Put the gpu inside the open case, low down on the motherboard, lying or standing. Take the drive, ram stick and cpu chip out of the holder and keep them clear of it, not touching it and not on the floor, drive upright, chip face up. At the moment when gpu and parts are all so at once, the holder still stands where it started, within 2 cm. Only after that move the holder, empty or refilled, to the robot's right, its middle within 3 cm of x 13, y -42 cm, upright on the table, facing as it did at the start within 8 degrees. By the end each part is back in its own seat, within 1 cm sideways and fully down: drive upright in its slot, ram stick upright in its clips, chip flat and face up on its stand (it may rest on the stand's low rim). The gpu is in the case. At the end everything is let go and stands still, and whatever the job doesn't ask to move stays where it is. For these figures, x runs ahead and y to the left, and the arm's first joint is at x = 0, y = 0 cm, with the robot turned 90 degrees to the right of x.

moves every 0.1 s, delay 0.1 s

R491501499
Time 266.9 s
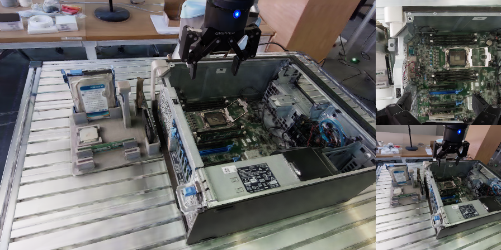C546 R522572352504600507597494523088

R468505497498497500500
R437509496496495501500
R416513500495493502500
R410513507496493503500
R420512513497494503500
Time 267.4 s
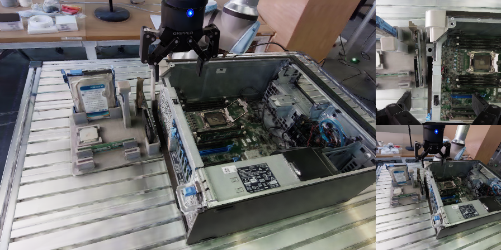C546 R495576352502600502595497531088

R445508512498496502500
R475504507
R494502502
hold
hold
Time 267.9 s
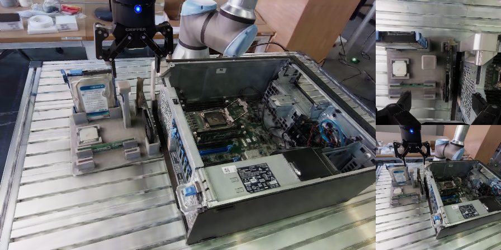C546 R481578355500600500594500534088

hold
R500506500501500498493
R500511499502500496493
R500515499502499494486
R499515499502499494492
R499515499502499494485
R499515499502500494492
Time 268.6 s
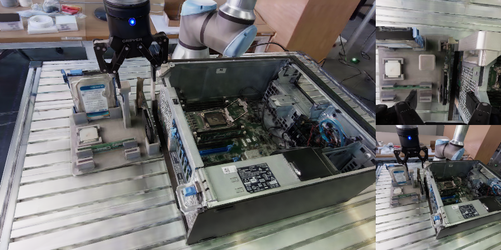C546 R482584355508600503593491535073

R499514499502500494485
R499514499502500494493
R499509499502500496493
R500508499501500497492
R500508500501499497492
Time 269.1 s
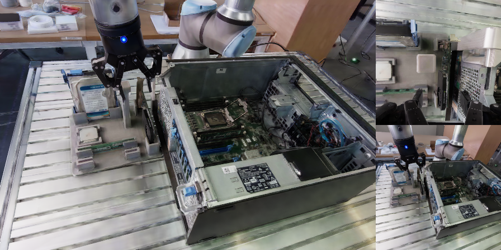C546 R481590354516599506592483535057

R500509500501499496494
R500509500
R500508499
R500508500
R501507500
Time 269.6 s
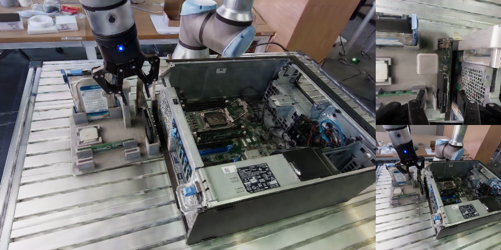C546 R482594354519598507591479535050

R501506500
R501506500
R501506501
R501505500
R501505500
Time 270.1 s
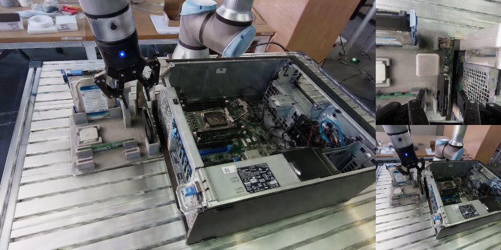C546 R482596354519598507591479535050

R501504500
R501504500
R501503500
R501503500
R501503500
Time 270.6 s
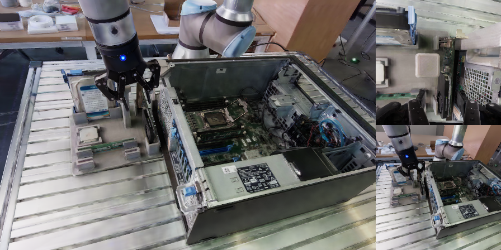C546 R482598354519598507591479535050

R501503500
R501503500
R501503500
R500503500
R500503500
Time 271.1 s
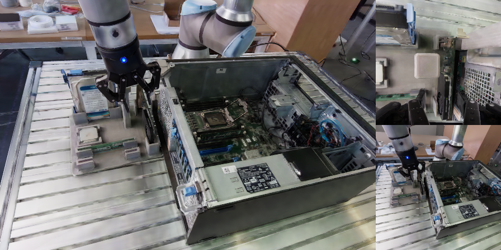C546 R482599354519598507591479535050

R501503500
R501503500
R501503500
R500502500
hold
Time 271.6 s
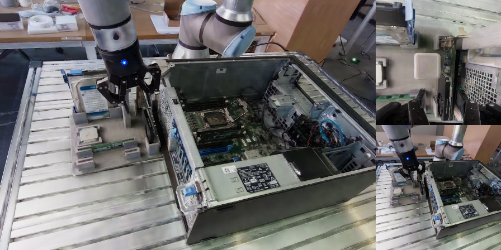C546 R482600354519598507591479535050

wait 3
R501505501
R502508501
R502509501
R501508501
R501508501
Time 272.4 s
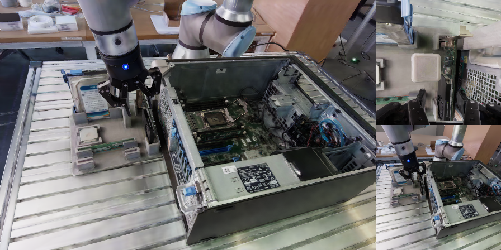C546 R483604355519598507591479535050

R502508501
R501506501
R501505501
R501505500
R501505500
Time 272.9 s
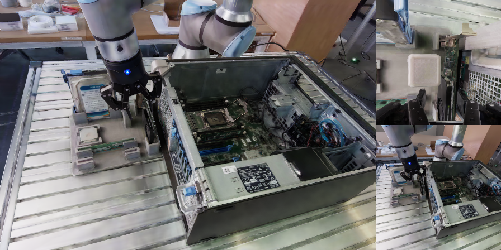C546 R483606355519598507591479535050

R501504500
R501504500
R501504500
R501504500
R501503501
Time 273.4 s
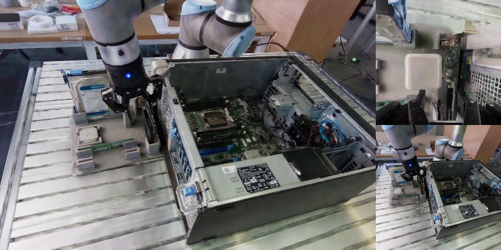C546 R484608355519598507591479535050

R501503501
R501502500
R500502500
R501502500
R501503500
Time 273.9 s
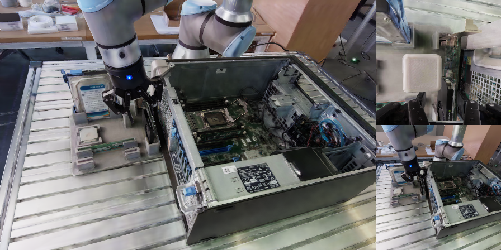C546 R484609355519598507591479535050

R501503500
R500503500
hold
R500502500
R501502500
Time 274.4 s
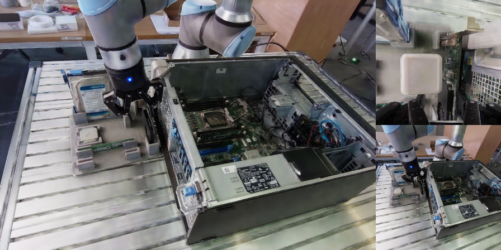C546 R484610355519598507591479535050

R501503500
R501503500
R501502500
R500501500500500500460
R500500500500500500460
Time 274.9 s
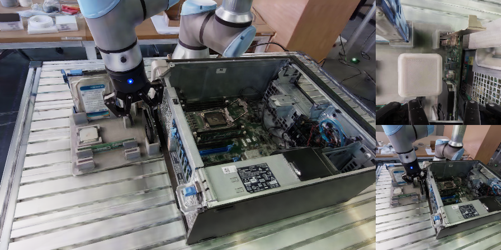C546 R485611355519598507591479535041

R500500500500500500460
R500500500500500500467
R500500500500500500481
R500500500500500500484
R500500500500500500484
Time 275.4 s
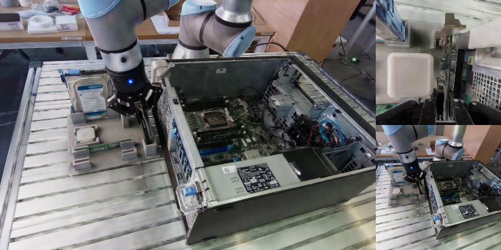C546 R485611355519598507591479535017

R500500500500500500484
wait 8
R499497500
R499494500
R497489500
R496485499
R496483498
R496483498
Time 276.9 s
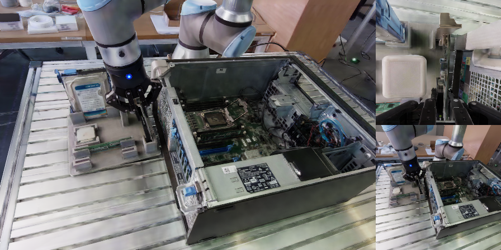C546 R484607355520598508591479535016

R496483498
R496483499
R498483499499500504490
R500483500498500506490
R501483500497500508490
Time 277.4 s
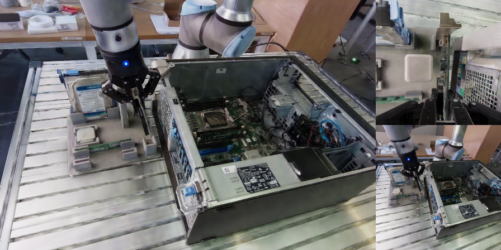C546 R483599355516599507592483536016

R502484501497500507490
R502484501497500508490
R502484501497500508490
R502484501497500508490
R502484500497500507490
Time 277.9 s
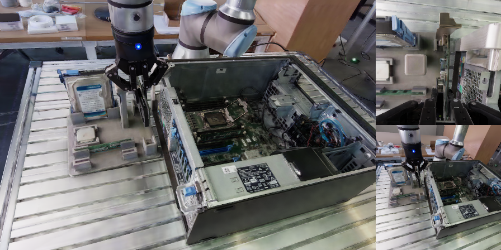C546 R484592355504600502593496536016

R502490500498500505490
R501496500
hold
hold
hold
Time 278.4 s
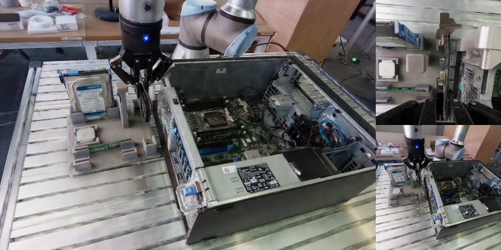C546 R484589356500600500593500536016

R499484498
R498449497
R498417498
R501423501
R502459502
R501489501
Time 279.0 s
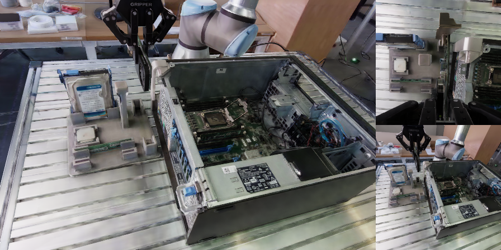C546 R484564355500600500593500536016

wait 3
R502499499500498500490
R508500495500492500490
R518500490500483500490
R528500484500474500490
R537500481500467500490
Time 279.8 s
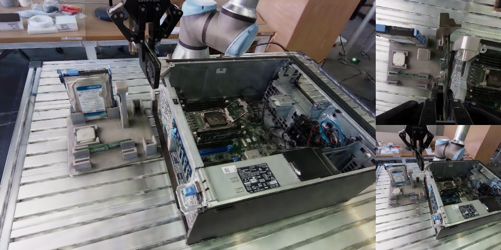C546 R490564353500600500585500552016

R544500480500461500490
R550501480500457500490
R553501481500455500490
R555501483500455500490
R555500486500456500490
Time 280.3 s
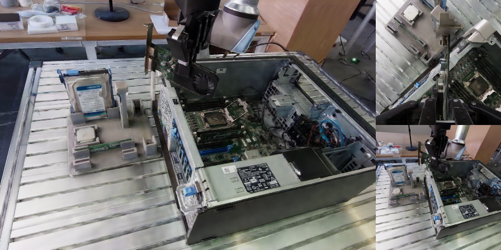C546 R512565344500600500534500594016

R554501489500458500490
R549501493500462500490
R542501495500468500490
R531500497500476500490
R519501498500486500490
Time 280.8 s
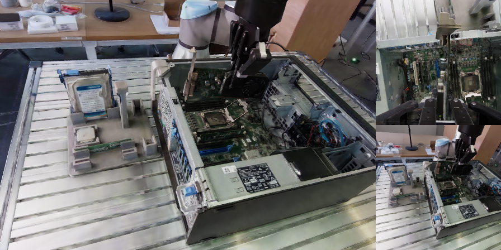C546 R534565341500600500475500597016

R508500499500494500490
R502500499
hold
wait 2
R500509498
R500530495
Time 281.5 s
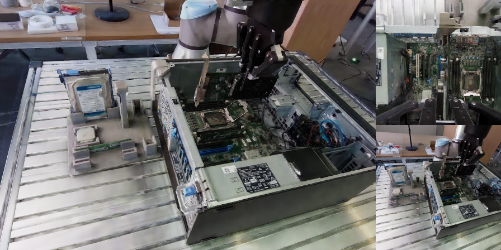C546 R536565341499600500472500596016

R499557494
R500576497
R500579502
R501569506
R500547507
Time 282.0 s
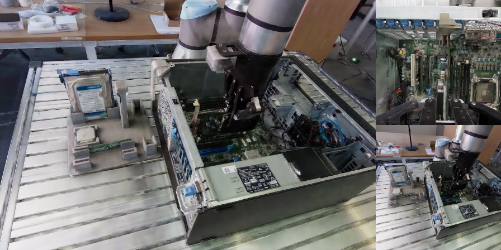C546 R536596340499600500472500596016

R500522504
R500505502
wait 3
R498504500
R497507500
R497508500
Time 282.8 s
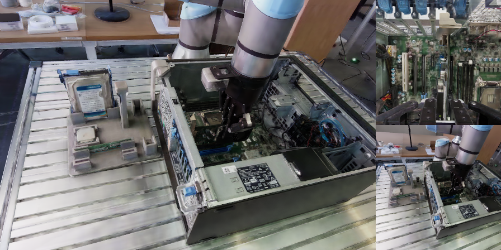C546 R535602341500600500472500596016

R496506499
R495506499
R494506499
R495506499
R496505499
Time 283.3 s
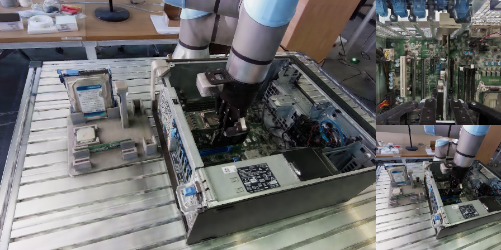C546 R533604340499600500472500596016

R497506500
R498506500
R499505500
R500504499
R500503499
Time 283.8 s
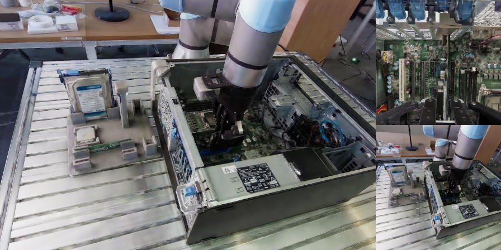C546 R533606340499600500472500596016

R500503500
hold
R500502500
R500502501
R499502502
R499501503
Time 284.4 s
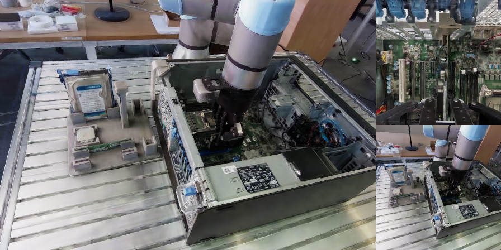C546 R533607340500600500472500596016

R499500501
R500501500
hold
R500502499
R500502498
R500502498
hold
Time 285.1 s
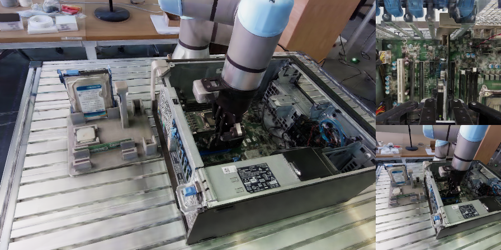C546 R533608340500600500472500596016

R500501500
R499501501
R500502501
R500502501
R500502501
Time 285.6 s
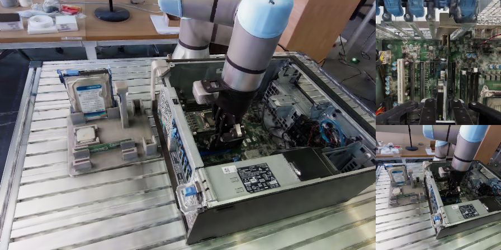C546 R533608340500600500472500596016

hold
hold
hold
R500501501500500500533
R500501501500500500533
R500500501500500500533
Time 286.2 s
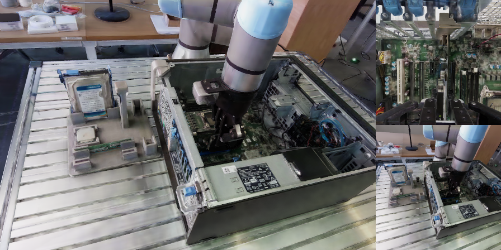C546 R533609340500600500472500596026

R500499500500500500522
R500499500500500500511
R499499499
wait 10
R500491498
R501467495
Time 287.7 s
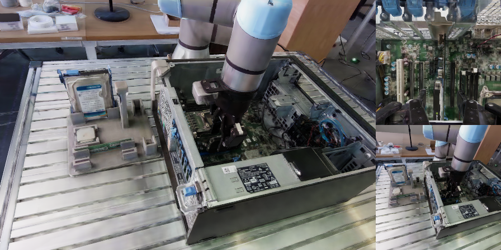C546 R533608340500600500472500596049

R501437493
R503418497
R503419503
R504441506
R502472504
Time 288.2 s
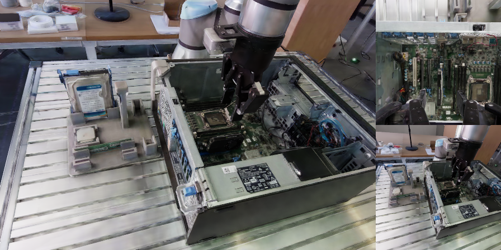C546 R533576340500600500472500596049

R501494502
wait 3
R496501500
R482502499
R463503499500499500500
R443504500
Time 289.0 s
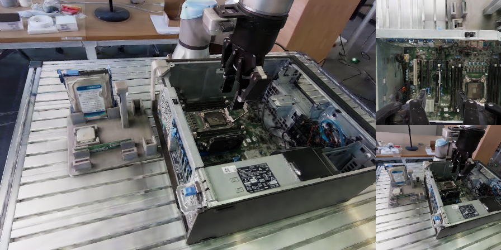C546 R527575340499600500472500596049

R429505504500498499500
R417506510500498499500
R410506518500497500500
R407507526
R409507533500497500500
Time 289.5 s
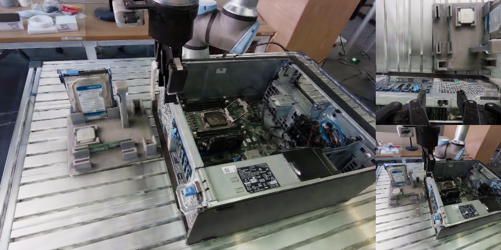C546 R485578347500600500468500595049

R414507539
R423506543500497500500
R434506543
R447505539500498500500
R461504531
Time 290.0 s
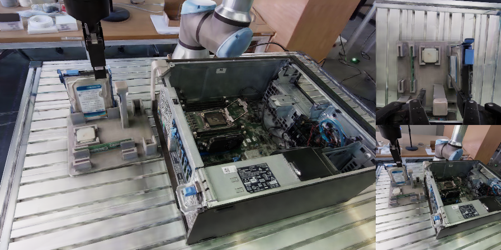C546 R454581365500600500465500594049

R477502520
R491501509
R499500502
hold
hold
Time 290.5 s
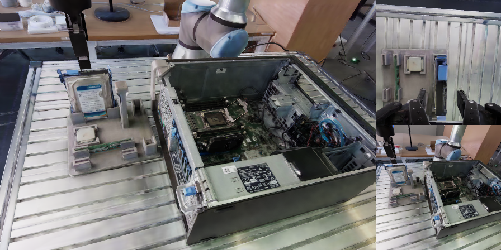C546 R449581368500600500465500594049

hold
R500506500
R499511500
R498515499
R498515499
R498515500
R499515500
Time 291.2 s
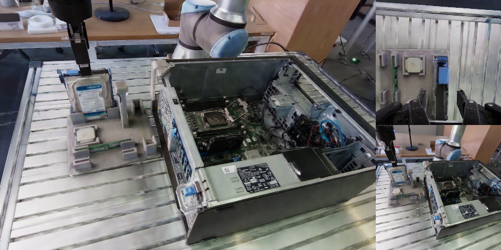C546 R449587368500600500465500594049

R499515500
R500515500
R500513500
R500512500
R499510500
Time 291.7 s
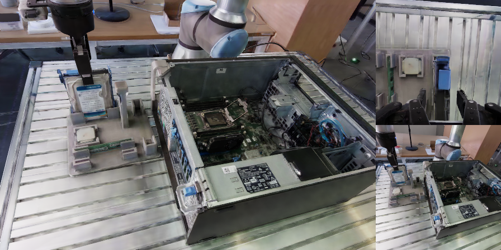C546 R449593368500600500465500594049

R499508500
R499504500500499500460
R500502500500499500460
R500501500500499500460
R500501500500500500469
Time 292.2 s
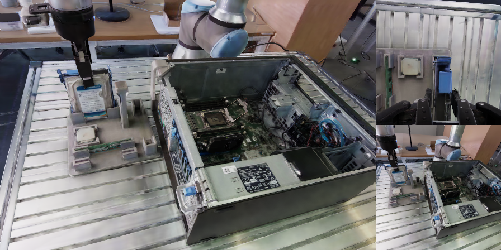C546 R449595368500600500464500593025

R499500500500500500475
R499500500500500500475
R500500500500500500475
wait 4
R500497500
R500493500
R500488500
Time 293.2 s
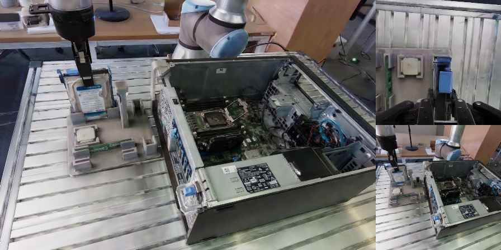C546 R449594368500600500464500593025

R499485500
R499484500
R499483500
R499483499
R499483499
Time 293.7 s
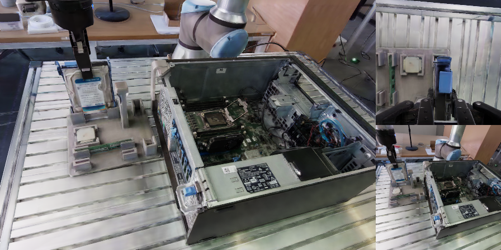C546 R449587368500600500464500593025

R499484499
R499483500
R499489500
R499494500
hold
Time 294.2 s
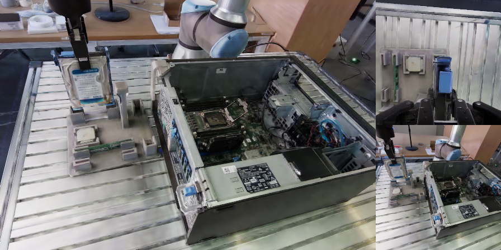C546 R449583368500600500464500593025

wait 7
R498500505500508500490
R496500510500516500490
R495501515500521500490
R496502516500521500490
R496502516500521500490
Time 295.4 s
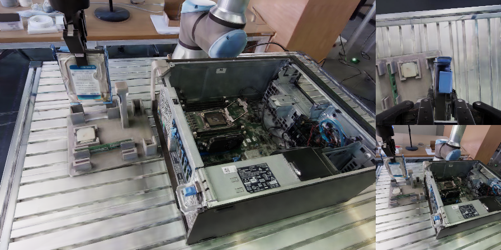C546 R447582373500600500489500599025

R496501515500521500490
R496501515500521500490
R496501515500521499490
R496502515500521499490
R496502515501521499490
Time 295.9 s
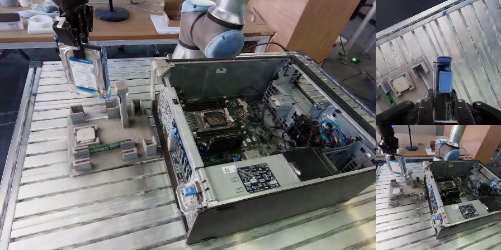C546 R444582380500600500522500597025

R496502516501521500490
R496502516500521500490
R496502516500520500490
R495502515500521500490
R495501515500521500490
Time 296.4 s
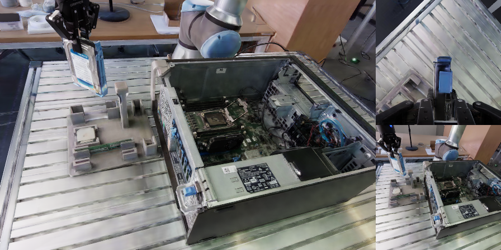C546 R442582386500600500550500587025

R496502515500521499490
R496502514500521499490
R497504514500521499490
R497506514500521500490
R497507513500520500490
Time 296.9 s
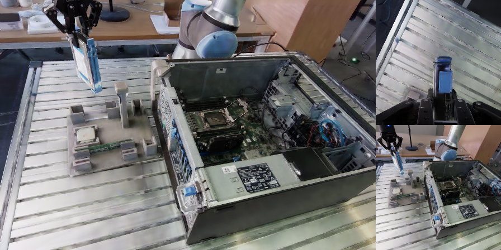C546 R440583393500600500576500565025

R497510511500517500490
R497513509500515500490
R498515507500513500490
R498516507501512499490
R499516506501511499490
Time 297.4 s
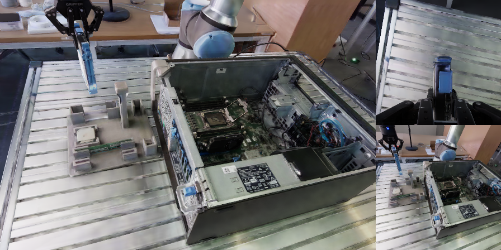C546 R438588397500600500589501545025

R499517506500511499490
R500516503500507500490
R501516502500503500490
R501513500
R501510500
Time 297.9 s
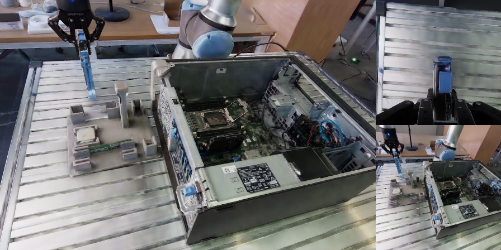C546 R438595398500600500593500536025

R501506500500500500535
R502504500500500499535
R502502500500500499535
R501501500500500499525
R501501501500500500513
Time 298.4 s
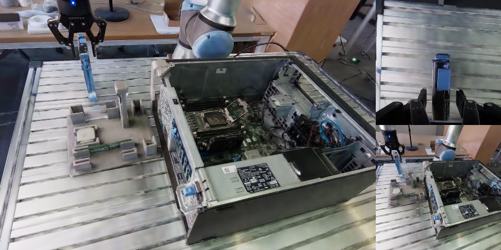C546 R438596398500600500593500536058

hold
hold
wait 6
R500495499
R500489499
R500485497
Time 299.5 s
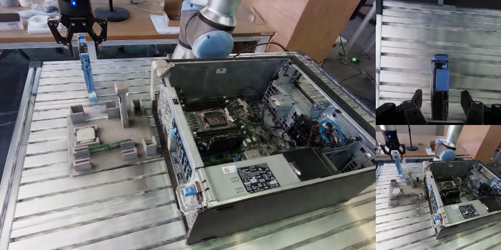C546 R438594398500600500593500536060

R501485495
R502486492
R502486491
R503487490
R503488490
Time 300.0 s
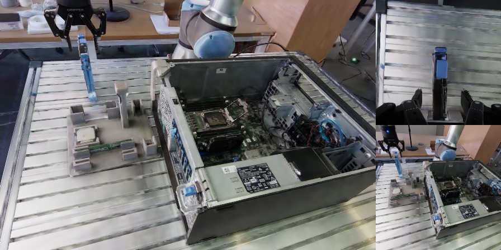C546 R439589395500600500593500536060

R503488490
R503488490
R503487490
R503487490
R503487490
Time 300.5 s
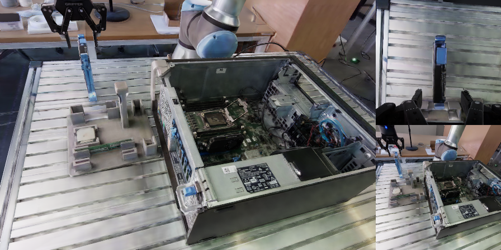C546 R441584391500600500593500536060

R503488490
R503488490
R503488490
R502492493
R500496497
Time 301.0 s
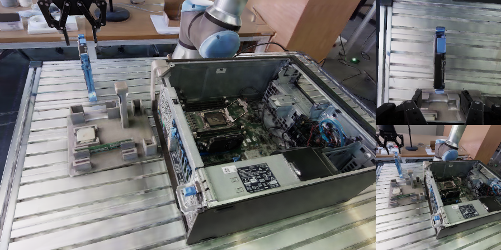C546 R443579387500600500593500536060

hold
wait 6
R498506491
R494526469
R494553439
R503576418
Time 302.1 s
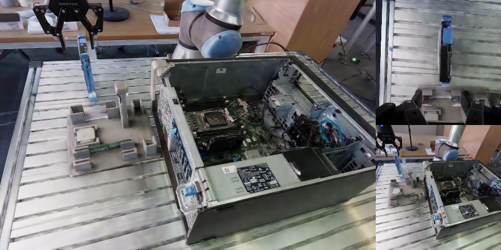C546 R441591372500600500593500536060

R516586413
R526581425
R523558450
R513527478
R503506494
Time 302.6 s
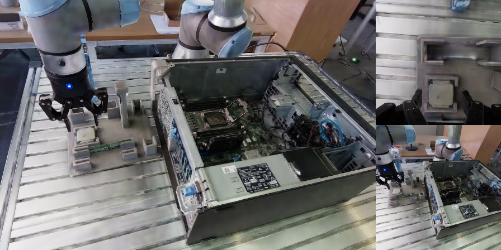C546 R448618348500600500593500536060

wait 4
R500505500
R500510500
R500510500
R501509501
R501509501
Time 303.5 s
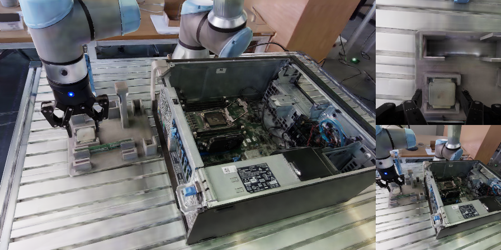C546 R448621347500600500593500536060

R501510501
R500508501
R500505501500501500460
R501503501500501500460
R501502501500500500460
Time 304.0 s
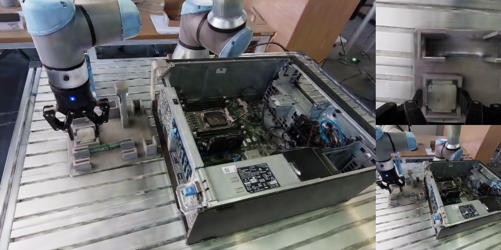C546 R448623347500600500594500535043

R500501501500500500460
R500501501501500500460
R501501501501500500460
R501501501501500499460
hold
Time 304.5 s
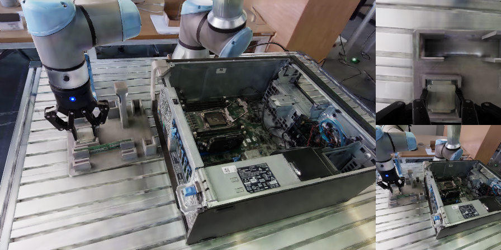C546 R448623347499600500593500536042

hold
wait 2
R500497500
R500493500
R500487500
R499483499
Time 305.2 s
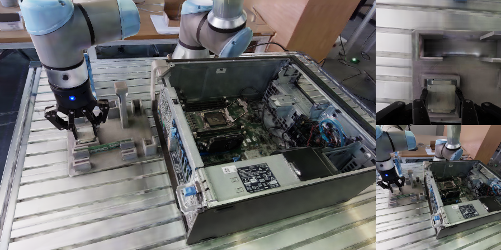C546 R449620348501600501594499535042

R499482499
R499483499
R500489500
R500494500
hold
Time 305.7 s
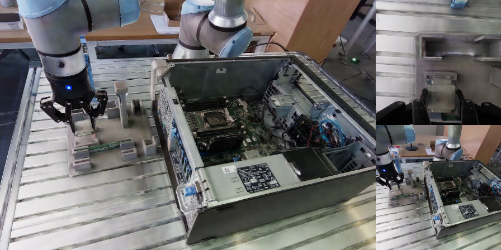C546 R449615348500600501594499535042

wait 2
R503499495499493501490
R505500489499486500490
R508500485500481500490
R508501485500481500490
R508500486500481500490
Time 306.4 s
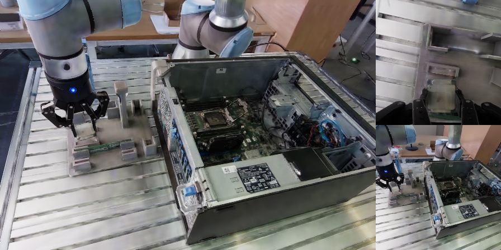C546 R451615343500600500585500553042

R507500486500481500490
R508500486500481500490
R508501486500481500490
R507501486500482500490
R507501485500482500490
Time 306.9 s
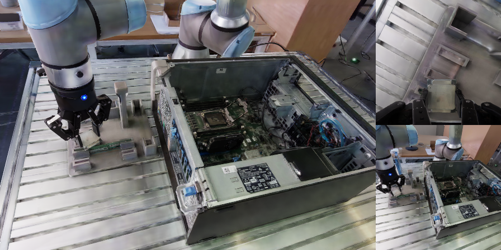C546 R455615337500600500563500578042

R508501486500481500490
R508500486500481500490
R508500486500481500490
R508500485500481500490
R508501485500481500490
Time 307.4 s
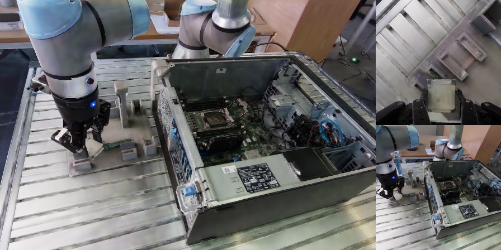C546 R458615331500600500539500592042

R508501485500481500490
R508501486500482500490
R509501486500481500490
R509501486500481500490
R508501486500481500490
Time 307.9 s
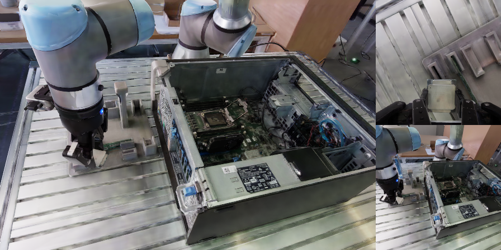C546 R462616325500600500510500600042

R508500485500481500490
R508500485500481500490
R508502486500480500490
R507504486500480499490
R507507487500485499490
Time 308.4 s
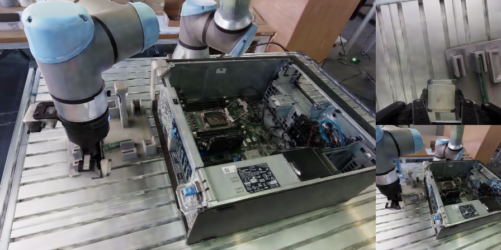C546 R466616318500600500479500598042

R506509488500489500490
R505513490500494500490
R503514491500494500490
R502515492500496500490
R502514493500495500490
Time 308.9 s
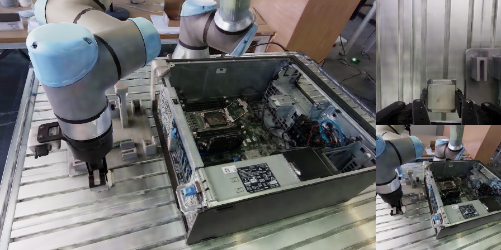C546 R468622314500600500466500594042

R501514495
R500514497
R500512499
R501510500
R501506500500500500518
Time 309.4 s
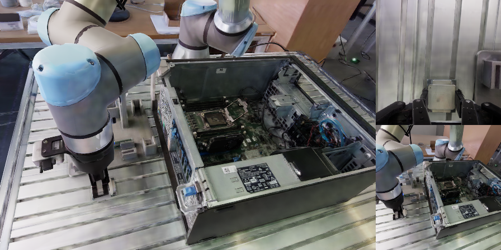C546 R468627313500600500464500593042

R501503500500500500518
R501502501500500500518
R501501501500500500512
hold
hold
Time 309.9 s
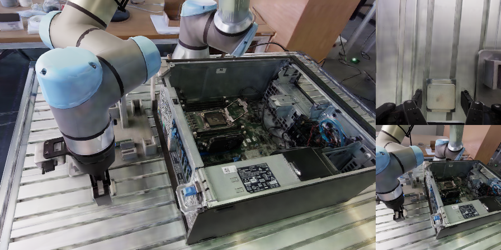C546 R468627313500600500464500593060

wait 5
R500495500
R500489500
R499485501500500500495
R498484502500500500495
R496486505500500500484
R495486507500500500489
R495488509500500500478
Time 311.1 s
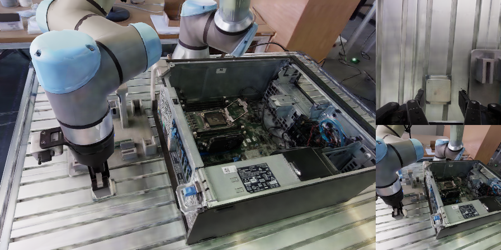C546 R468621314500600500464500593043

R496488510500500500488
R496489510500500500477
R496488510500500500488
R498493506500500500489
R499497503
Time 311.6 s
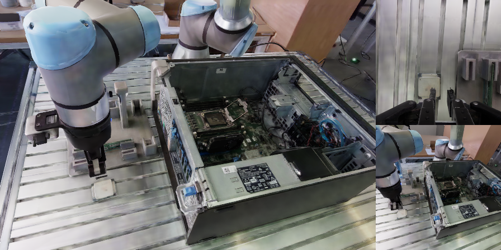C546 R466616318500600500464500593019

hold
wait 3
R497500513
R492500541
R490500565
R493500559
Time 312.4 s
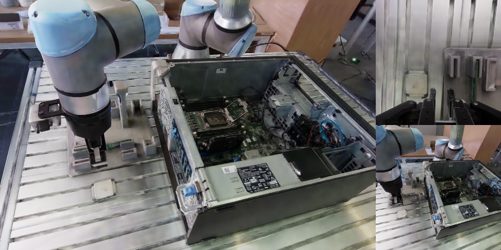C546 R464616331500600500464500593019

R498500531
R500500508
hold
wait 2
R499504499
R499509499
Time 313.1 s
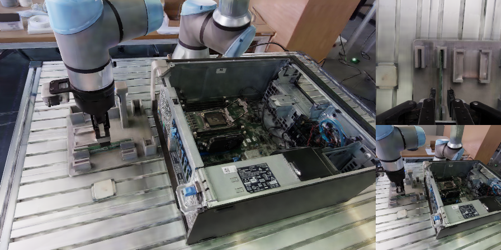C546 R463616339500600500464500593019

R499514500
R500514501
R500512501
R500511500
R500509500
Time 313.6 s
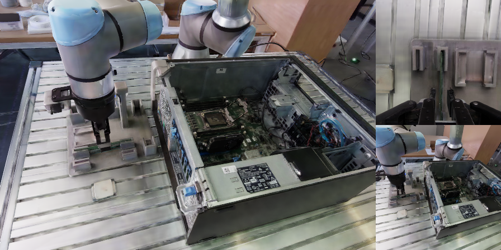C546 R463622338500600499464500593019

R500508500
R500504501501500500481
R500503501501500500481
R500501501500500500483
hold
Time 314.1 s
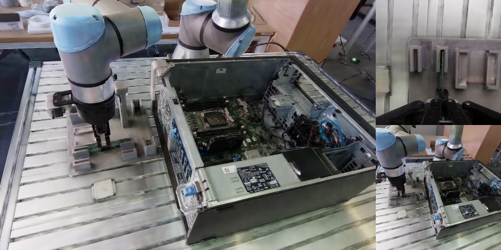C546 R463623339500600500464500593002

hold
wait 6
R500497500
R500494500
R500490500
R499486499
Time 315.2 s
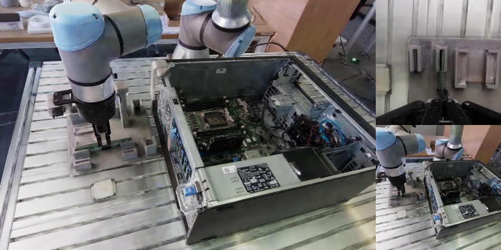C546 R463622339500600500464500593002

R499485499
R499485498
R499485498
R499485498
R499489499
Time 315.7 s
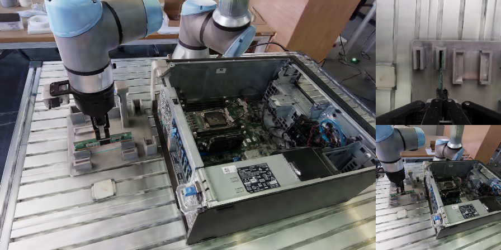C546 R463616339500600500464500593002

R499495499
R499498498
R499498498
R499498498
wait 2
R503494485
R513484453
R526475426
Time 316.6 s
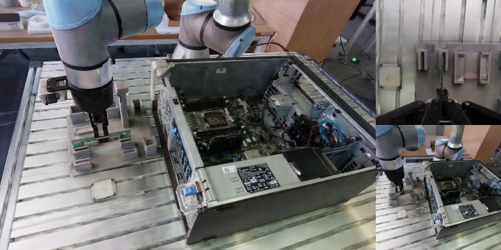C546 R464612333500600499464500593002

R529478433
R518489466
R505498492
hold
hold
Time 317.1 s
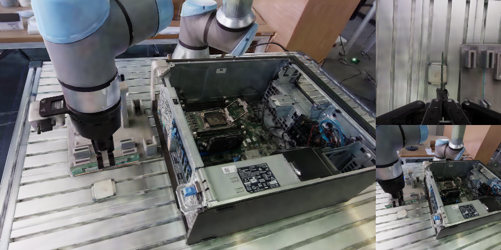C546 R472606316500600499464500593002

hold
R489508524502500498499
R473521569503500493499
R471526586503500492499
R483515555501500495499
R497504515
hold
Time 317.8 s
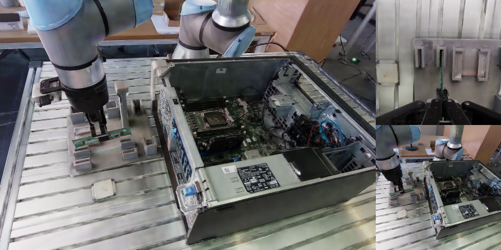C546 R463614339507600503464500593002

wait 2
R501501500
R501502501
R501504501
R500506501
R500507500
R499507500
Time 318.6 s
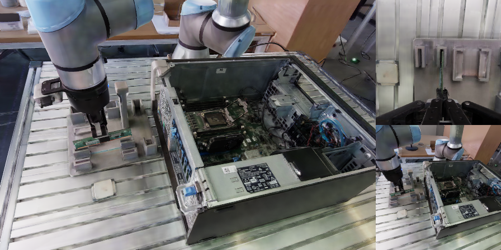C546 R464615339507600503464500593002

R498505500
R497504500
R498503500500499501499
R498503500499499502499
R500504500499500503499
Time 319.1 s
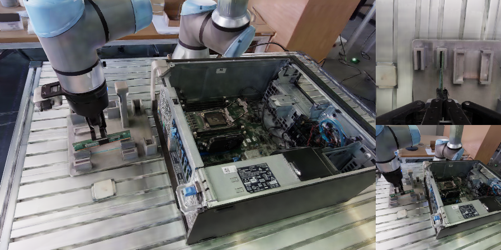C546 R463617339506600502464500593002

R500504501499500504499
R501505501499500504499
R501505501499500503499
R501504500
R500504500
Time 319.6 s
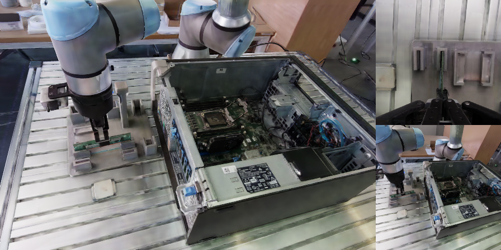C546 R463618339501600500464500593002

R500505501
R500506501
R501505501500500501499
R501505501
R501505501
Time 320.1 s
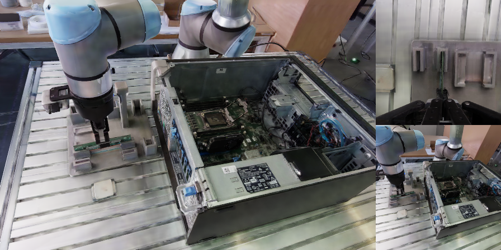C546 R463620339500600500464500593002

R500504501
R500503501
R500503501
R500504501
R500505501
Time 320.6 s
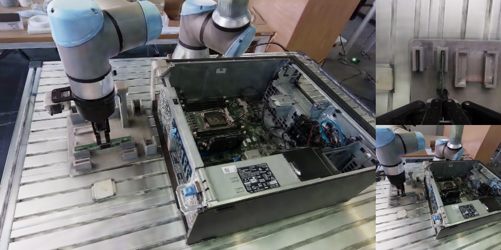C546 R463621339500600500464500593002

R500504501
R500504501
R500504501
R500504501
R500504501
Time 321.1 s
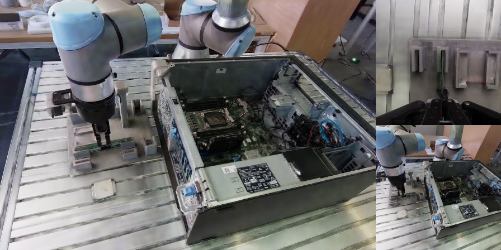C546 R463622339500600500464500593002

R500503501
R500503501
R500502501
R500502501
R500501501
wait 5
R500500501500500500518
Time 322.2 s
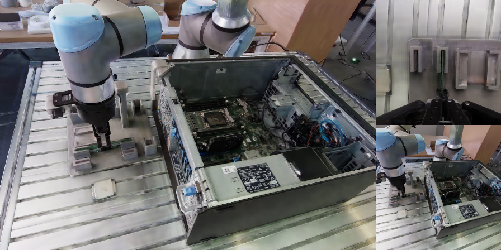C546 R463623339500600500464500593002

R500500501500500500518
R500500500500500500517
R500500499500500500505
hold
hold
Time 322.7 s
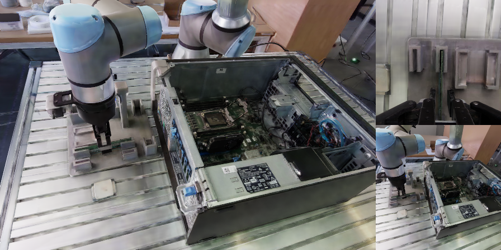C546 R463623339500600500464500593020

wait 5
R500494500500500500513
R500489500500500500513
R500485500499500501525
R500485500499500501515
R500485500500500500526
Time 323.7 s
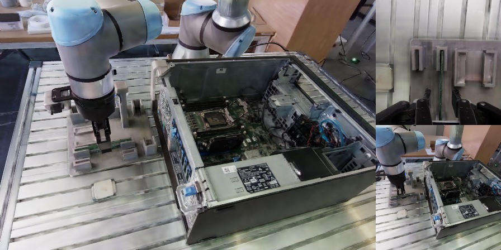C546 R463618339500600500464500593047

R500486500500500500514
R499490500500500500512
R500495500
hold
hold
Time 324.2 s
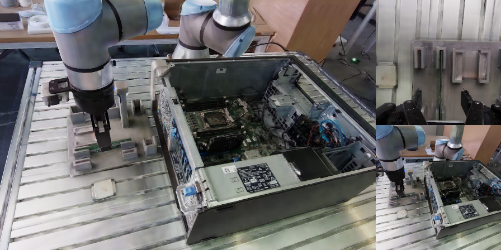C546 R463616339500600500464500593060

hold
R500501483
R505505447
R514512415
R518514422500499500500
R511509459
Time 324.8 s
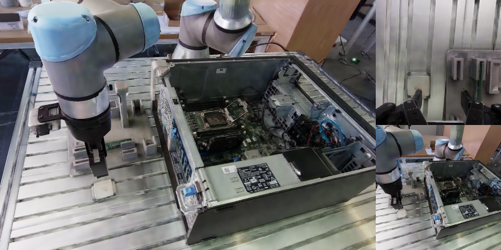C546 R467618315500600500464500593060

R503503490
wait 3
R500506501
R500511501
R501515501500501500500
R500515500
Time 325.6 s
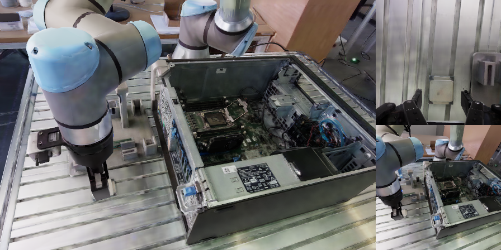C546 R468622312500600500463500593060

R500514500
R500513500
R501511501
R501509501
R501505501500500500460
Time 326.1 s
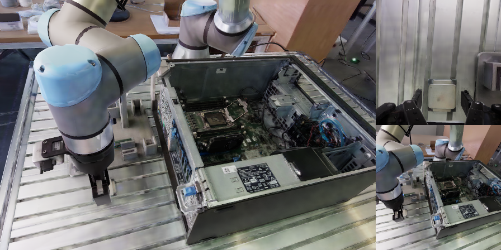C546 R468627312500600500464500593060

R501502501500500500460
R501501501500500500460
R500501500500500500460
R500501500501500500460
R500501500501500500460
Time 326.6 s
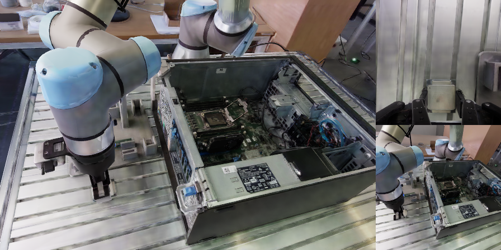C546 R468627312500600500464500593043

hold
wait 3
R501497501
R501494501
R501489501
R500486499
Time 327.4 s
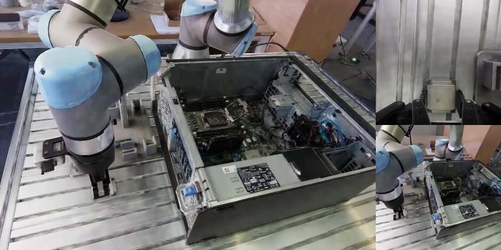C546 R468625313500600501464499593043

R500483498
R500483498
R500483499
R499483499
R499483499
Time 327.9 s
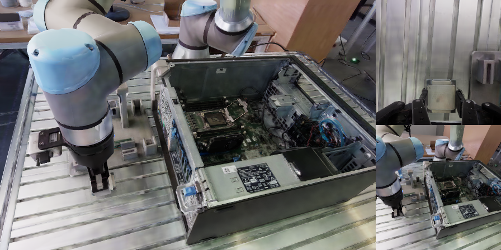C546 R468619313500600501464499593043

R499483498
R499489499
R499494499
R500498499
R500498499
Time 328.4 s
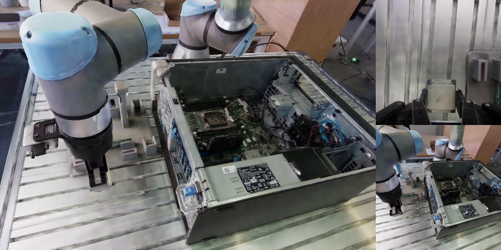C546 R468616313500600501464499593043

R500498499
R500498499
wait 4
R499500501500502500490
R496500504500506500490
R493500509500512500490
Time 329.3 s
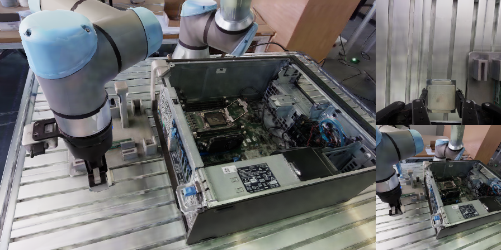C546 R468615313500600500466500594043

R489500514500518500490
R487500519500523500490
R484500522500528500490
R483501525500532500490
R482501527500535500490
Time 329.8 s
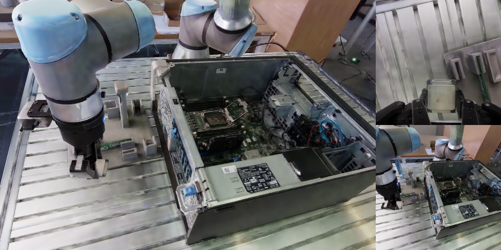C546 R461615322500600500510500600043

R482501529500536500490
R483501530500538500490
R484501531500538500490
R485501530500538500490
R486501529500536500490
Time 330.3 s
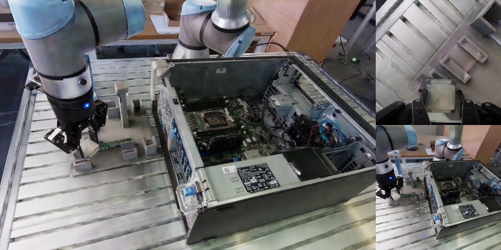C546 R454615334500600500560500580043

R488502527500534500490
R490502526500531500490
R491502522500527500490
R493501519500522500490
R495501514500516500490
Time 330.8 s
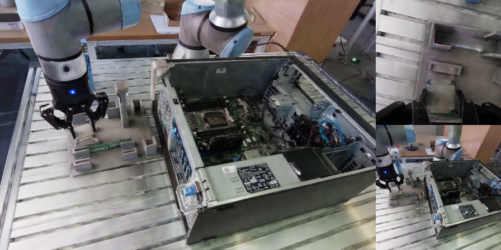C546 R449615346500600500591500542043

R498501509500510500490
R499501504500505500490
R500501502
hold
hold
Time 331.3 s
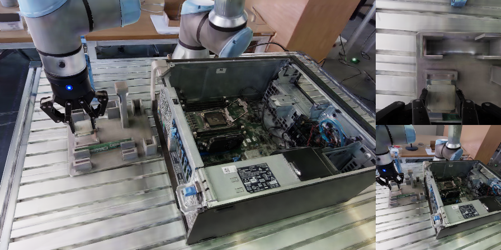C546 R449615347500600500594500535043

hold
R500506501
R500512500500499500490
R500516500
R501516500
R501512501
R501509501
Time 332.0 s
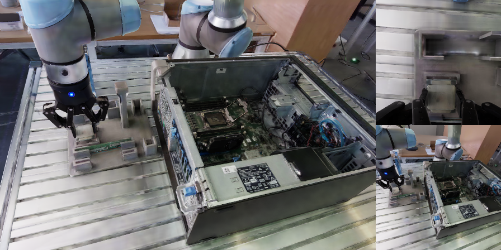C546 R449621347500600500593500536043

R501507500
R500507500
R500505500500499500518
R501502501500499500518
R501501501500500500518
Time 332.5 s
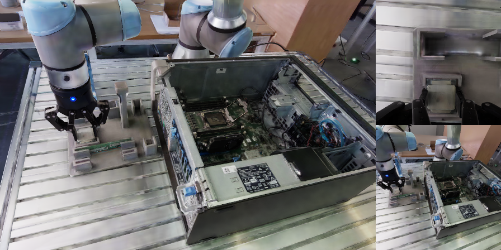C546 R449623347500600500593500537049

R501501501500500500511
hold
hold
hold
hold
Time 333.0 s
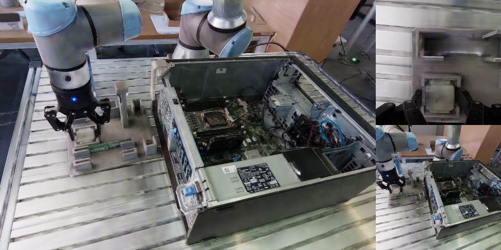C546 R449623347500600500593500537060

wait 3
R500495500
R500489500
R499485499
R499484499
R499485499
R499484499
R499484499
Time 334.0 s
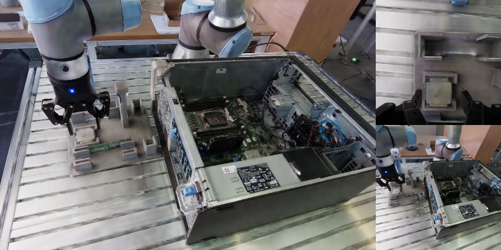C546 R449617347500600500593500537060

R499484499
R500490499
R499495499
hold
hold
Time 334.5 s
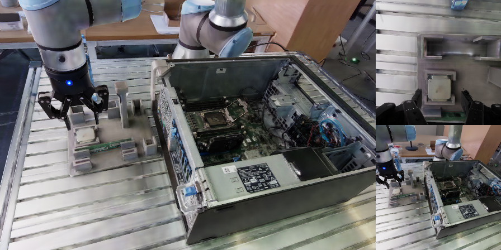C546 R449613348500600500593500537060

R495490508
R484468531
R474441561
R475425584500501500500
R486425590
R498438580
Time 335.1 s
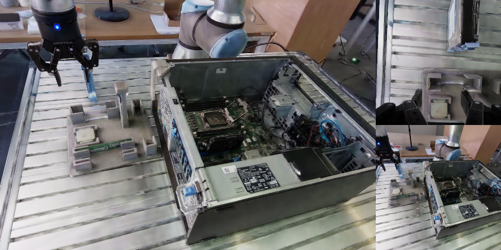C546 R440588374500600500593500536060

R504459555
R504482525
R502496506
hold
hold
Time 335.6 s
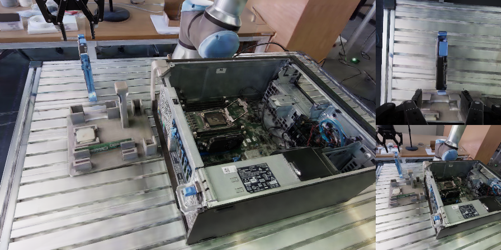C546 R441578388500600500593500536060

hold
R499504503
R497508507
R495511510
R496511511
R496510511
R496510511
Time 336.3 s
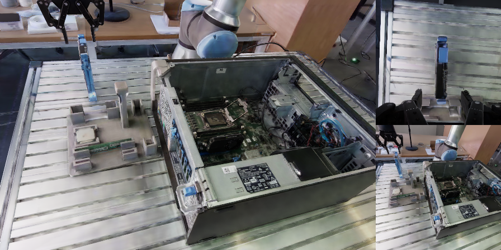C546 R440582392500600500593500536060

R495509510
R496510510
R496510510
R496510510
R496511509
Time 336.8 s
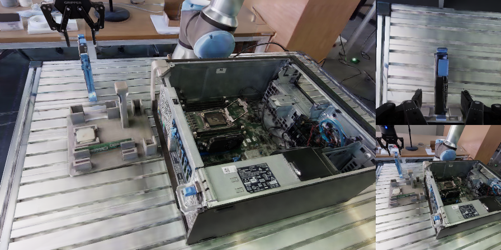C546 R438587397500600500593500536060

R497513507500501500500
R498514504
R499514502
R499513501
R499513501
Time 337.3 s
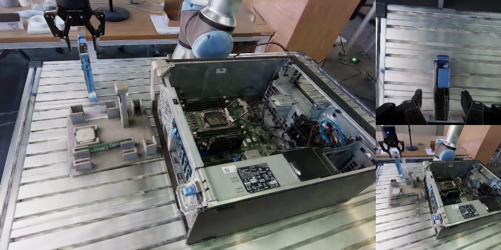C546 R437593399500600500594500535060

R499510500
R500508500
R500504500500500500460
R500502500500500500460
R499500500500500500460
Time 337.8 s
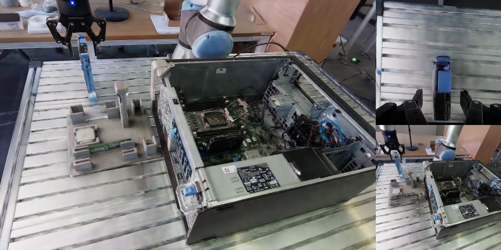C546 R437596399500600500594500535043

R499500500500500500460
R499500500500500500472
R499500500500500500475
R500500500500500500475
R500500500500500500475
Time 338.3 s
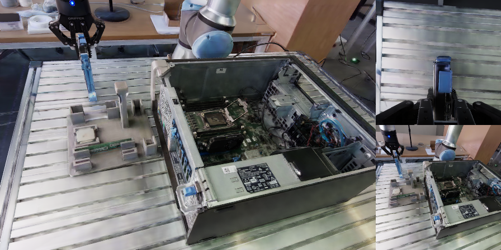C546 R437596399500600500594500535025

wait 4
R500495500
R500491500
R499485500
R499484500
R499482500
R499482500
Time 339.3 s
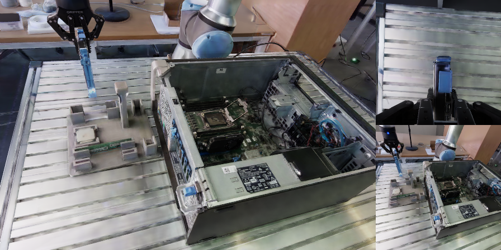C546 R437590399501600500594500535025

R498482500
R499483500
R499483500
R499482500
R499488500
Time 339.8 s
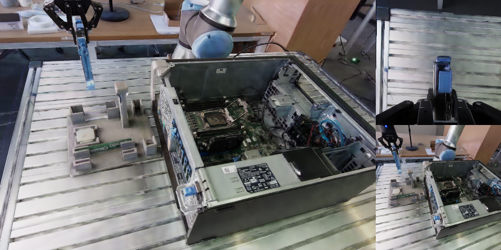C546 R437584399501600500594500535025

R499494500
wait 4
R500499499500499500490
R500499496500494500490
R502499492500488500490
R503500487500482500490
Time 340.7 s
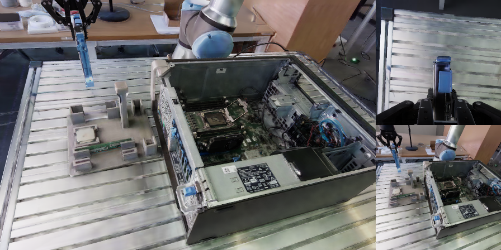C546 R437582397500600500591500541025

R504500484500477500490
R504500480500472500490
R506500478500468500490
R507500476500465500490
R508500475500463500490
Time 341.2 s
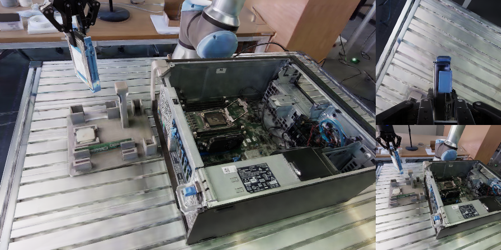C546 R440582389500600500564500577025

R508500474500462500490
R510501473500462500490
R510501474500463500490
R511501474500464500490
R510500476500466500490
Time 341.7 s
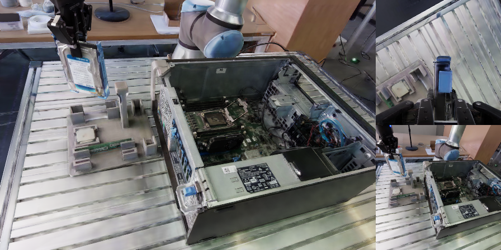C546 R444582377500600500509500600025

R511501478500469500490
R509501482500473500490
R508501485500478500490
R506500488500484500490
R504501492500490500490
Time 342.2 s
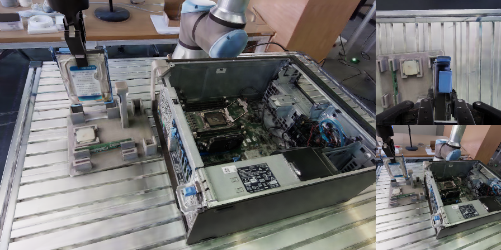C546 R448582369500600500467500594025

R502501497500496500490
hold
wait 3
R502503500
R502505501
R502507501
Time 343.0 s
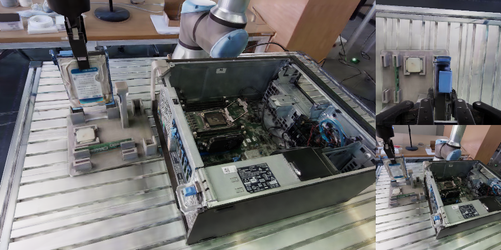C546 R449583368500600500465500594025

R501508500
R500510500
R500511500
R501508500
R500507500
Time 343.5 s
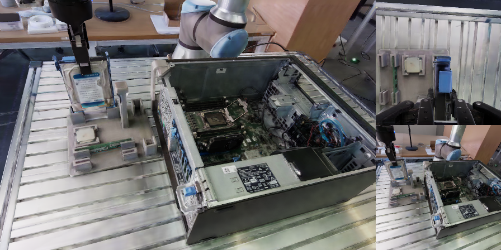C546 R449586368500600500465500594025

R500507500
R500509500
R501508501
R500507501
R500506500
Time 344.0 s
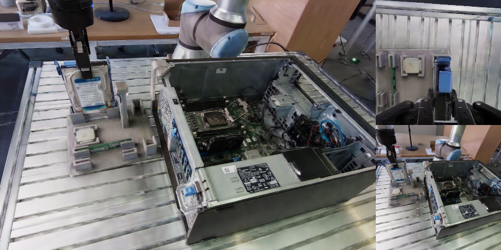C546 R449590368500600500465500594025

R500506500
R501505500
R501505500
R500504500
R500504500
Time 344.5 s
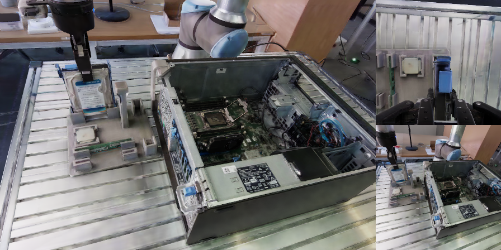C546 R449591368500600500465500594025

R500504500
R500504500
R500504501
R500503501
R501504501
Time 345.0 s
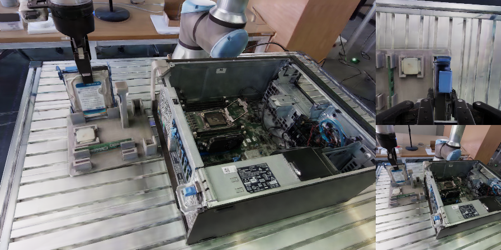C546 R449593368500600500465500594025

R500504500
R500504500
R500503500
R501503500
R501504500
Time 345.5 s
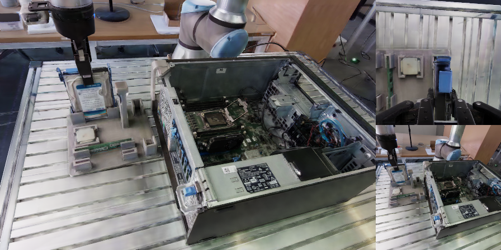C546 R449594368500600500465500594025

R500504500
R500502500
hold
hold
hold
R500501501500500500523
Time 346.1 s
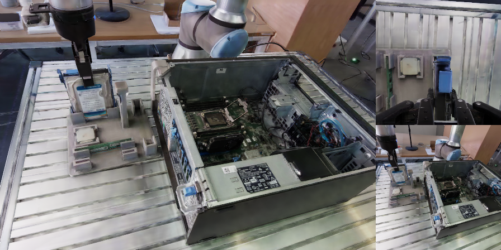C546 R449594368500600500465500594025

R500501500500500500523
R500501500500500500523
R500500500500500500515
hold
hold
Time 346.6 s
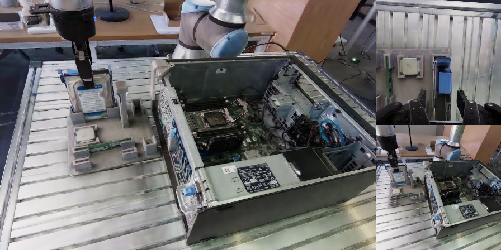C546 R449595368500600500465500594049

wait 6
R500494500
R500488500
R500484500
R500484500
R500484500
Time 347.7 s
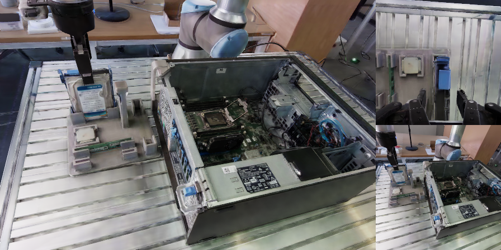C546 R449589368500600500465500594049

R499484500500499500500
R499484500
R499484500
R500490500500522500500
R500496500500545500500
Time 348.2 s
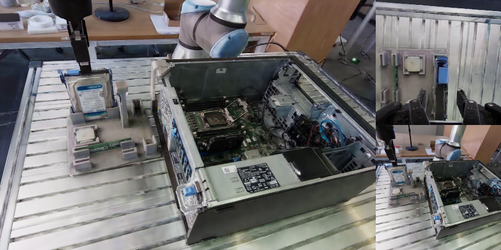C546 R449583368500600500469500595049

R500500500500561500500
R500500500500561500500
R500500500500560500500
R500501500500560500500
R500501500500560500500
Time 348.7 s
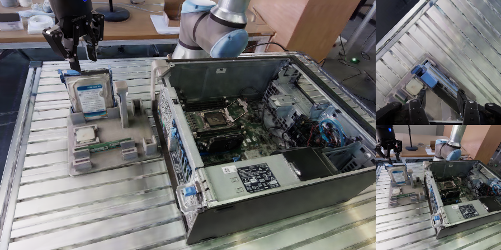C546 R449583368500600500562500578049

R500501500500561500500
R500500500500538500500
R501500500500516500500
hold
hold
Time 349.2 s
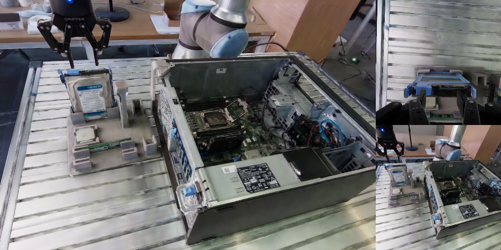C546 R449583368500600500593500536049

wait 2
R522501493
R562501483
R578500481
R550500489
R515500498
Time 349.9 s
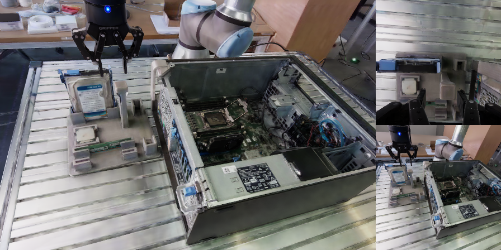C546 R470583363500600500593500536049

hold
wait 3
R499506500
R499511500
R499515501
R499514501
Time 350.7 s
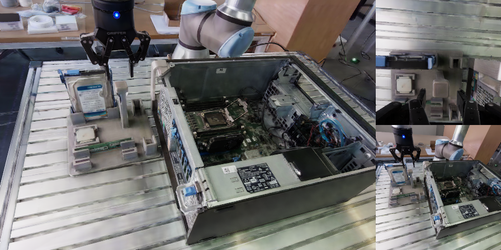C546 R470586363500600500593500536049

R499514501
R500513500
R500509500
R500508500
R500509500
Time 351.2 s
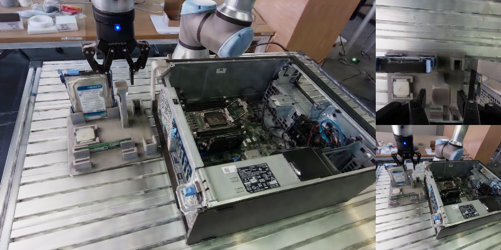C546 R470592364500600500593500536049

R500510500
R499506500
R499505500
R500506500
R500507500
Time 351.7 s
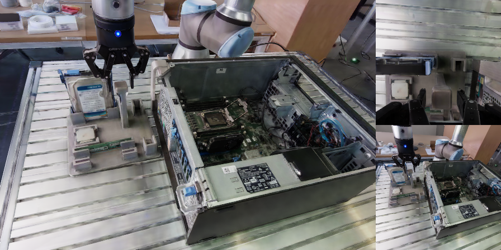C546 R470595364500600500593500536049

R500505499
R500505499
R500505500
R500505500
R500502500500500500460
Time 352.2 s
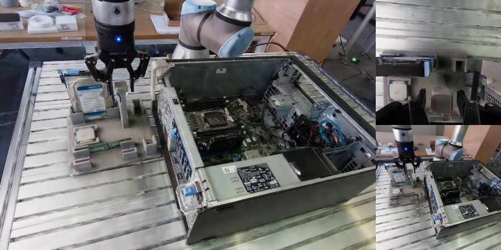C546 R470597364500600500593500536048

R500501499500500500460
R500500500500500500460
R500500500500500500469
R500500500500500500471
R500500500500500500471
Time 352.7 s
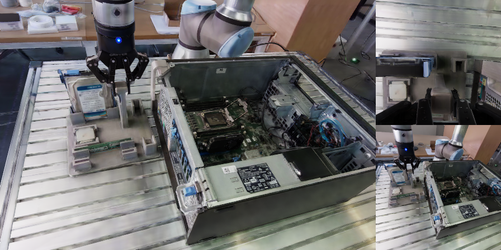C546 R470597364500600500593500536030

R500500500500500500471
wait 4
R500497500
R500494500
R500490500
R498487498
R498490498
R498494498
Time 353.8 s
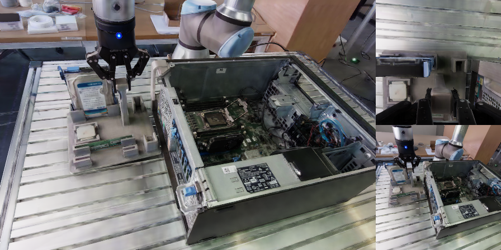C546 R470594364500600500593500536030

R499498499
R499498499
R499498499
hold
hold
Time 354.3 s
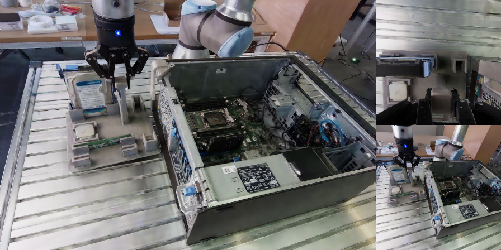C546 R470593364500600500593500536030

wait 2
R496500504
R492500509
R489501512
R490502513
R490501513
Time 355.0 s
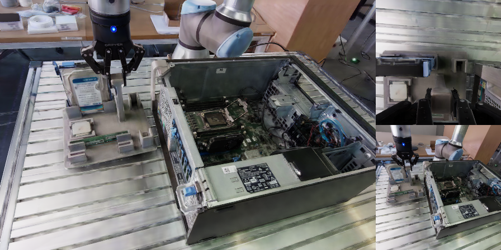C546 R467593367500600500593500536030

R490501513
R490501513
R491501512
R490501513
R490501513
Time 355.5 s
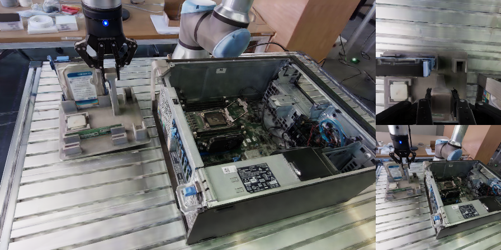C546 R462593372500600500593500536030

R490502513
R491501512
R491501512
R490501513
R490501513
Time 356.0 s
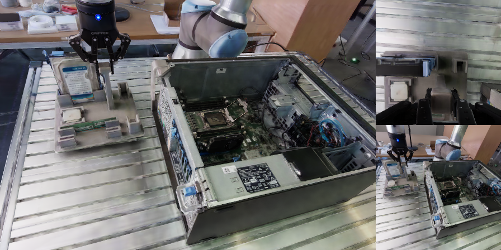C546 R457593378500600500593500536030

R490501513
R490501512
R491502512
R491502513
R490501513
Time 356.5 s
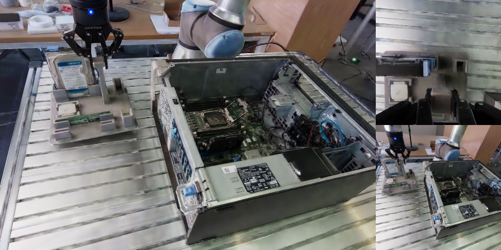C546 R452593383500600500593500536030

R490501513
R490501512
R490501512
R490501512
R490501512
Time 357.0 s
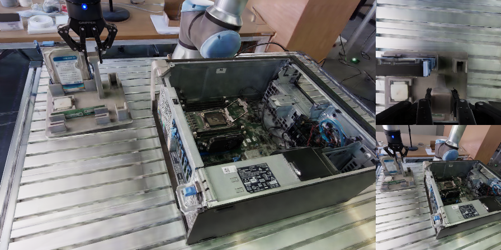C546 R447593389500600500593500536030

R490501512
R490501512
R490501512
R489500512
R489500512
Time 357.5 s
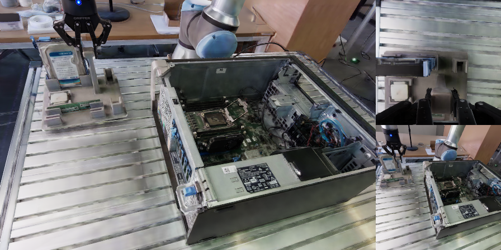C546 R442593394500600500593500536030

R489500512
R490501512
R489501512
R489501512
R491503509
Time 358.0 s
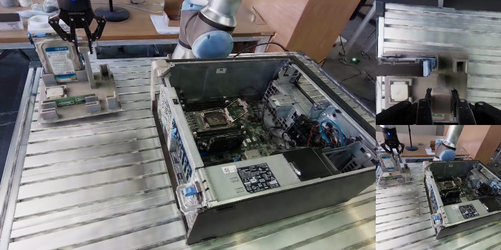C546 R437593400500600500593500536030

R494506506
R497508503
R500509502
R501508500
R501507500
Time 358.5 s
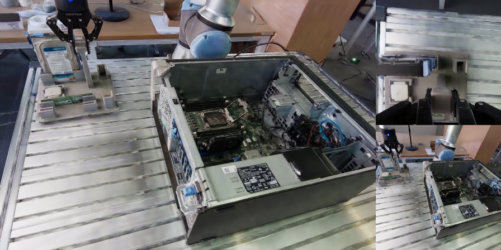C546 R435596401500600500593500536030

R501505500500500500523
R502504500500500499523
R502503500500500499523
R501502500500500499515
hold
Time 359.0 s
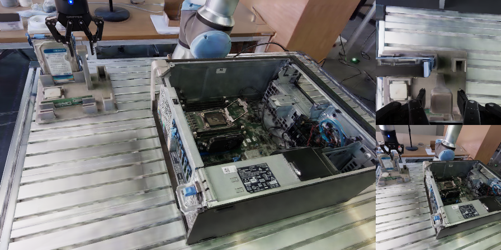C546 R435597401500600500593500536053

hold
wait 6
R501495500
R501489500
R500484500
R499484500
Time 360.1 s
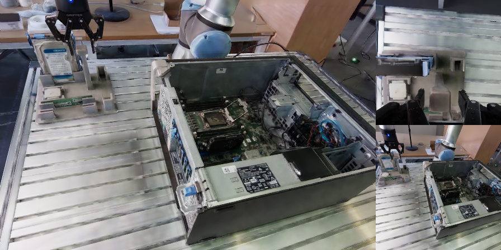C546 R436594401500600500593500536053

R499484500
R499484500
R499484500
R499484500
R500484500
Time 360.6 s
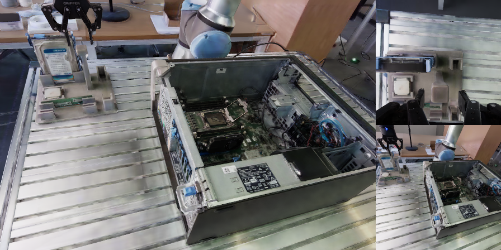C546 R435586401500600500593500536053

R500484500
R500484500
R499484499
R499490500
R500495500
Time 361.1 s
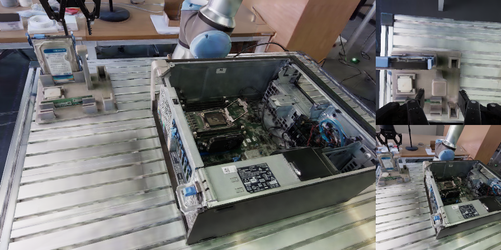C546 R435581401500600500593500536053

R500499500
hold
hold
hold
hold
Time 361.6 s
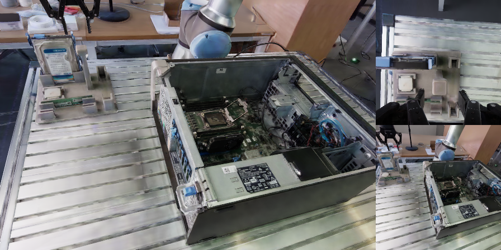C546 R435580401500600500593500536053

hold
hold
hold
hold
hold
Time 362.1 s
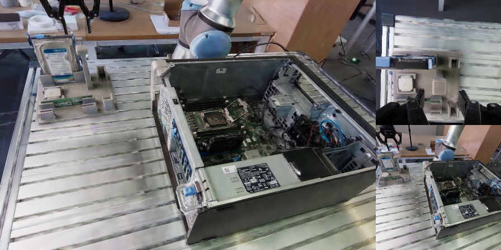C546 R435580401500600500593500536053

hold
hold
hold
hold
hold
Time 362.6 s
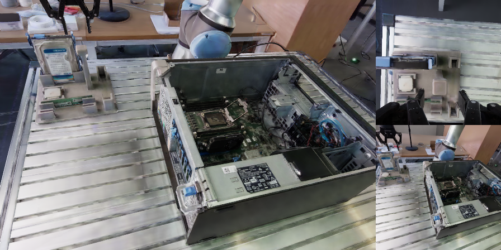C546 R435580401500600500593500536053

done
